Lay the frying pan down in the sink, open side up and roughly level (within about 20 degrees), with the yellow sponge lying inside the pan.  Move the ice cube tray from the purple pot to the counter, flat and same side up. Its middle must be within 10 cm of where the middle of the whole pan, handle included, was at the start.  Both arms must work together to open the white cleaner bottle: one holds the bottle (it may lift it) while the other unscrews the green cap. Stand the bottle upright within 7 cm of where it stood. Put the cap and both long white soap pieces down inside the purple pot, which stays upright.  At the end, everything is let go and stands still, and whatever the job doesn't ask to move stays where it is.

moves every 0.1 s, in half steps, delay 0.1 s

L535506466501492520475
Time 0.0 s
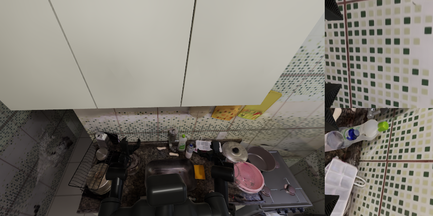C545 R584761396479558579596499527103e583752274 L441758419513525596599498487104e429756272

L570510432502486540475
L607518408501490544460e493498440
L605522407501492546467e483496458
L589524407495512557461
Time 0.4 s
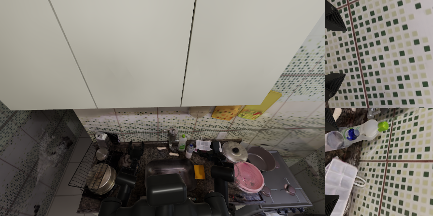C545 R584761396479558579596499527103e583752274 L452759407495524597596526498070e428756265

L575524409488528563473
L532516430485544557482
L510512450479554550492
L478506465479554550500
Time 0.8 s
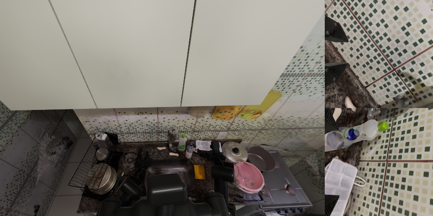C545 R584761396479558579596499527103e583752274 L464765390506534594576560474037e412749265

L477504467479558548500
L469504470479558548500
L467504471479556548500
L467504471479556548500
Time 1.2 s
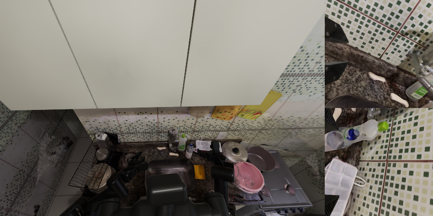C545 R584761396479558579596499527103e583752274 L462768382529555578535570438035e385729274

L467504473479556548500
L462506478479554548500
L464506477479554546500
L466504479481554546500
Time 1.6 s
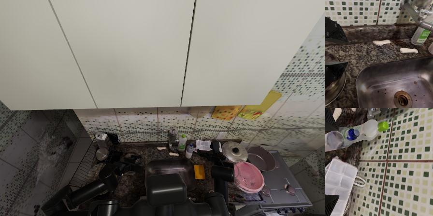C545 R584761396479558579596499527103e583752274 L458772373536578551482559422035e375710281

L469504481480554544500
L475504482480554544500
L475504484480554544500
L475512482482554543500
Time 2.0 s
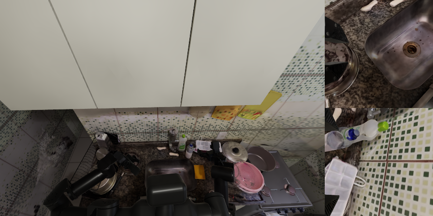C545 R584761396479558579596499527103e583752274 L451775366522595523435532431035e377709289

L469520483486554543500
L462532480489556544500
L456540480493556546500
L452550479497558547500
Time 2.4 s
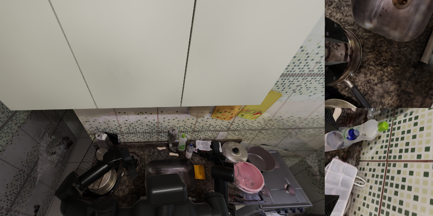C545 R584761396479558579596499527103e583752274 L443781360495599509407499463035e382712299

L448556476497558547500
L445560472497558547500e514500524
L445562474499558547500e514498522
L441558475500558549500
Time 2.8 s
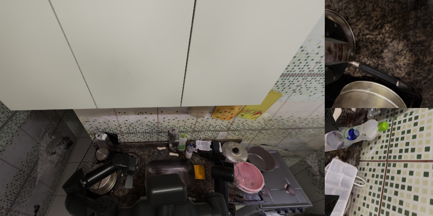C545 R584761396479558579596499527103e583752274 L432793355467593517406465504035e386715304

L443560472498558549500
L471538480496534527500
L494516487497510507500
hold
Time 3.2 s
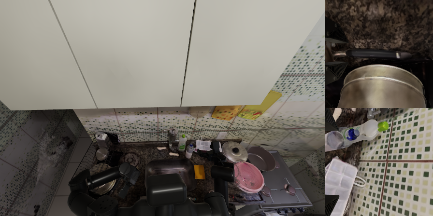C545 R584761396479558579596499527103e583752274 L423802351451582529423444531035e389717305

hold
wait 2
L492522513
L484544527
L472554527
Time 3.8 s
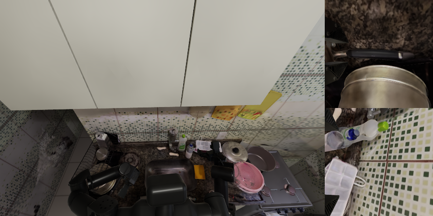C545 R584761396479558579596499527103e583752274 L422805353452582530423444531035e389717305

L469558521
L472548513
L479536507
L488518504498500500473
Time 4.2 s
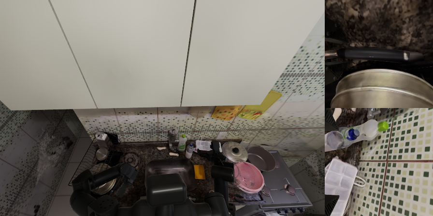C545 R584761396479558579596499527103e583752274 L416815358451582530423444531035e391719306

L494506501498500500473
L500502500500500500480
L502502500500498500486
L502502500500498500486
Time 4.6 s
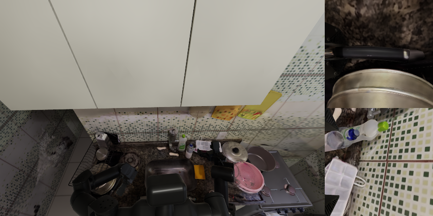C545 R584761396479558579596499527103e583752274 L415816358451582529424443531022e391720306

L502502500500500500486
hold
hold
L520490489
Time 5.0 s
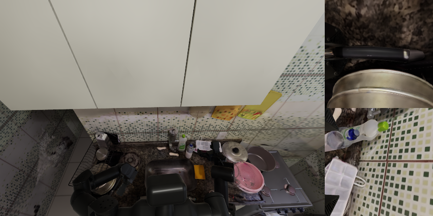C545 R584761396479558579596499527103e583752274 L415816358451582529424443531022e391720306

L541478477
L541446488
L527420504502500498490
L531406517496488490490
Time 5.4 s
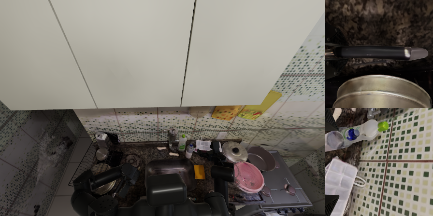C545 R584761396479558579596499527103e583752274 L422810353452583527423445532021e391719307

L542404520490476485490
R477476471502478502486 L556412524486468478490e510450549
R454452440505458503486 L564420522484462474490e510444551
R460442425504452499475 L564420522482462475490
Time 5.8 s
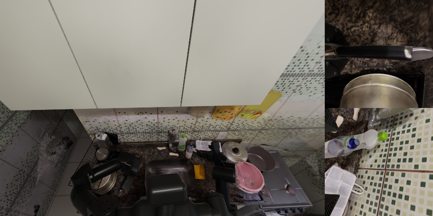C545 R579758392468556576593501538098e586751272 L432794352461592507411460522021e392713312

R458446426504452499482e564464458 L562422521482462475490
R458450428504452499479 L565426516480460473490
R458456426504452501486 L567428514480460473490e509456529
R454464428505452503485 L569430512480460473490e506452527
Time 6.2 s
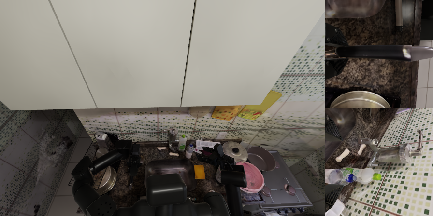C545 R568746377442553561573501569073e598745264 L447780353482597482402481499021e394706318

R454470428503452504490 L567426512480462475490
R452478429503452504492 L568432510478460477490
R451482431503452504495 L574438507478458475490
R448488429501452504500 L578442504478458475490e502474510
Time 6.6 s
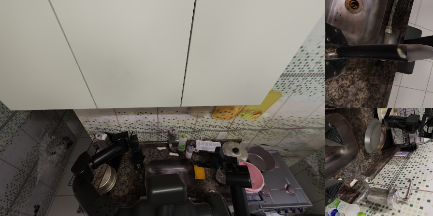C545 R557740361421549537543500590060e603741261 L461767353508593464404497471021e395701322

R446492429503450504500 L579444502476458475490e499472508
R446494429503450506500 L575444502477460479490
R446494429501450506500e540466508 L577446500477458479490
R468496461501472504500e543460503 L581446498477458479489
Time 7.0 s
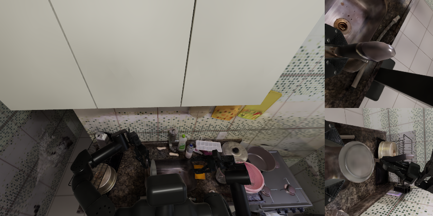C545 R545737346411545508508499600059e606739261 L478757353536581454418504442018e395698322

R494506489498492498500 L580448496475458480490
R502506498 L582448493474460478490
L582448491474460478490
Re517482495 L547466493486478486490
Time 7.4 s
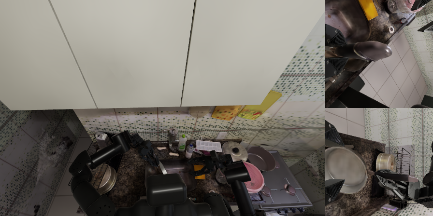C545 R543737343411545500500500600059e611734262 L495748353562566457442501419018e394699321

Re517482495 L513484494497496494490
R502504498 L500490498
L502488500500502498492
L504488497500502498494
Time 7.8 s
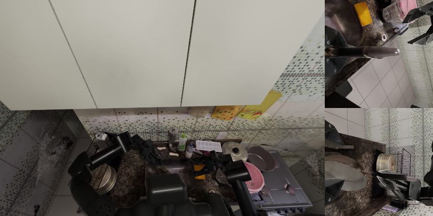C545 R543737343411545500500500600059e612732261 L498747353566562458447499415014e393699320

L506488497500502498494
L502490500502502500494
L502494500
hold
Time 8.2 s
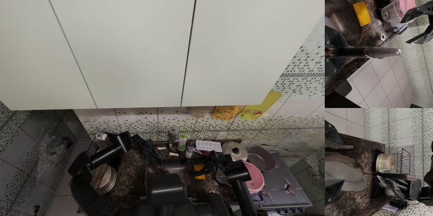C545 R542737343411545500500500600059e613732261 L499745353566562458447499415014e393699320

hold
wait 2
R478526503479490495500
R455552509460480488500
R445562513451474485495
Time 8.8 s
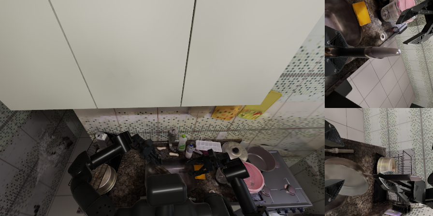C545 R539741343412546492496510599059e614730267 L499745353566562458446500416014e393699321

R443560513451472485495e504468643
R444560515451472485494e476482643
R446560517453474483500
R439556512455476487500
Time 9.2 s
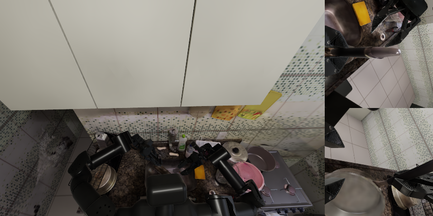C545 R529755344421546459481546587054e614726293 L499745352566562458446500416014e393699321

R432552505460478488500
R435544486474486492500e453500562
R438534469490494498500e482498525
R463528467
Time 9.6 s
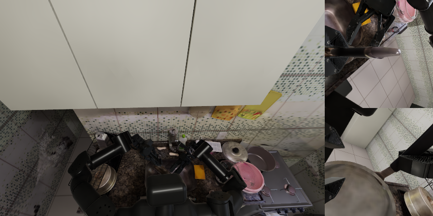C545 R516765343430538440475566571053e602728310 L499745352566562458446500416014e393699321

R469520468
R481510481500498500460
R492502489498498500460e507488505
R498500498500500500460e509486507
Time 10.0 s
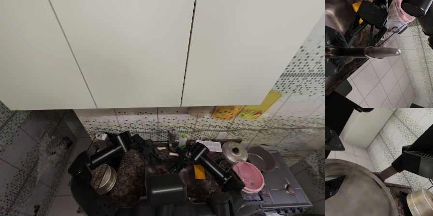C545 R511768338431538439474566570035e601729310 L499745352566562458446500416014e393699321

R505502503502500498474
R502500502500500500487
R500498498498500500495
R500498498498500500495 L499500504
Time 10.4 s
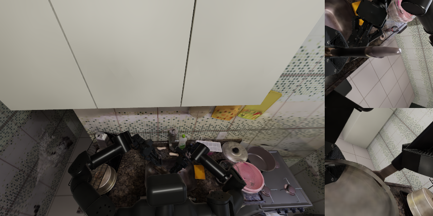C545 R511768338431539439475566571006e602728310 L499745352566562457446499416014e393699321

R500498498498500500495 L499500504
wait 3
L498500502500498500540
L498500502500498500540
L500504498498500500535
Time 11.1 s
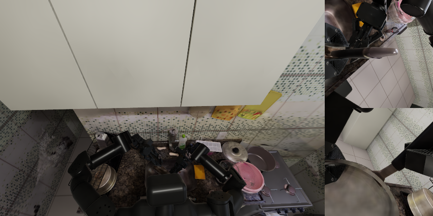C545 R511768338431538439475567570006e602727310 L499744353566562458447500415031e393699321

R499498504 L499506494498500500516
R499498504e507486507 L473482510498500500506
R498498502e509484509 L447456526
R509510505512514486495 L440436534503476495500
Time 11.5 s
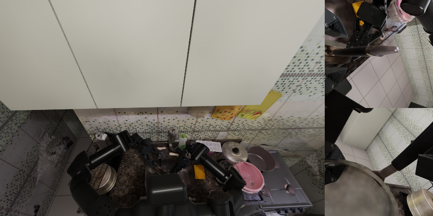C545 R511768338431538439475567570006e603727310 L495742354566561457446499416055e391698319

R513520504520530475495 L445432521509456491500
R518520499522534470495 L445438500509448491500
R517520495520534471495 L450444494509444491500
R515522496520534471495 L459456494505442493500
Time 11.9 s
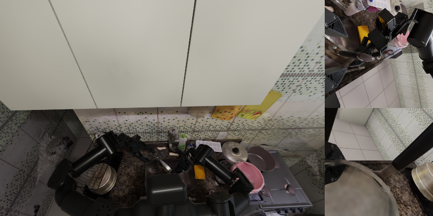C545 R514773340429558460503559581006e609725304 L486729358580558483475506403056e379691304

R515522496520534471495 L463466498501442494500
R514526496520532471495 L475476506495442495500
R510530498520532471495 L484486513491442497500
R506546501519530469495 L497496519488444498500
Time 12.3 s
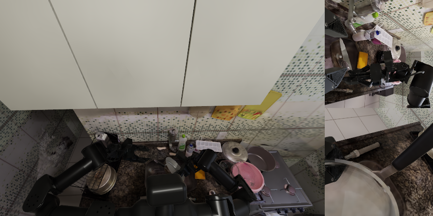C545 R518779341438577487536542583006e609730297 L480722360583553518518505402056e371685285

R511562506518530461495 L506502523484446499500
R514594514517528453495 L510508527482448499500
R512622514514528445495 L517508530484450499500
R510642515509524442495e438530544 L519510529481450497500
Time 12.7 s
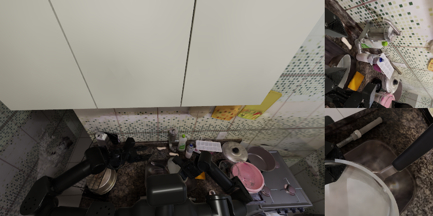C545 R519789342454589504556525579006e604734297 L480723366570556544557493418056e371684286

R506654513505520441495e427528550 L520512527479450497500
R508654511503516443495e419526551 L520514527479448497500e529538568
R505636505500512451495 L522514527479448497500e536548575
R503616508500508464495 L525518520479450495500
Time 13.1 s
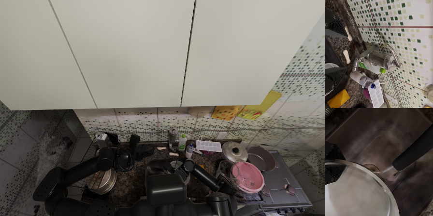C545 R521816346488599512571500570006e591740304 L482724374549562561585482450056e376689298

R504610510501508469495 L527518520479450495500
R505602505501506480495e453504524 L527518520479450495500
R504598501500502488495e467498523 L530518522477450494500
R515586508502500488495 L528518524477450494500
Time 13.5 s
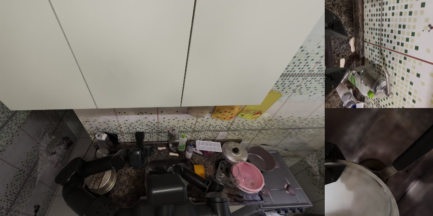C545 R519839347504599512574489566006e578744307 L484727380525570567596475491056e387695314

R517576507502500490495 L528516524479450495500
R513556504502500490495 L528516526479450497500e580362585
R515540504502500488495 L514500536484448502500
R513520504501500492521 L507482531499470504500
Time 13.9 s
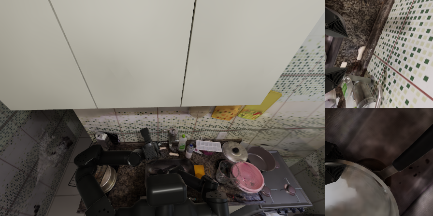C545 R520852348509599513574485565006e572745309 L488733385504582557590473533056e402687330

R512510498499498496521 L506484513503494504500e526438510
R512504498501498496517 Le506464499
R514502500501498494507 L499492504
R514502500
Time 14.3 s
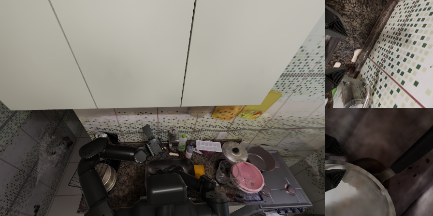C545 R520854348510599513574484566024e570745310 L489731387498582557588474541056e409675334

R516504500
R512502500
R508502499
R506502499
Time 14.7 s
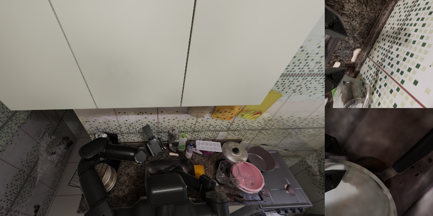C545 R521854348511599513573483566025e569745310 L489731387498582557588474541056e409674334

R504502499
hold
hold
hold
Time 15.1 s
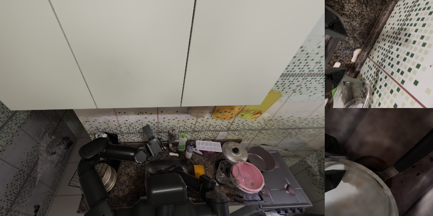C545 R522854348512598513573483566025e570745310 L489731387498582557588474540056e409674334

hold
R495460497
R493422491
R511398504495512507522
R539392516487522508522
R564390535487528508540
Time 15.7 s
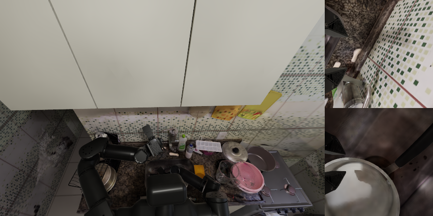C545 R523838347511599508576486563036e576743309 L489731387498582557588474540056e409674334

R562392535487528508530e569454526
R573394541491534505540e582440530
R585392551494538501529
R594402554502550500529
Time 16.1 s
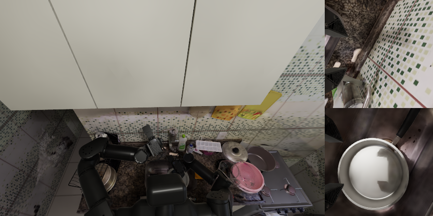C545 R536816352506600496589497545079e589735312 L489731387498582557588474540056e409674334

R596412560510560496517
R598430556515566492510e587438476
R596440558520568487500e575440476
R591446553520568487500
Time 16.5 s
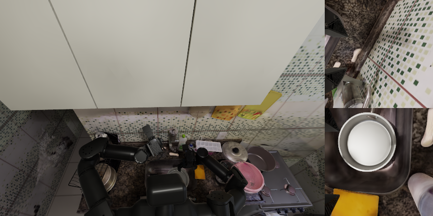C545 R555800364509600500600491500102e606724310 L489731387498582557588474540056e409674334

R591450551520568489500
R589450553520568489500
R591450553520568487500e535438501
R590450555520568487500
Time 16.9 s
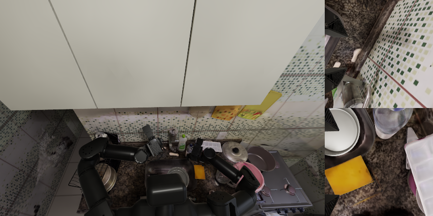C545 R574790375519598507586487450102e615714306 L489731387498582557588474540056e409674334

R588450559520568487500
R581460566520568485500
R580466574520568483500
R572476586518568483500
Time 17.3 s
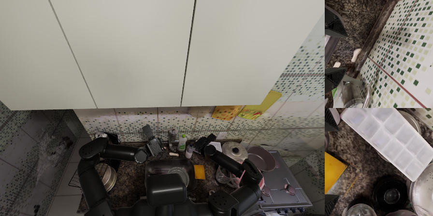C545 R592782386532594506548489413102e615705312 L489731387498582557588474540056e409674334

R568486597518568483500
R563496606517568481500
R559506606515568481500
R530506564509540491500
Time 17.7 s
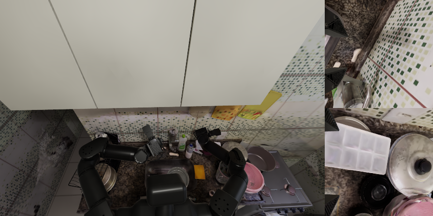C545 R606780405545589498500498400102e602702328 L489731387498582557588474540056e409674334

R510500523504516497500e456496527
R503498504e491490507
R501496504
hold
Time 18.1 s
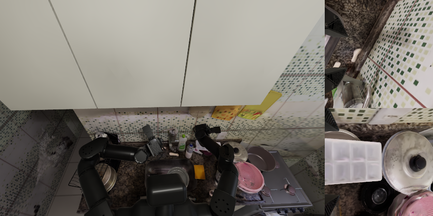C545 R609781410547588494487500401102e591703335 L489731387498582557588474540056e409674334

hold
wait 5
R500526502
R498550502
R495560497
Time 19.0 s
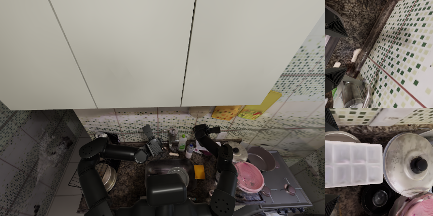C545 R609783411547588495488501401102e589704335 L489731387498582557588474540056e409674334

R497554496
R499542496
R499534496
R500518498498500500469e483500507
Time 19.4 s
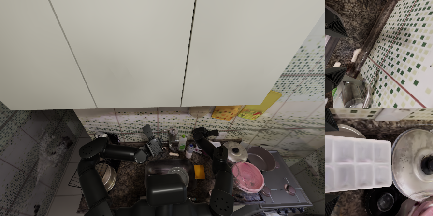C545 R608793411547588495488501401102e584708336 L489731387498582557588474540056e409674334

R499508496498500500469e491494505
R504496501500500498473
R500498502500500498480
R500474502500500500480
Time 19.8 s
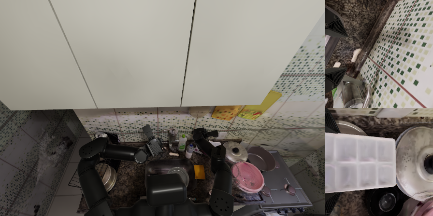C545 R608795411547588494487500401092e583708336 L489731387498582557588474540056e409674334

R500450500500500500480
R507460503
R503486504
hold
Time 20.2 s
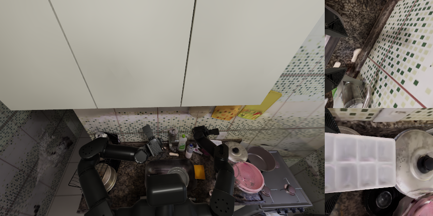C545 R608788411547588494487500401092e587704336 L489731387498582557588474540056e409674334

hold
R488456463500474500490
R476414427500450500490
R474382401500436500490e676410394
R466370388500430502490e657406378
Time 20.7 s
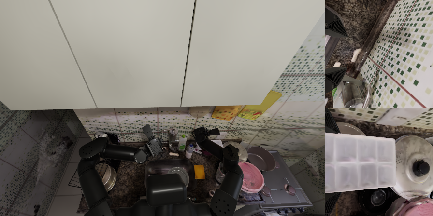C545 R606780405548588502504500400092e600699329 L489731387498582557588474540056e409674334

R457372383500426502490e633416366
R454382386500426502490e606436362
R438428404502432502490
R425464419502434500490
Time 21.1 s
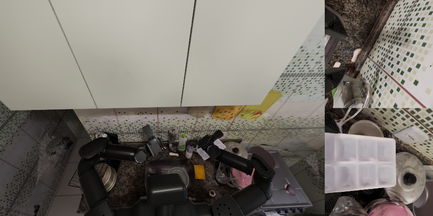C545 R597758384540588524552500415092e624686306 L489731387498582557588474540056e409674334

R403510424500434500490
R394536432500436500490
R388560429496436501490
R386564431496436501490
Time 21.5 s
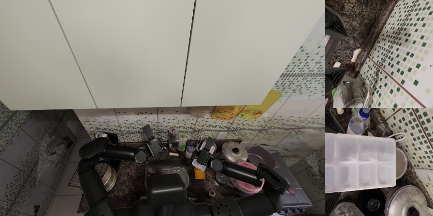C545 R577760371525587542585501448092e629685295 L489731387498582557588474540056e409674334

R388566430496438499490
R386566429496436499490
R384566429496436501490
R384566431496438501490
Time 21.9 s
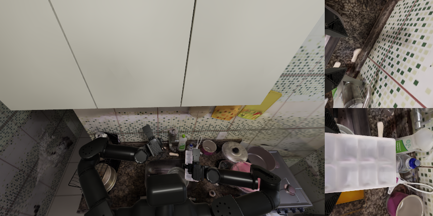C545 R554772359504587549600500492092e627689298 L489731387498582557588474540056e409674334

R379562438498440500490
R376558446500444500490e457558561
R373548465505454503490e443568566
R365542479505462507490
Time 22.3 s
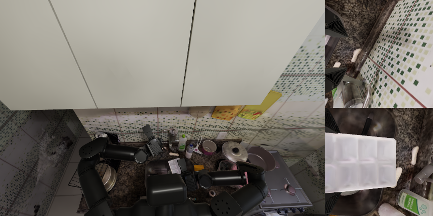C545 R529783349484586548595500532092e619697310 L489731387498582557588474540056e409674334

R361532493507468507490
R361526504511474508490
R362522509511476508490e410566548
R364522509509476509490e408564535
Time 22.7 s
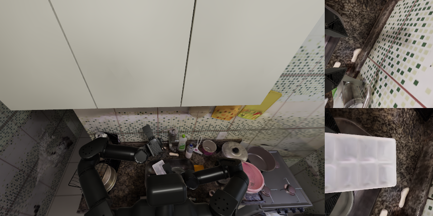C545 R501789349469582549585502553092e603709324 L489731387498582557588474540056e409674334

R360520512512478510490
R362522509512478510490
R361522508511476508490
R366522513511476508490
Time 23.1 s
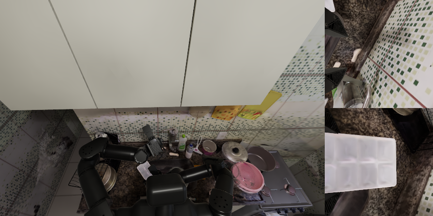C545 R473792352455575549575502566092e584719330 L489731387498582557588474540056e409674334

R366522511511476508490e405544499
R368526513511478506490e405546489
R392546509505488505490
R417562513505494503490
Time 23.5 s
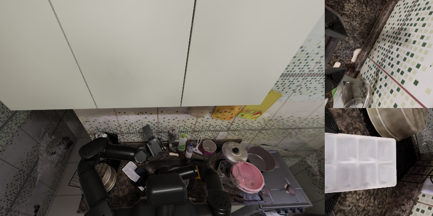C545 R446797355443568546563500578092e565726331 L489731387498582557588474540056e409674334

R451574510
R470572505e460542464
R490564500e480540463
R499558494
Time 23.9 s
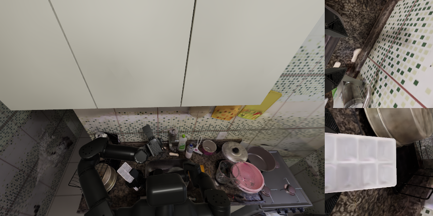C545 R436810357441566547561499579092e553732326 L489731387498582557588474540056e409674334

R501552496
R501554496
R505540493498500498514
R507522495498500498511e503518481
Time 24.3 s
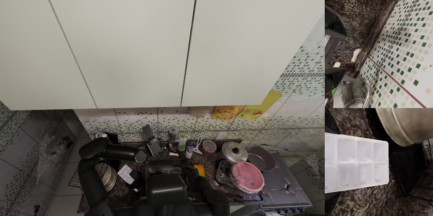C545 R435818357441566547561500579093e551737322 L489731387498582557588474540056e409674334

R504506497498500498510e506514485
R504504497498502498506
R502502498
hold
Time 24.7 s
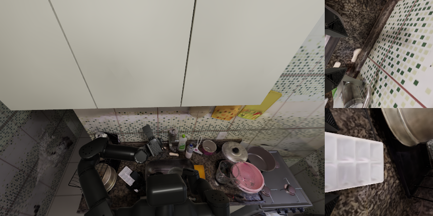C545 R436820357441567546561500579103e551738320 L489731387498582557588474540056e409674334

hold
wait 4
R500482500
R500460500
R522432501498498500500
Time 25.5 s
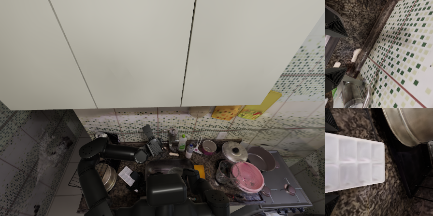C545 R436818356442567546561499579103e553738320 L489731387498582557588474540056e409674334

R549420500496494499500
R595434509493488493500e605468524
R622452513491484491500e622460515
R641464518488488490500
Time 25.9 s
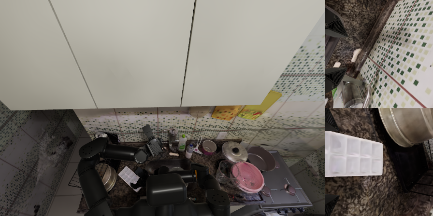C545 R450806355441572538556502583103e568732325 L489731387498582557588474540056e409674334

R640462517490486489500
R639466521493492491500
R643474522495500491500
R643486518497512492500e603470447
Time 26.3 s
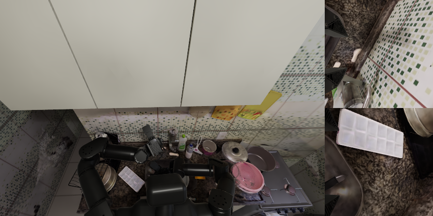C545 R478801357444578527550505587103e591721325 L489731387498582557588474540056e409674334

R643492518499520496500e600482428
R641504510500530498500
R642510512502536500500
R641512510502538500500
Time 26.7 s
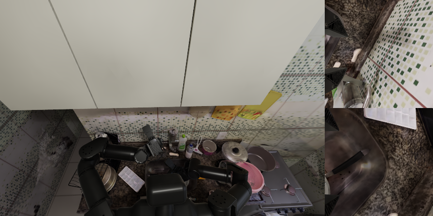C545 R507800361451580536563504577103e611714312 L489731387498582557588474540056e409674334

R646514512502538498500
R643512510502538500500e554468417
R643514510504538499500e546466420
R645516508502540500500
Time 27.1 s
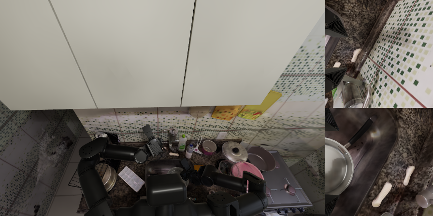C545 R536801365463578550582502557103e623707296 L489731387498582557588474540056e409674334

R645516508502538498500
R647516505504544497500
R644518500502550498500
R624524477500562500500
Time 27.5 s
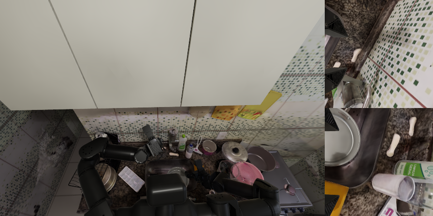C545 R565804368481577561595500530103e629700286 L489731387498582557588474540056e409674334

R608522467502572500500
R551520466498542500500
R505512481498510500500
R494500499
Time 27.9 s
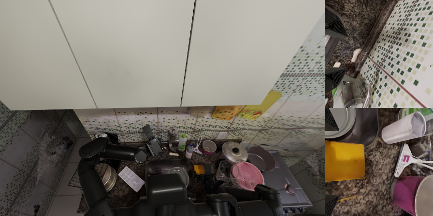C545 R583807363504576565600499494103e630700282 L489731387498582557588474540056e409674334

R496500499
hold
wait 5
R500536514
R500572528
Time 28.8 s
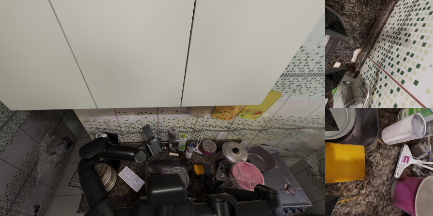C545 R582808364504576565600500494103e629701283 L489731387498582557588474540056e409674334

R502570526
R505550517
R504524510500502500460
R503508504500502500460
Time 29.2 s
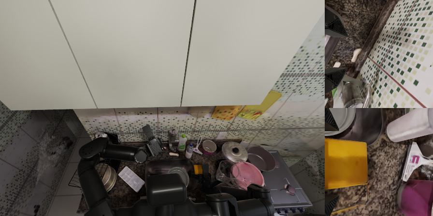C545 R582819368504576565600500494101e626710286 L489731387498582557588474540056e409674334

R502500502500500500462
R504500501500500500477
R500474500500500500484
R498446500500500500484
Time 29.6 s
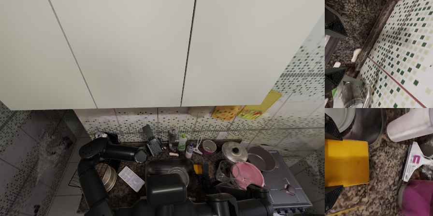C545 R582819368504576564600500493076e626710286 L489731387498582557588474540056e409674334

R497454507502500500484
R501480506
hold
hold
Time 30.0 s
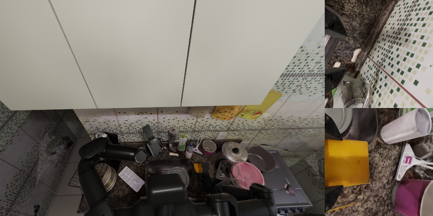C545 R582813368504576565600500493076e627706285 L489731387498582557588474540056e409674334

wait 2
R461482468492496501490
R421464435486494500490
R389476434482492503490
R382500446482490503490
R386540485485490504490
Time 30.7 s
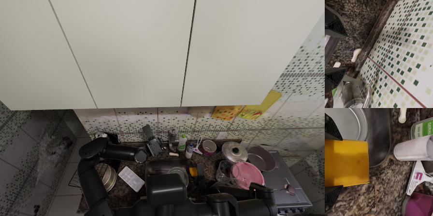C545 R567809357503582557600499497076e626707287 L489731387498582557588474540056e409674334

R397572514486492504490
R415590538490496500490
R420594543490496500490e419592541
R432596541492496499490e418582531
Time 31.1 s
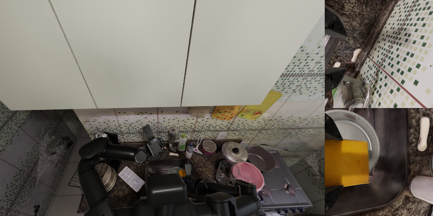C545 R548824359499588548600500502076e615723295 L489731387498582557588474540056e409674334

R437598536492498501490
R461600520
R483594511
R502576500
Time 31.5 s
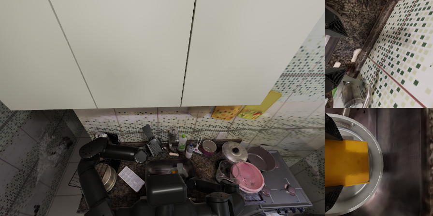C545 R537843366498589545600501504076e600736301 L489731387498582557588474540056e409674334

R499556494
R498528498500500500527
R500510498500500500527
R500502500500500500523
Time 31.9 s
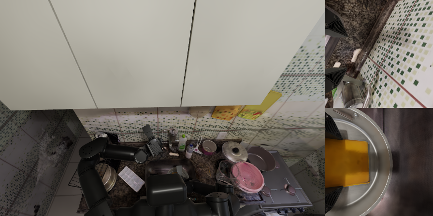C545 R537852365498589545600500504086e595740301 L489731387498582557588474540056e409674334

R498500500500500500511
hold
hold
hold
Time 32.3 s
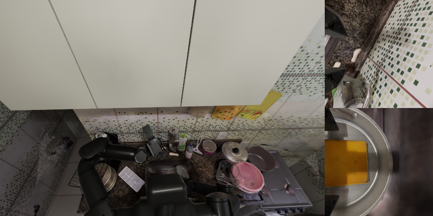C545 R537853365498589545600500504103e595739301 L489731387498582557588474540056e409674334

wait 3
R500462500
R500422500
R493386507504500501493
R487370510509500503493
R485370535521490505490
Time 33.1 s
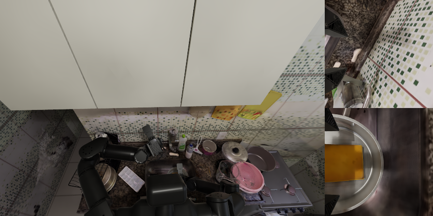C545 R537836365499589546600499503101e602734300 L489731387498582557588474540056e409674334

R493376560533480505492e546466483
R506400590548474507495e539474476
R512424605554472508500
R518464604560486507500
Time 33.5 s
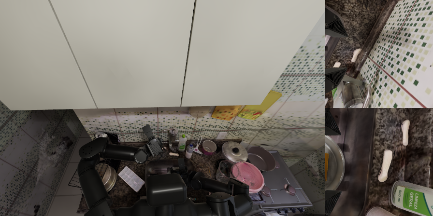C545 R534813380486572568598501519092e609729298 L489731387498582557588474540056e409674334

R512486605566500510500
R489530585546496511500
R478550580528488510500e410570508
R493528556513494504500e444540505
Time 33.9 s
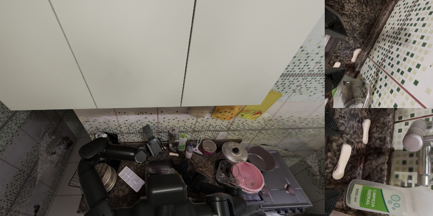C545 R533810401475539589596500527092e602737296 L489731387498582557588474540056e409674334

R507512519
hold
hold
hold
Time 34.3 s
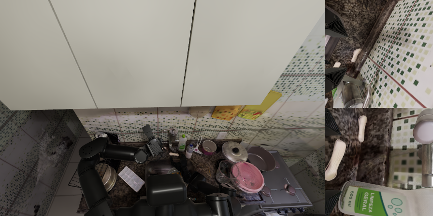C545 R533813406475535590596500527092e595741297 L489731387498582557588474540056e409674334

R496508511
R491516522
R489516530
R491514532
R494510525
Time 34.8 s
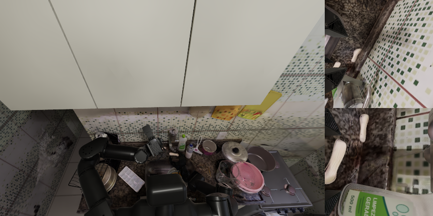C545 R531816410474536590596500528092e591743299 L489731387498582557588474540056e409674334

R499510516
R500508510
R501508504
R496506503
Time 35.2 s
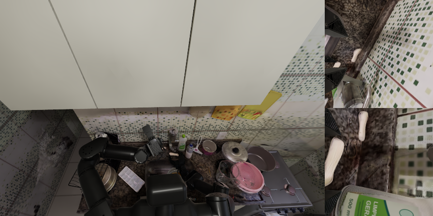C545 R530818413474535590596500527092e587744300 L489731387498582557588474540056e409674334

R490506502
R486506500
R484506500
R486506488498488498500
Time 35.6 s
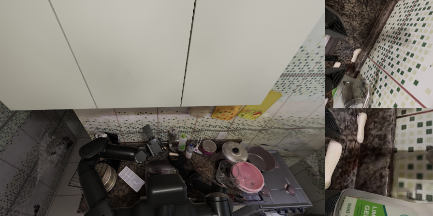C545 R528818413475535590596500527092e586744301 L489731387498582557588474540056e409674334

R486506476495476497500
R493506469493470495500
R491506467491468495500
R490506463491464493500
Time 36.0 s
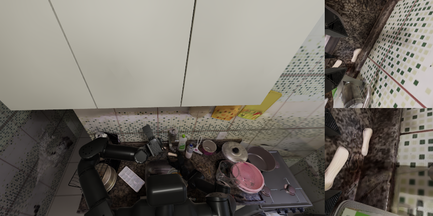C545 R524818409460538583590500543092e590742301 L489731387498582557588474540056e409674334

R488506461491460493500e535478501
R486506460493454493500e527480504
R488506459493452493500
R499506480495474493500
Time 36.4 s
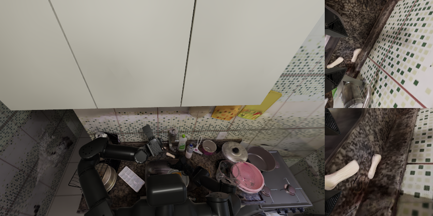C545 R519819400437544565572500569092e596738302 L489731387498582557588474540056e409674334

R508506497497494494500
R504504497
R504504497
R504504497
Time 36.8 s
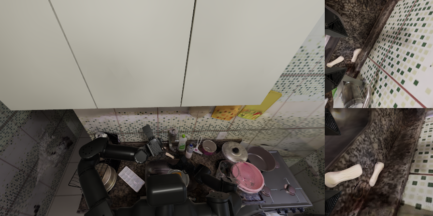C545 R519819399434546559567500574092e598736304 L489731387498582557588474540056e409674334

R504504497
R504504497
R504504499
R502504500
R502504500
R502504500
R502504500
R502504500
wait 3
R503494508500498500493
R505484517500494500493
R501482530500490500477
R492482538502486502480
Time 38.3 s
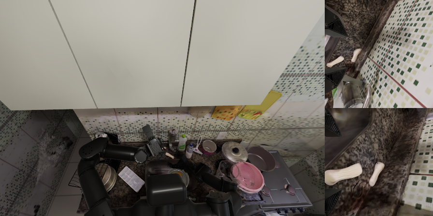C545 R520818400432547556564500577087e597735306 L489731387498582557588474540056e409674334

R482482541502482502468
R480482540502482502477
R488492528504490501485
R492502515504498501495
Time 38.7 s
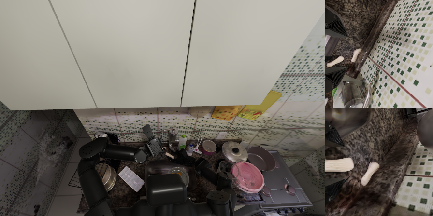C545 R518817406426547548555501584055e591735311 L489731387498582557588474540056e409674334

R493504505502500500460
R496504501500500500460
R500504498500500500464
R504506499500500498482
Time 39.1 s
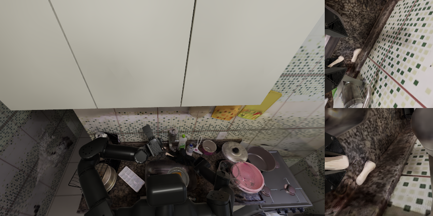C545 R517816408425545548554500584028e589736313 L489731387498582557588474540056e409674334

R504506497500500498482
R504506497500500498482
R511484494
R517462489
R511464494
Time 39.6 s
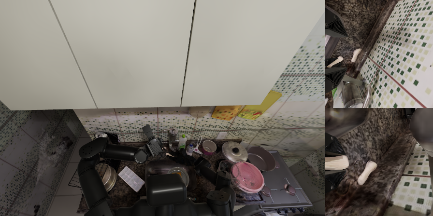C545 R519816407426547548555500584028e591735312 L489731387498582557588474540056e409674334

R494474501
R490488504
R493488505
R493488505
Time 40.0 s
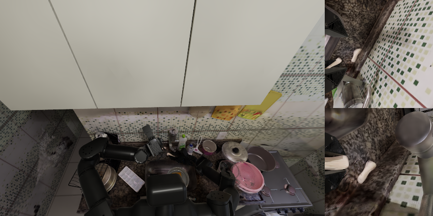C545 R520813406426548548555500584028e595733311 L489731387498582557588474540056e409674334

R492488503
R495490505
R497494505
R496496503
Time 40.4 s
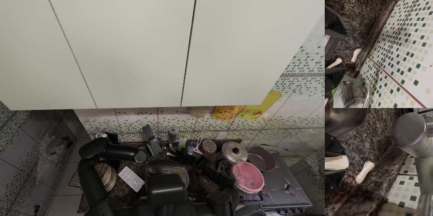C545 R519812406426547548554500584028e595733311 L489731387498582557588474540056e409674334

hold
hold
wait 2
R505484495499522504490
R510466488497544507490
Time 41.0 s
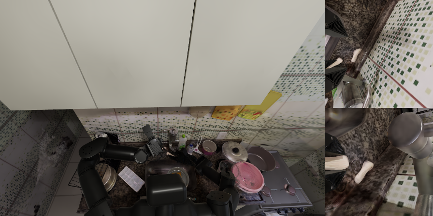C545 R519811407427546551558500582028e596733310 L489731387498582557588474540056e409674334

R501474478491558507490
R487482482487568506490
R526472458479542495490
R575458436472514486490e579442461
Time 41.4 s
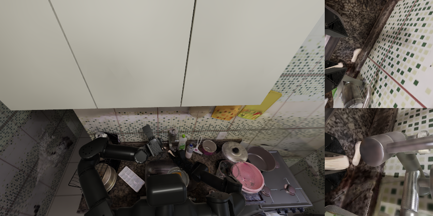C545 R521806405453549574586506551028e604731302 L489731387498582557588474540056e409674334

R631450447472504478490e597412459
R623446442475498480490
R625450442475496480490
R625448446475494480490
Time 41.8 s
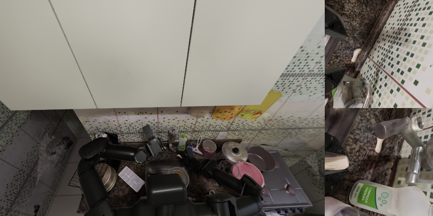C545 R543798392463569562588505547028e619716296 L489731387498582557588474540056e409674334

R631448459472500478490
R633448471472504478490
R629452512477516483490
R632460544480528487490
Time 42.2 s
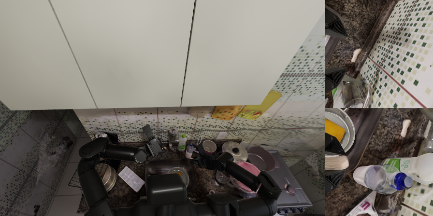C545 R569789383474585545589503545028e627700293 L489731387498582557588474540056e409674334

R621468576483536493490
R608472594487542496490
R599476602487544496490e450538583
R599478600487542496490e438528597
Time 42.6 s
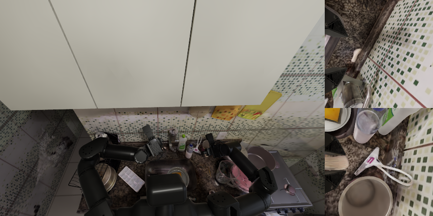C545 R594784397491592538598501520028e623700302 L489731387498582557588474540056e409674334

R579504593490538500490
R570526582490534500490
R534566551492518501490
R507590531
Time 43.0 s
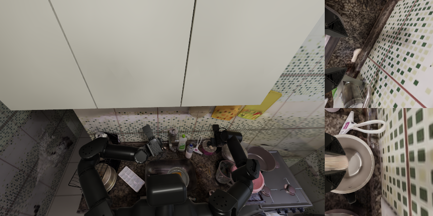C545 R610788414501595532600501496027e610704320 L489731387498582557588474540056e409674334

R500596510
R500586502
R502574502
R502568500
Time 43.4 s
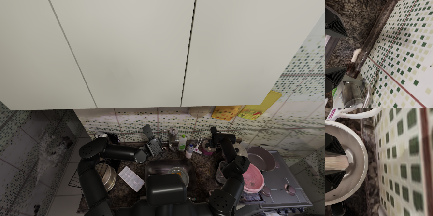C545 R610804418501595532600501495027e601708326 L489731387498582557588474540056e409674334

R500540498498500498514
R501514496500500498511
R502500500500500500509
R504502497
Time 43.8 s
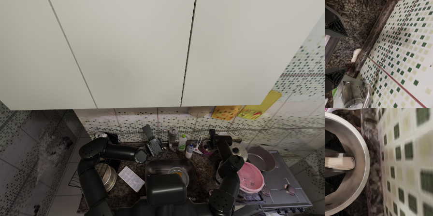C545 R610811418501595532600501495036e596710329 L489731387498582557588474540056e409674334

R504502497
hold
hold
R504502497
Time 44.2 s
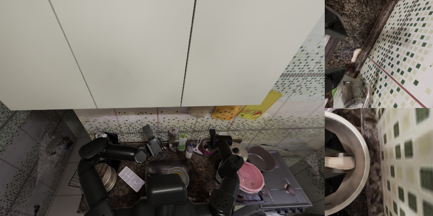C545 R610811418501595531600501495037e595710329 L489731387498582557588474540056e409674334

R504502497
hold
hold
hold
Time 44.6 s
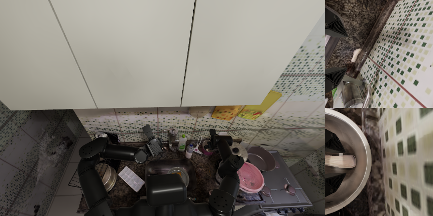C545 R611811418501595531600501495037e596710329 L489731387498582557588474540056e409674334

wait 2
R500478500
R500454500
R502420498
R501398492
R503388491
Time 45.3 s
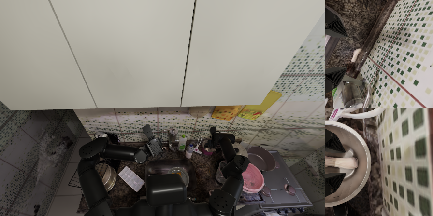C545 R610801416501595530600501495037e602707326 L489731387498582557588474540056e409674334

R503386491
R472414464510494500500
R442442438518488499500
R426488404518480499500
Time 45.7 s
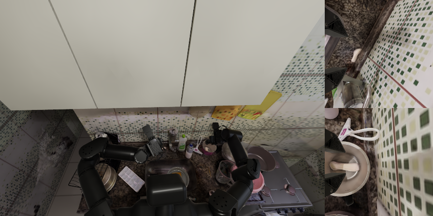C545 R605780412500594535600501497037e613703316 L489731387498582557588474540056e409674334

R415510394518478499500
R406524393518478499506e553492386
R397528399518476501506e540482407
R384540419519476505506
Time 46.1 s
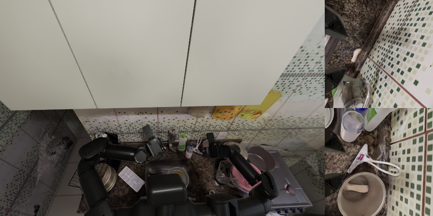C545 R587779395493586550599501512039e625704294 L489731387498582557588474540056e409674334

R377550438517474505500
R370560462515474508500
R368560484514476510500
R366560495514476512500
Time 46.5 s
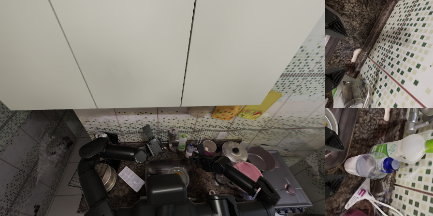C545 R563788387481578560596501529043e625709287 L489731387498582557588474540056e409674334

R367558503516476514500
R371562502516478512500e439594501
R370562500514478512500e431592501
R368554511521480515500
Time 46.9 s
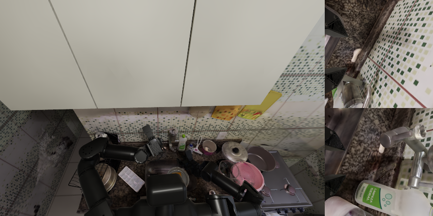C545 R537799389465567565589502546043e615726289 L489731387498582557588474540056e409674334

R374546524529484516500
R383542539531490517500
R393538553531494517500
R415536566520498511500
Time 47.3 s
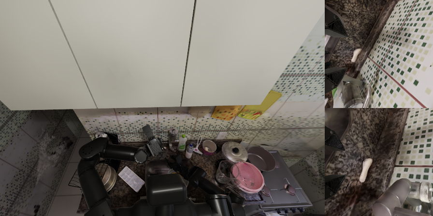C545 R512806397451547573583500556043e598741291 L489731387498582557588474540056e409674334

R432538571509500505500e393536541
R466516552e435518526
R491502520
R507498505
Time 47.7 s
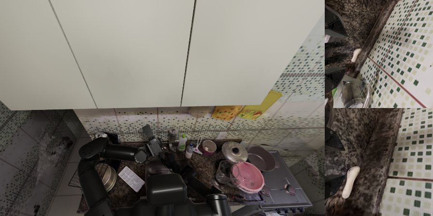C545 R500812407448540576583500556043e581748296 L489731387498582557588474540056e409674334

R504498501
R504498501
hold
hold
hold
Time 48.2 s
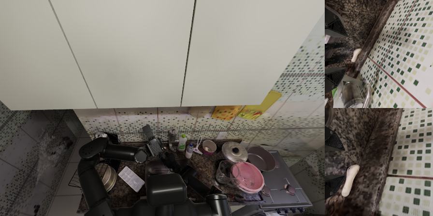C545 R501811407449540576583499556043e581748297 L489731387498582557588474540056e409674334

hold
R487504520
R476508542500504500500
R466504554
R464502556500504500500
R469504558
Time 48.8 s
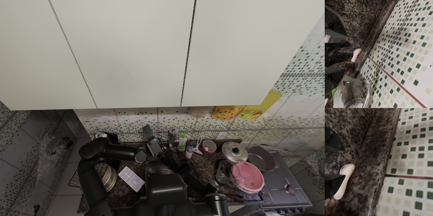C545 R497814415451540577584499554043e573748301 L489731387498582557588474540056e409674334

R464502556
R481506535
R492506513
R500512502
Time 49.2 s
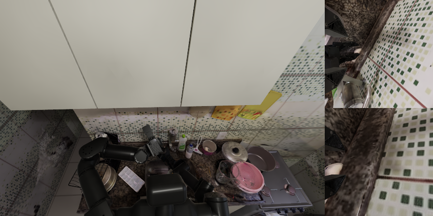C545 R492815423451540577584499554043e563747308 L489731387498582557588474540056e409674334

R498516500
R500514498
R501514496
R502514490496506499500
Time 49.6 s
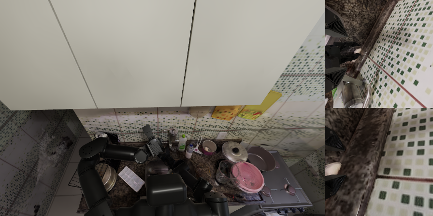C545 R492815424451539578585499553044e561746309 L489731387498582557588474540056e409674334

R502514486496508499500
R500514476496516499500e514506488
R503514469493522497500e514508484
R496514460493520495500
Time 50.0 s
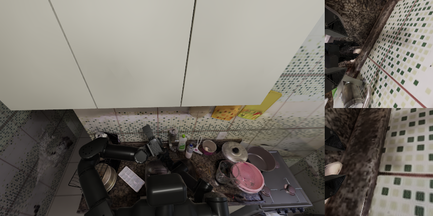C545 R493815422460540582590500544044e562747307 L489731387498582557588474540056e409674334

R496514462493520497500
R498498472496512499500
R501482482
R524484500504502501526
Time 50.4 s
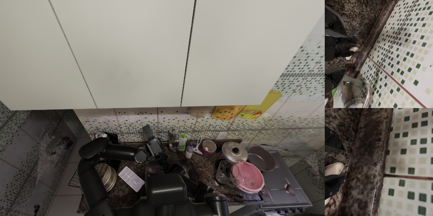C545 R493814417470543585594499534044e563749303 L489731387498582557588474540056e409674334

R538492512509502505526
R548508511509504503540e516498501
R551508512509506503530e512498502
R528504508506502499520
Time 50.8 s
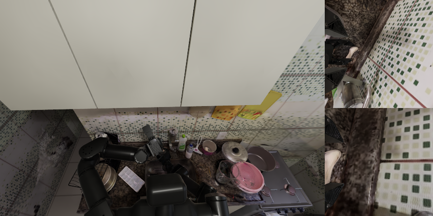C545 R500812419471537588595500531078e567749302 L489731387498582557588474540056e409674334

R509502503502500500508
hold
hold
hold
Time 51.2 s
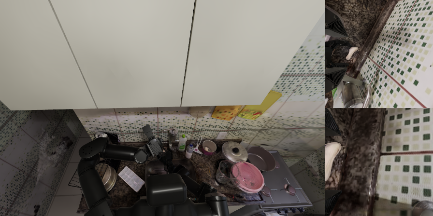C545 R503813420471535589595500531092e567749303 L489731387498582557588474540056e409674334

hold
R491516509
R487530520
R489526520
R494514515
R497508509
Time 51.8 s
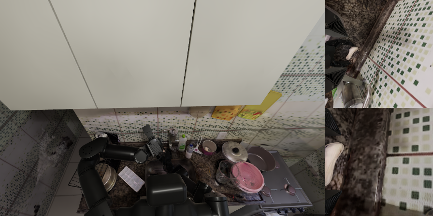C545 R501818422471535589595500531092e560748305 L489731387498582557588474540056e409674334

R499508504
R494506503
R488506502
R484506500
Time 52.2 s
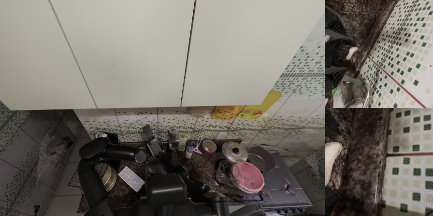C545 R500818424471534589595500531092e556748307 L489731387498582557588474540056e409674334

R484506499e488492514
R484506488498494498500e509496509
R482506478497486496500
R488506474497486496500
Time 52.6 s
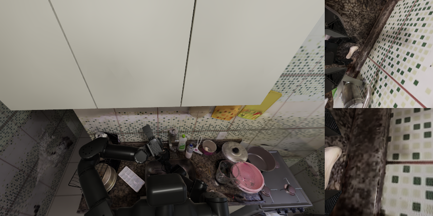C545 R496818423469535588594500533092e556747308 L489731387498582557588474540056e409674334

R485506470498486498500
R481506467496482499500
R481506467495482497500
R479506469495482497500
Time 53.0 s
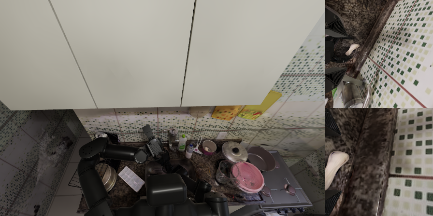C545 R493818417460537584590500543092e562747307 L489731387498582557588474540056e409674334

R473506468496480499500
R471506472498478498500
R472506474497478496500
R483506484497488496500
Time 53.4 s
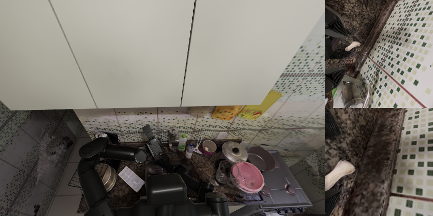C545 R487818412448539576583500556092e566747307 L489731387498582557588474540056e409674334

R497506494
R500506498
R502506498
R502506498
R502506498
R502506498
R502504498
R502504498
R502504498
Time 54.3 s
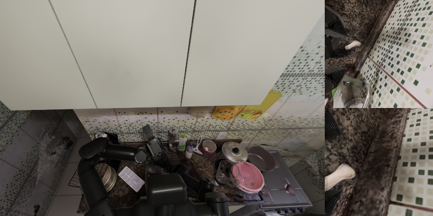C545 R485818411446539575581500559092e567747308 L489731387498582557588474540056e409674334

R502504498
R502504498
R502504498
R509494507500496500485
R519482517500490500485
R525480529500488500462
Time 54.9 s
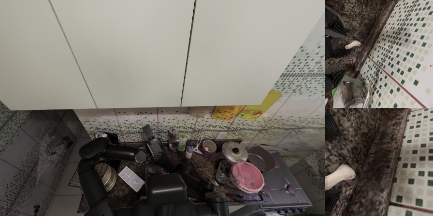C545 R486818411444540573579500561086e568746308 L489731387498582557588474540056e409674334

R524480535502486500469
R512492524502492500479
R509502517502500500492
R499502506502500502460
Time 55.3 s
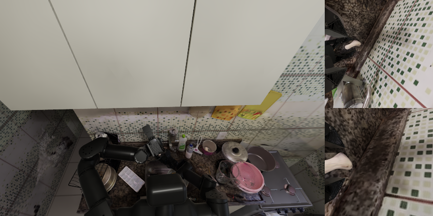C545 R489817415439540568574500567054e569744312 L489731387498582557588474540056e409674334

R500502502500500500460
R504504501500502500464
R507506503500502498482
R508506501500502498482
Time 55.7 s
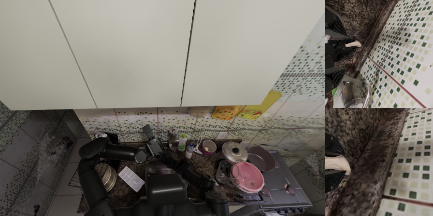C545 R488816415438539568574500567028e568744312 L489731387498582557588474540056e409674334

R506506501498502498482
R511484494
R519462489
R511464492
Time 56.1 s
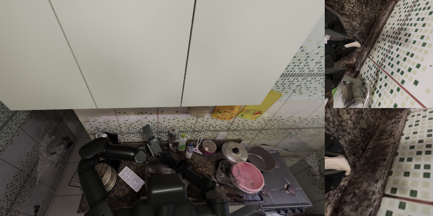C545 R490816414440542568575500566028e571743311 L489731387498582557588474540056e409674334

R494474501
R492486503
R494488503
R494488503
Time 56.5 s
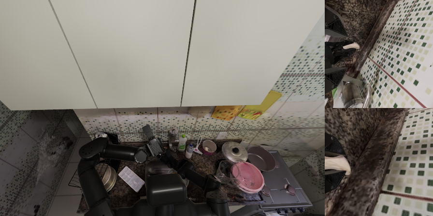C545 R491813413440542568574499567028e576743311 L489731387498582557588474540056e409674334

R495488505
R497488505
R496492503
R498494502
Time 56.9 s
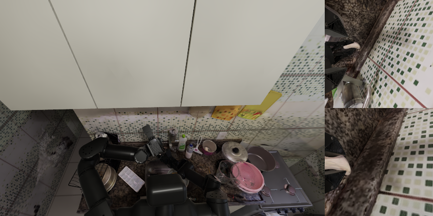C545 R490812414439541568574500567028e576743310 L489731387498582557588474540056e409674334

hold
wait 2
R538474470498504502490
R576450440495510505490
R607454421489518508490
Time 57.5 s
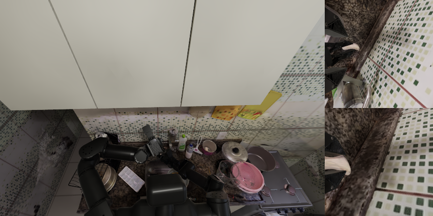C545 R495808411440540570576501564028e583742307 L489731387498582557588474540056e409674334

R606458417485522510490
R611462418483520505490
R615460421480516499490e602440427
R621460432472510486490e597416448
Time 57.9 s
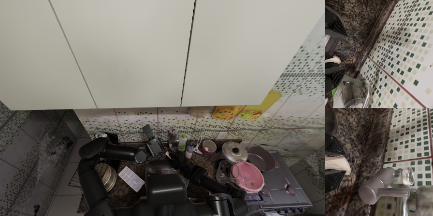C545 R518798396449545573585512551028e607733295 L489731387498582557588474540056e409674334

R627462442464504477490
R631454459461496468490
R635454473457490458490
R637446499461494460490
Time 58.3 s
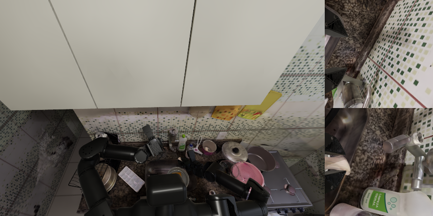C545 R543794382461574555588511547028e622714290 L489731387498582557588474540056e409674334

R639444519464500465490
R637454545474514476490
R626458569483526484490e479500548
R619470576489534492490e475508546
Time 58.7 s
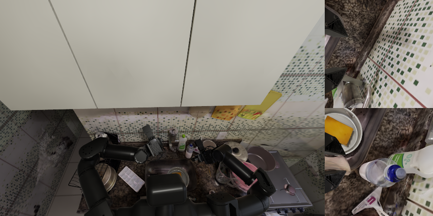C545 R571786385481592535591503542028e623705299 L489731387498582557588474540056e409674334

R608472584493540497490
R608476584496542499490
R606476585496540499490
R602492581496538499490
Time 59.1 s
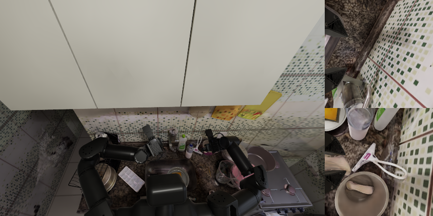C545 R595782401494594533599501515028e618705309 L489731387498582557588474540056e409674334

R592504581496536499490
R551550555496522501490
R514582536498508502490
R500596514
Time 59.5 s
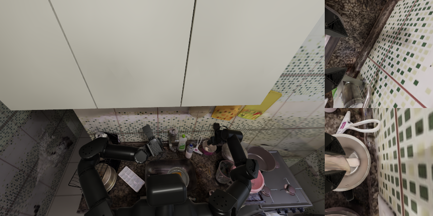C545 R610787415501595533600501495028e609704321 L489731387498582557588474540056e409674334

R499586508
R499572504
R498566500
R500540498498500498514
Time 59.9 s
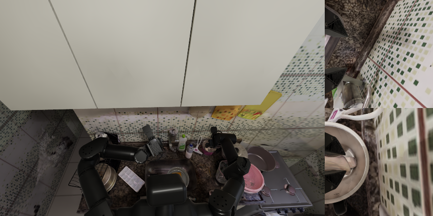C545 R610802418501595532600501495028e602708325 L489731387498582557588474540056e409674334

R499518496498500498511
R500504498500500500509
R500502498
hold
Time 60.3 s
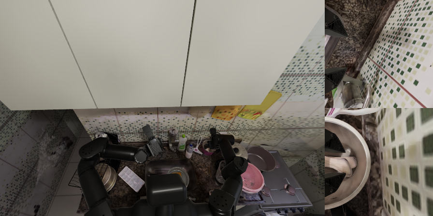C545 R610806417501595532600500495037e600709326 L489731387498582557588474540056e409674334

hold
hold
R502480498 L537542492516520500500
R502456500 L574582484530538497500
R499422496 L587622462529546502500
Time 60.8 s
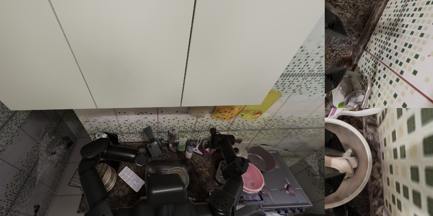C545 R610804417501595531600500495037e601709325 L494734389505575566590469529056e410677335

R497400492 L586622464529544502500e546562521
R495388491 L586624464529544502506e549570517
R488386490506498501500 L584622471531546501506
R452390493516494500506 L574630484529548506506
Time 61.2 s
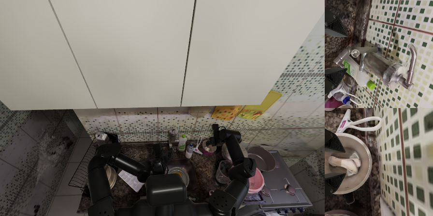C545 R609785414501595531600500495037e608705321 L514754384529557577593466490058e418690338

R423402490522490499506 L562634498528548510500
R399420489522484501508 L544634523526548514500e518574487
R397428492522484501505 L531632542527550518500e513570482
R389442499518478501505 L512628563525546520500
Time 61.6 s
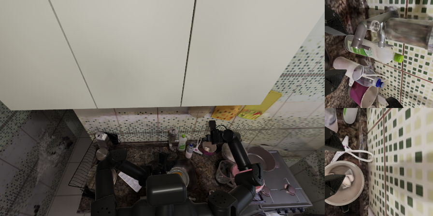C545 R593765413499589545600500502043e614706313 L528778386556542572583478449062e425704337

R383456504516472501500 L509626567524546523500
R376470511514466502500 L520602564519534519500
R375478516513464504500 L529582558514522514500e557572475
R375484516510462502500 L529544528507512505500e529554477
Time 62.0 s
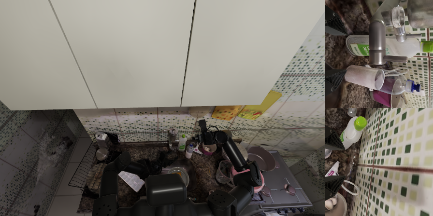C545 R570757415488584553598500522047e613708314 L532799399570540559566498425062e432714335

R375484518510462502500 L504520510
R421488510506476501500e482490525 L499506496
R472492502502492500500e498488510
R502496502
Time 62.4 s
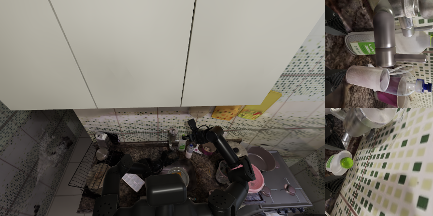C545 R551755417476581554591500541047e608708320 L534803401571540558564500423062e436720333

hold
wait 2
R492522515
R484546529
R479550523
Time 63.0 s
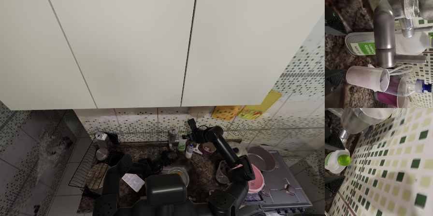C545 R551757420477580555591499540047e607708320 L534803401571540558564500423062e436720333

R482542517
R491522509498500500462
R494510501498500502462
R498500500500500502471
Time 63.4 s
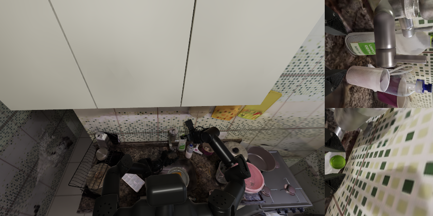C545 R549764423476581554591500541032e604710322 L534803401571540558564500423062e436720333

R498500500500500500484
R500500500500500500484
R498500500500500500484
R498492500
R500482500
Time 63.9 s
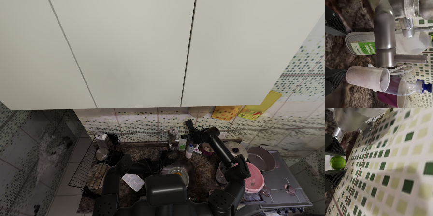C545 R549764423476581554591500540026e604710322 L534803401571540558564500423062e436720333

R498484502
R499486506
R499494504
R498494502
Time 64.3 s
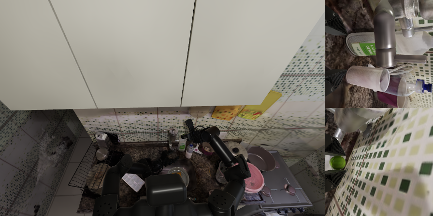C545 R549762423476581554591500540026e604710323 L534803401571540558564500423062e436720333

R498494502
R498494502
R498494502
R498496502
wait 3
R503500491500476500490
R507500481500452500490
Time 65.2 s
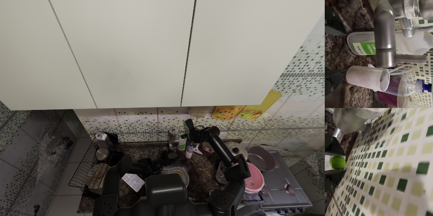C545 R548762423474580553590500544026e605709322 L534803401571540558564500423062e436720333

R512498472500444498490
R510500470500442498490
R501502465500444498490
R490502463500446498490
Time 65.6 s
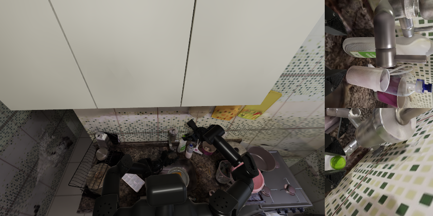C545 R548761417454580539565501576026e611701320 L534803401571540558564500423062e436720333

R476504461500454498490
R470504462500462498490
R480506477500480498490
R497506494
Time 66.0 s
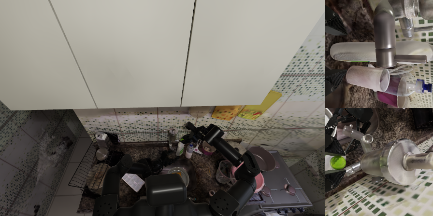C545 R542761410445580523539500592026e612698319 L534803401571540558564500423062e436720333

R504512499
R502516500
R504516499500500500517
R502510500500500500517
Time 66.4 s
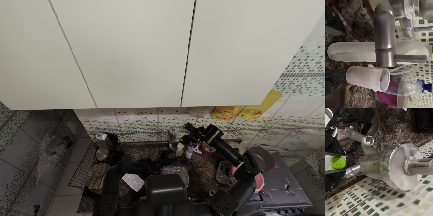C545 R542763410445580523538500593026e612698319 L534803401571540558564500423062e436720333

R504506499498502500515
R506508497498502498506
R506508497
R504508497
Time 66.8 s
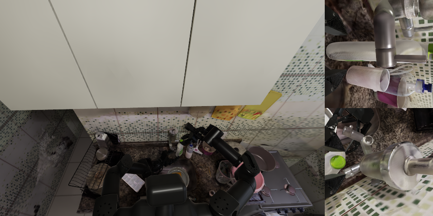C545 R542763410445580523538500593041e612699319 L534803401571540558564500423062e436720333

R504506497
R504506499
R502504500
hold
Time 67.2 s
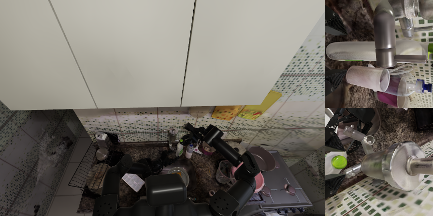C545 R542763410445580523538500592041e612699319 L534803401571540558564500423062e436720333

hold
hold
R496500501500522500500 L519500517
R492500503500542500500 L536500535
R493498497500546500500 L544496538
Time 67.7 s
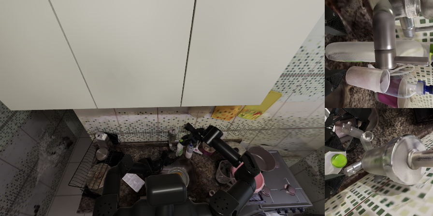C545 R542764410449581529549500587041e612700319 L535804403571541558564500423062e438721332

R498496498500548502500 L539498532
R495496497500548502500 L535500527e532522487
R496498499500548502500 L530498524e528522485
R496500499500548502500e471562496 L516500514498498498460
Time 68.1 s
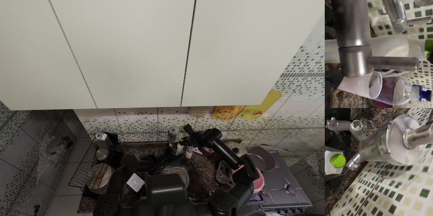C545 R542764411463581546577499564041e611706317 L543803410571541558563500422062e446724331

R498502498498548502500e467564497 L507500505498498500460
R495502497499548504500 L502500502500498500466
R498502500498550502500 L500498502500500500477
R496504499498548502500 L500498502500500500477
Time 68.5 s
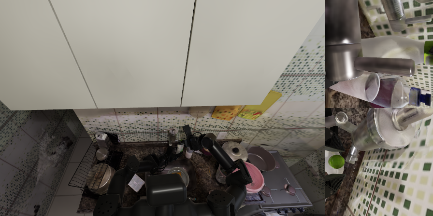C545 R543763411482581556595499532041e605717317 L544804410570541558564499423044e448725330

R493504497500548502500 L500498502500500500477e495512493
R493502497500528502500 Le495512491
R489502496499506504500 L496500503
hold
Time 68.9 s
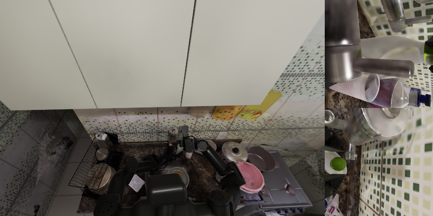C545 R542764410496581559600500508041e600724316 L544804411570541558564499423044e447726329

hold
hold
hold
hold
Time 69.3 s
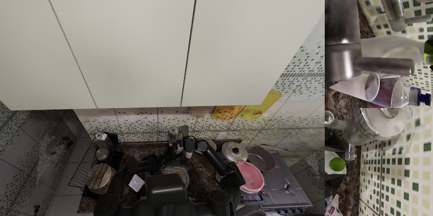C545 R542764410495581559600500507041e600724316 L544804410571541558564499423044e447726329

hold
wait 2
R502500500
R504500499
R504500499500500498468
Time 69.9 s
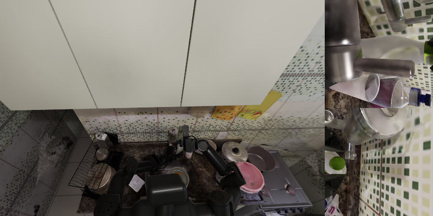C545 R543764410495581559600501507041e600724316 L544804411571541558564499423044e447726329

R500500500500500498468
R498500500500500500475
R498500500500500500484
R498500500500498500484
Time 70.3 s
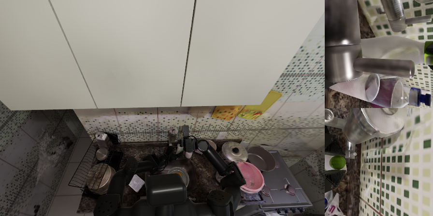C545 R543764410496581559600500507026e601723316 L544804411571541558564499423044e447726329

R498500500500498500484
R498500500500474500490
R498500498500450500490
R504498497500444498490 L504498497
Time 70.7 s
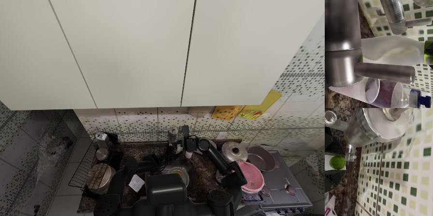C545 R542764411488580558598501520026e602721316 L544804411570541558564499423044e447726329

R504498497500444498490 L504500497
R504498497500442500490 L504500497
R503498495500442498490 L504500497
R501500496500438498490e529440504 L504500497
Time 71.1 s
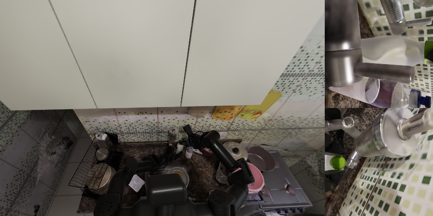C545 R542764411466580549583501556026e608712317 L544804411570541558564499423044e447726329

R501500496500436498490e523444505
R501500494500434498490
R501500494500434498490
R501500496500438498490
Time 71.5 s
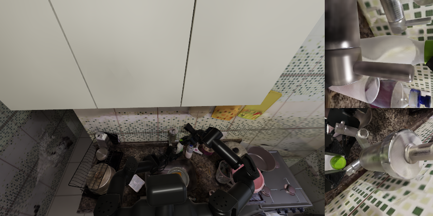C545 R541764410448580530551501586026e612703318 L544803411570541558564499423044e447726329

R502500498500442498490
R500500500500442500490
R500502500500442500490
R498502502500468500490
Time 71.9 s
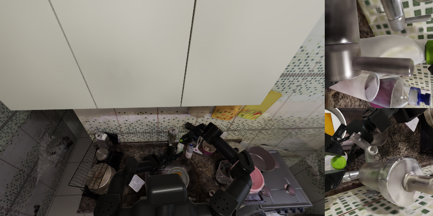C545 R541763409441580505508500600026e608700323 L545803411571541558564499423044e447726329

R499504504500494498490
R500492500
R500480500
R500470500e502498500
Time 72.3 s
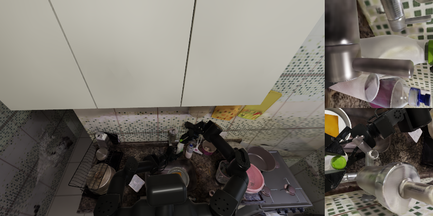C545 R541762409441581500500500600026e604700327 L545803411571541558564499423044e447726329

R500466500e502498500
R498480500
R500494500
hold
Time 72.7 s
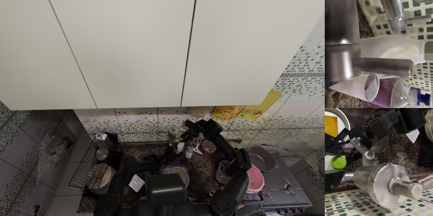C545 R541758409441581500500500600026e605699326 L545803411571541558564499423044e447726329

hold
hold
R549500515497526496490 L498500500500500500521
R596502530496550490490 L500498500500500500521
R623512535496566486490 L500500500500500500518
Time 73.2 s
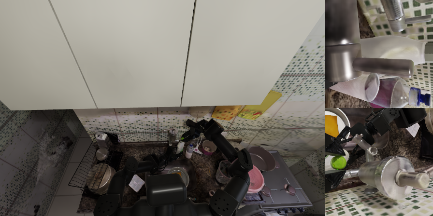C545 R547758412443582507513501599026e607699325 L544803411571541558564499423051e447726329

R617520534496572486490 L500500502500500500508
R613532523492572489490 L484500488
R609538513490572489490 L469500472
R607548499488572490490e498536488 L457500468e434504494
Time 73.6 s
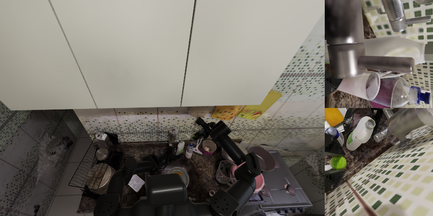C545 R572763418461587529561501579026e612698319 L543803409571541558564499423063e444726329

R600554490489572494490e489546494 L455500471e436506490
R588564480488574498490 L455500471
R593568473484574499490 L456504466
R587574474484570500490 L475502480
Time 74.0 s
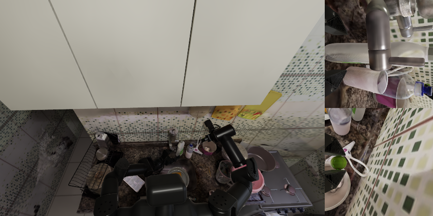C545 R595773417486592537593500536026e610706319 L535803402571541558564499423064e433726328

R581578477486570500490 L489500496
R547594493490546502490
R511608508495522505490
R504600512496508503490
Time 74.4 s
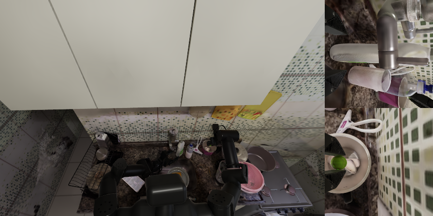C545 R610790415501595532600500497026e601715322 L532804401571541558564499423064e429726328

R497586509e478502516
R499568508
R499562504 Le497508492
R498536502500500498514 Le497508492
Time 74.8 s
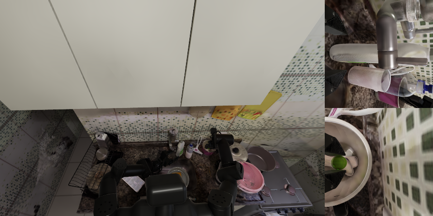C545 R611806417501595531600501495026e596716325 L532803401571541558564500423064e429726328

R496514501500500500511
R498502502502500500509 L499504496
L502500500
hold
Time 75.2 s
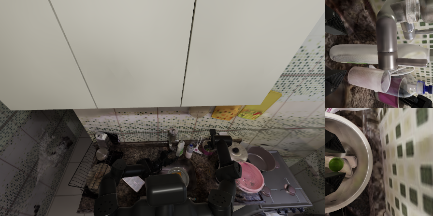C545 R610809417501595532600500495035e595717326 L532803401570541558564499423064e429727327

hold
hold
hold
hold
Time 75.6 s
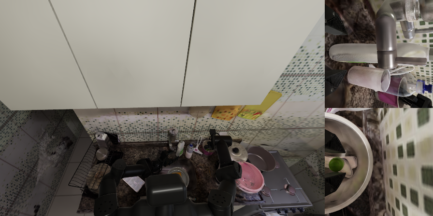C545 R610809417501595532600500495035e595717325 L533803401571541558564499423064e429727327

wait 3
R500474502
R500450500
R501416496
R500398490
R500388488
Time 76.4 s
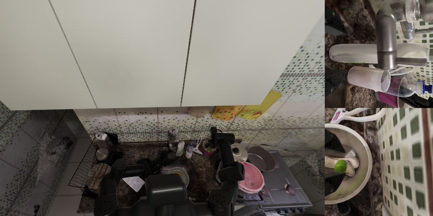C545 R610798416502595531600500494035e599716323 L532803401571541558564499423064e429727327

R498388486
R491396469
R493402453
R502442459e542472473
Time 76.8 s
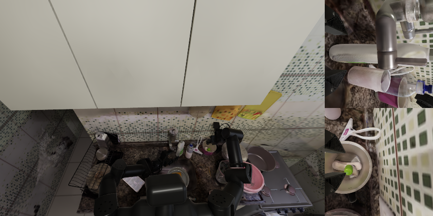C545 R607777412500595532600502495035e606711320 L532803401571541558564499423064e429727327

R506472477e522484486
R507496493
hold
hold
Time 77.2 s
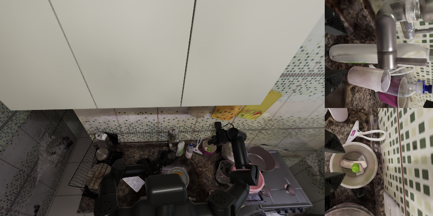C545 R608772407502595532600500494035e610708317 L532803401571541558564499423064e429727327

hold
hold
hold
hold
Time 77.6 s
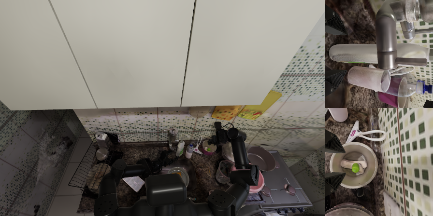C545 R608772407502595532600500494035e610708317 L532803401571541558564499423064e429727327

hold
hold
hold
hold
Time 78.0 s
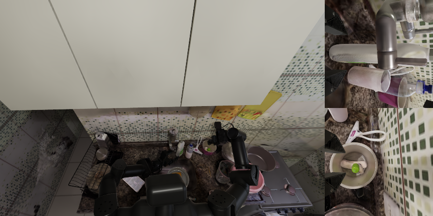C545 R608772407501595532600500495035e610708317 L532803401571541558564499423064e429727327

hold
hold
hold
hold
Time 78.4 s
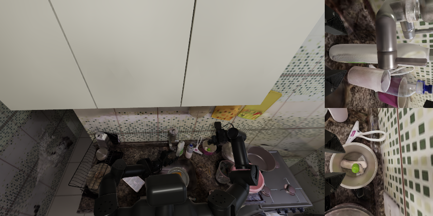C545 R608772407501595532600500495035e610708317 L532803401571541558564499423064e429727327

done
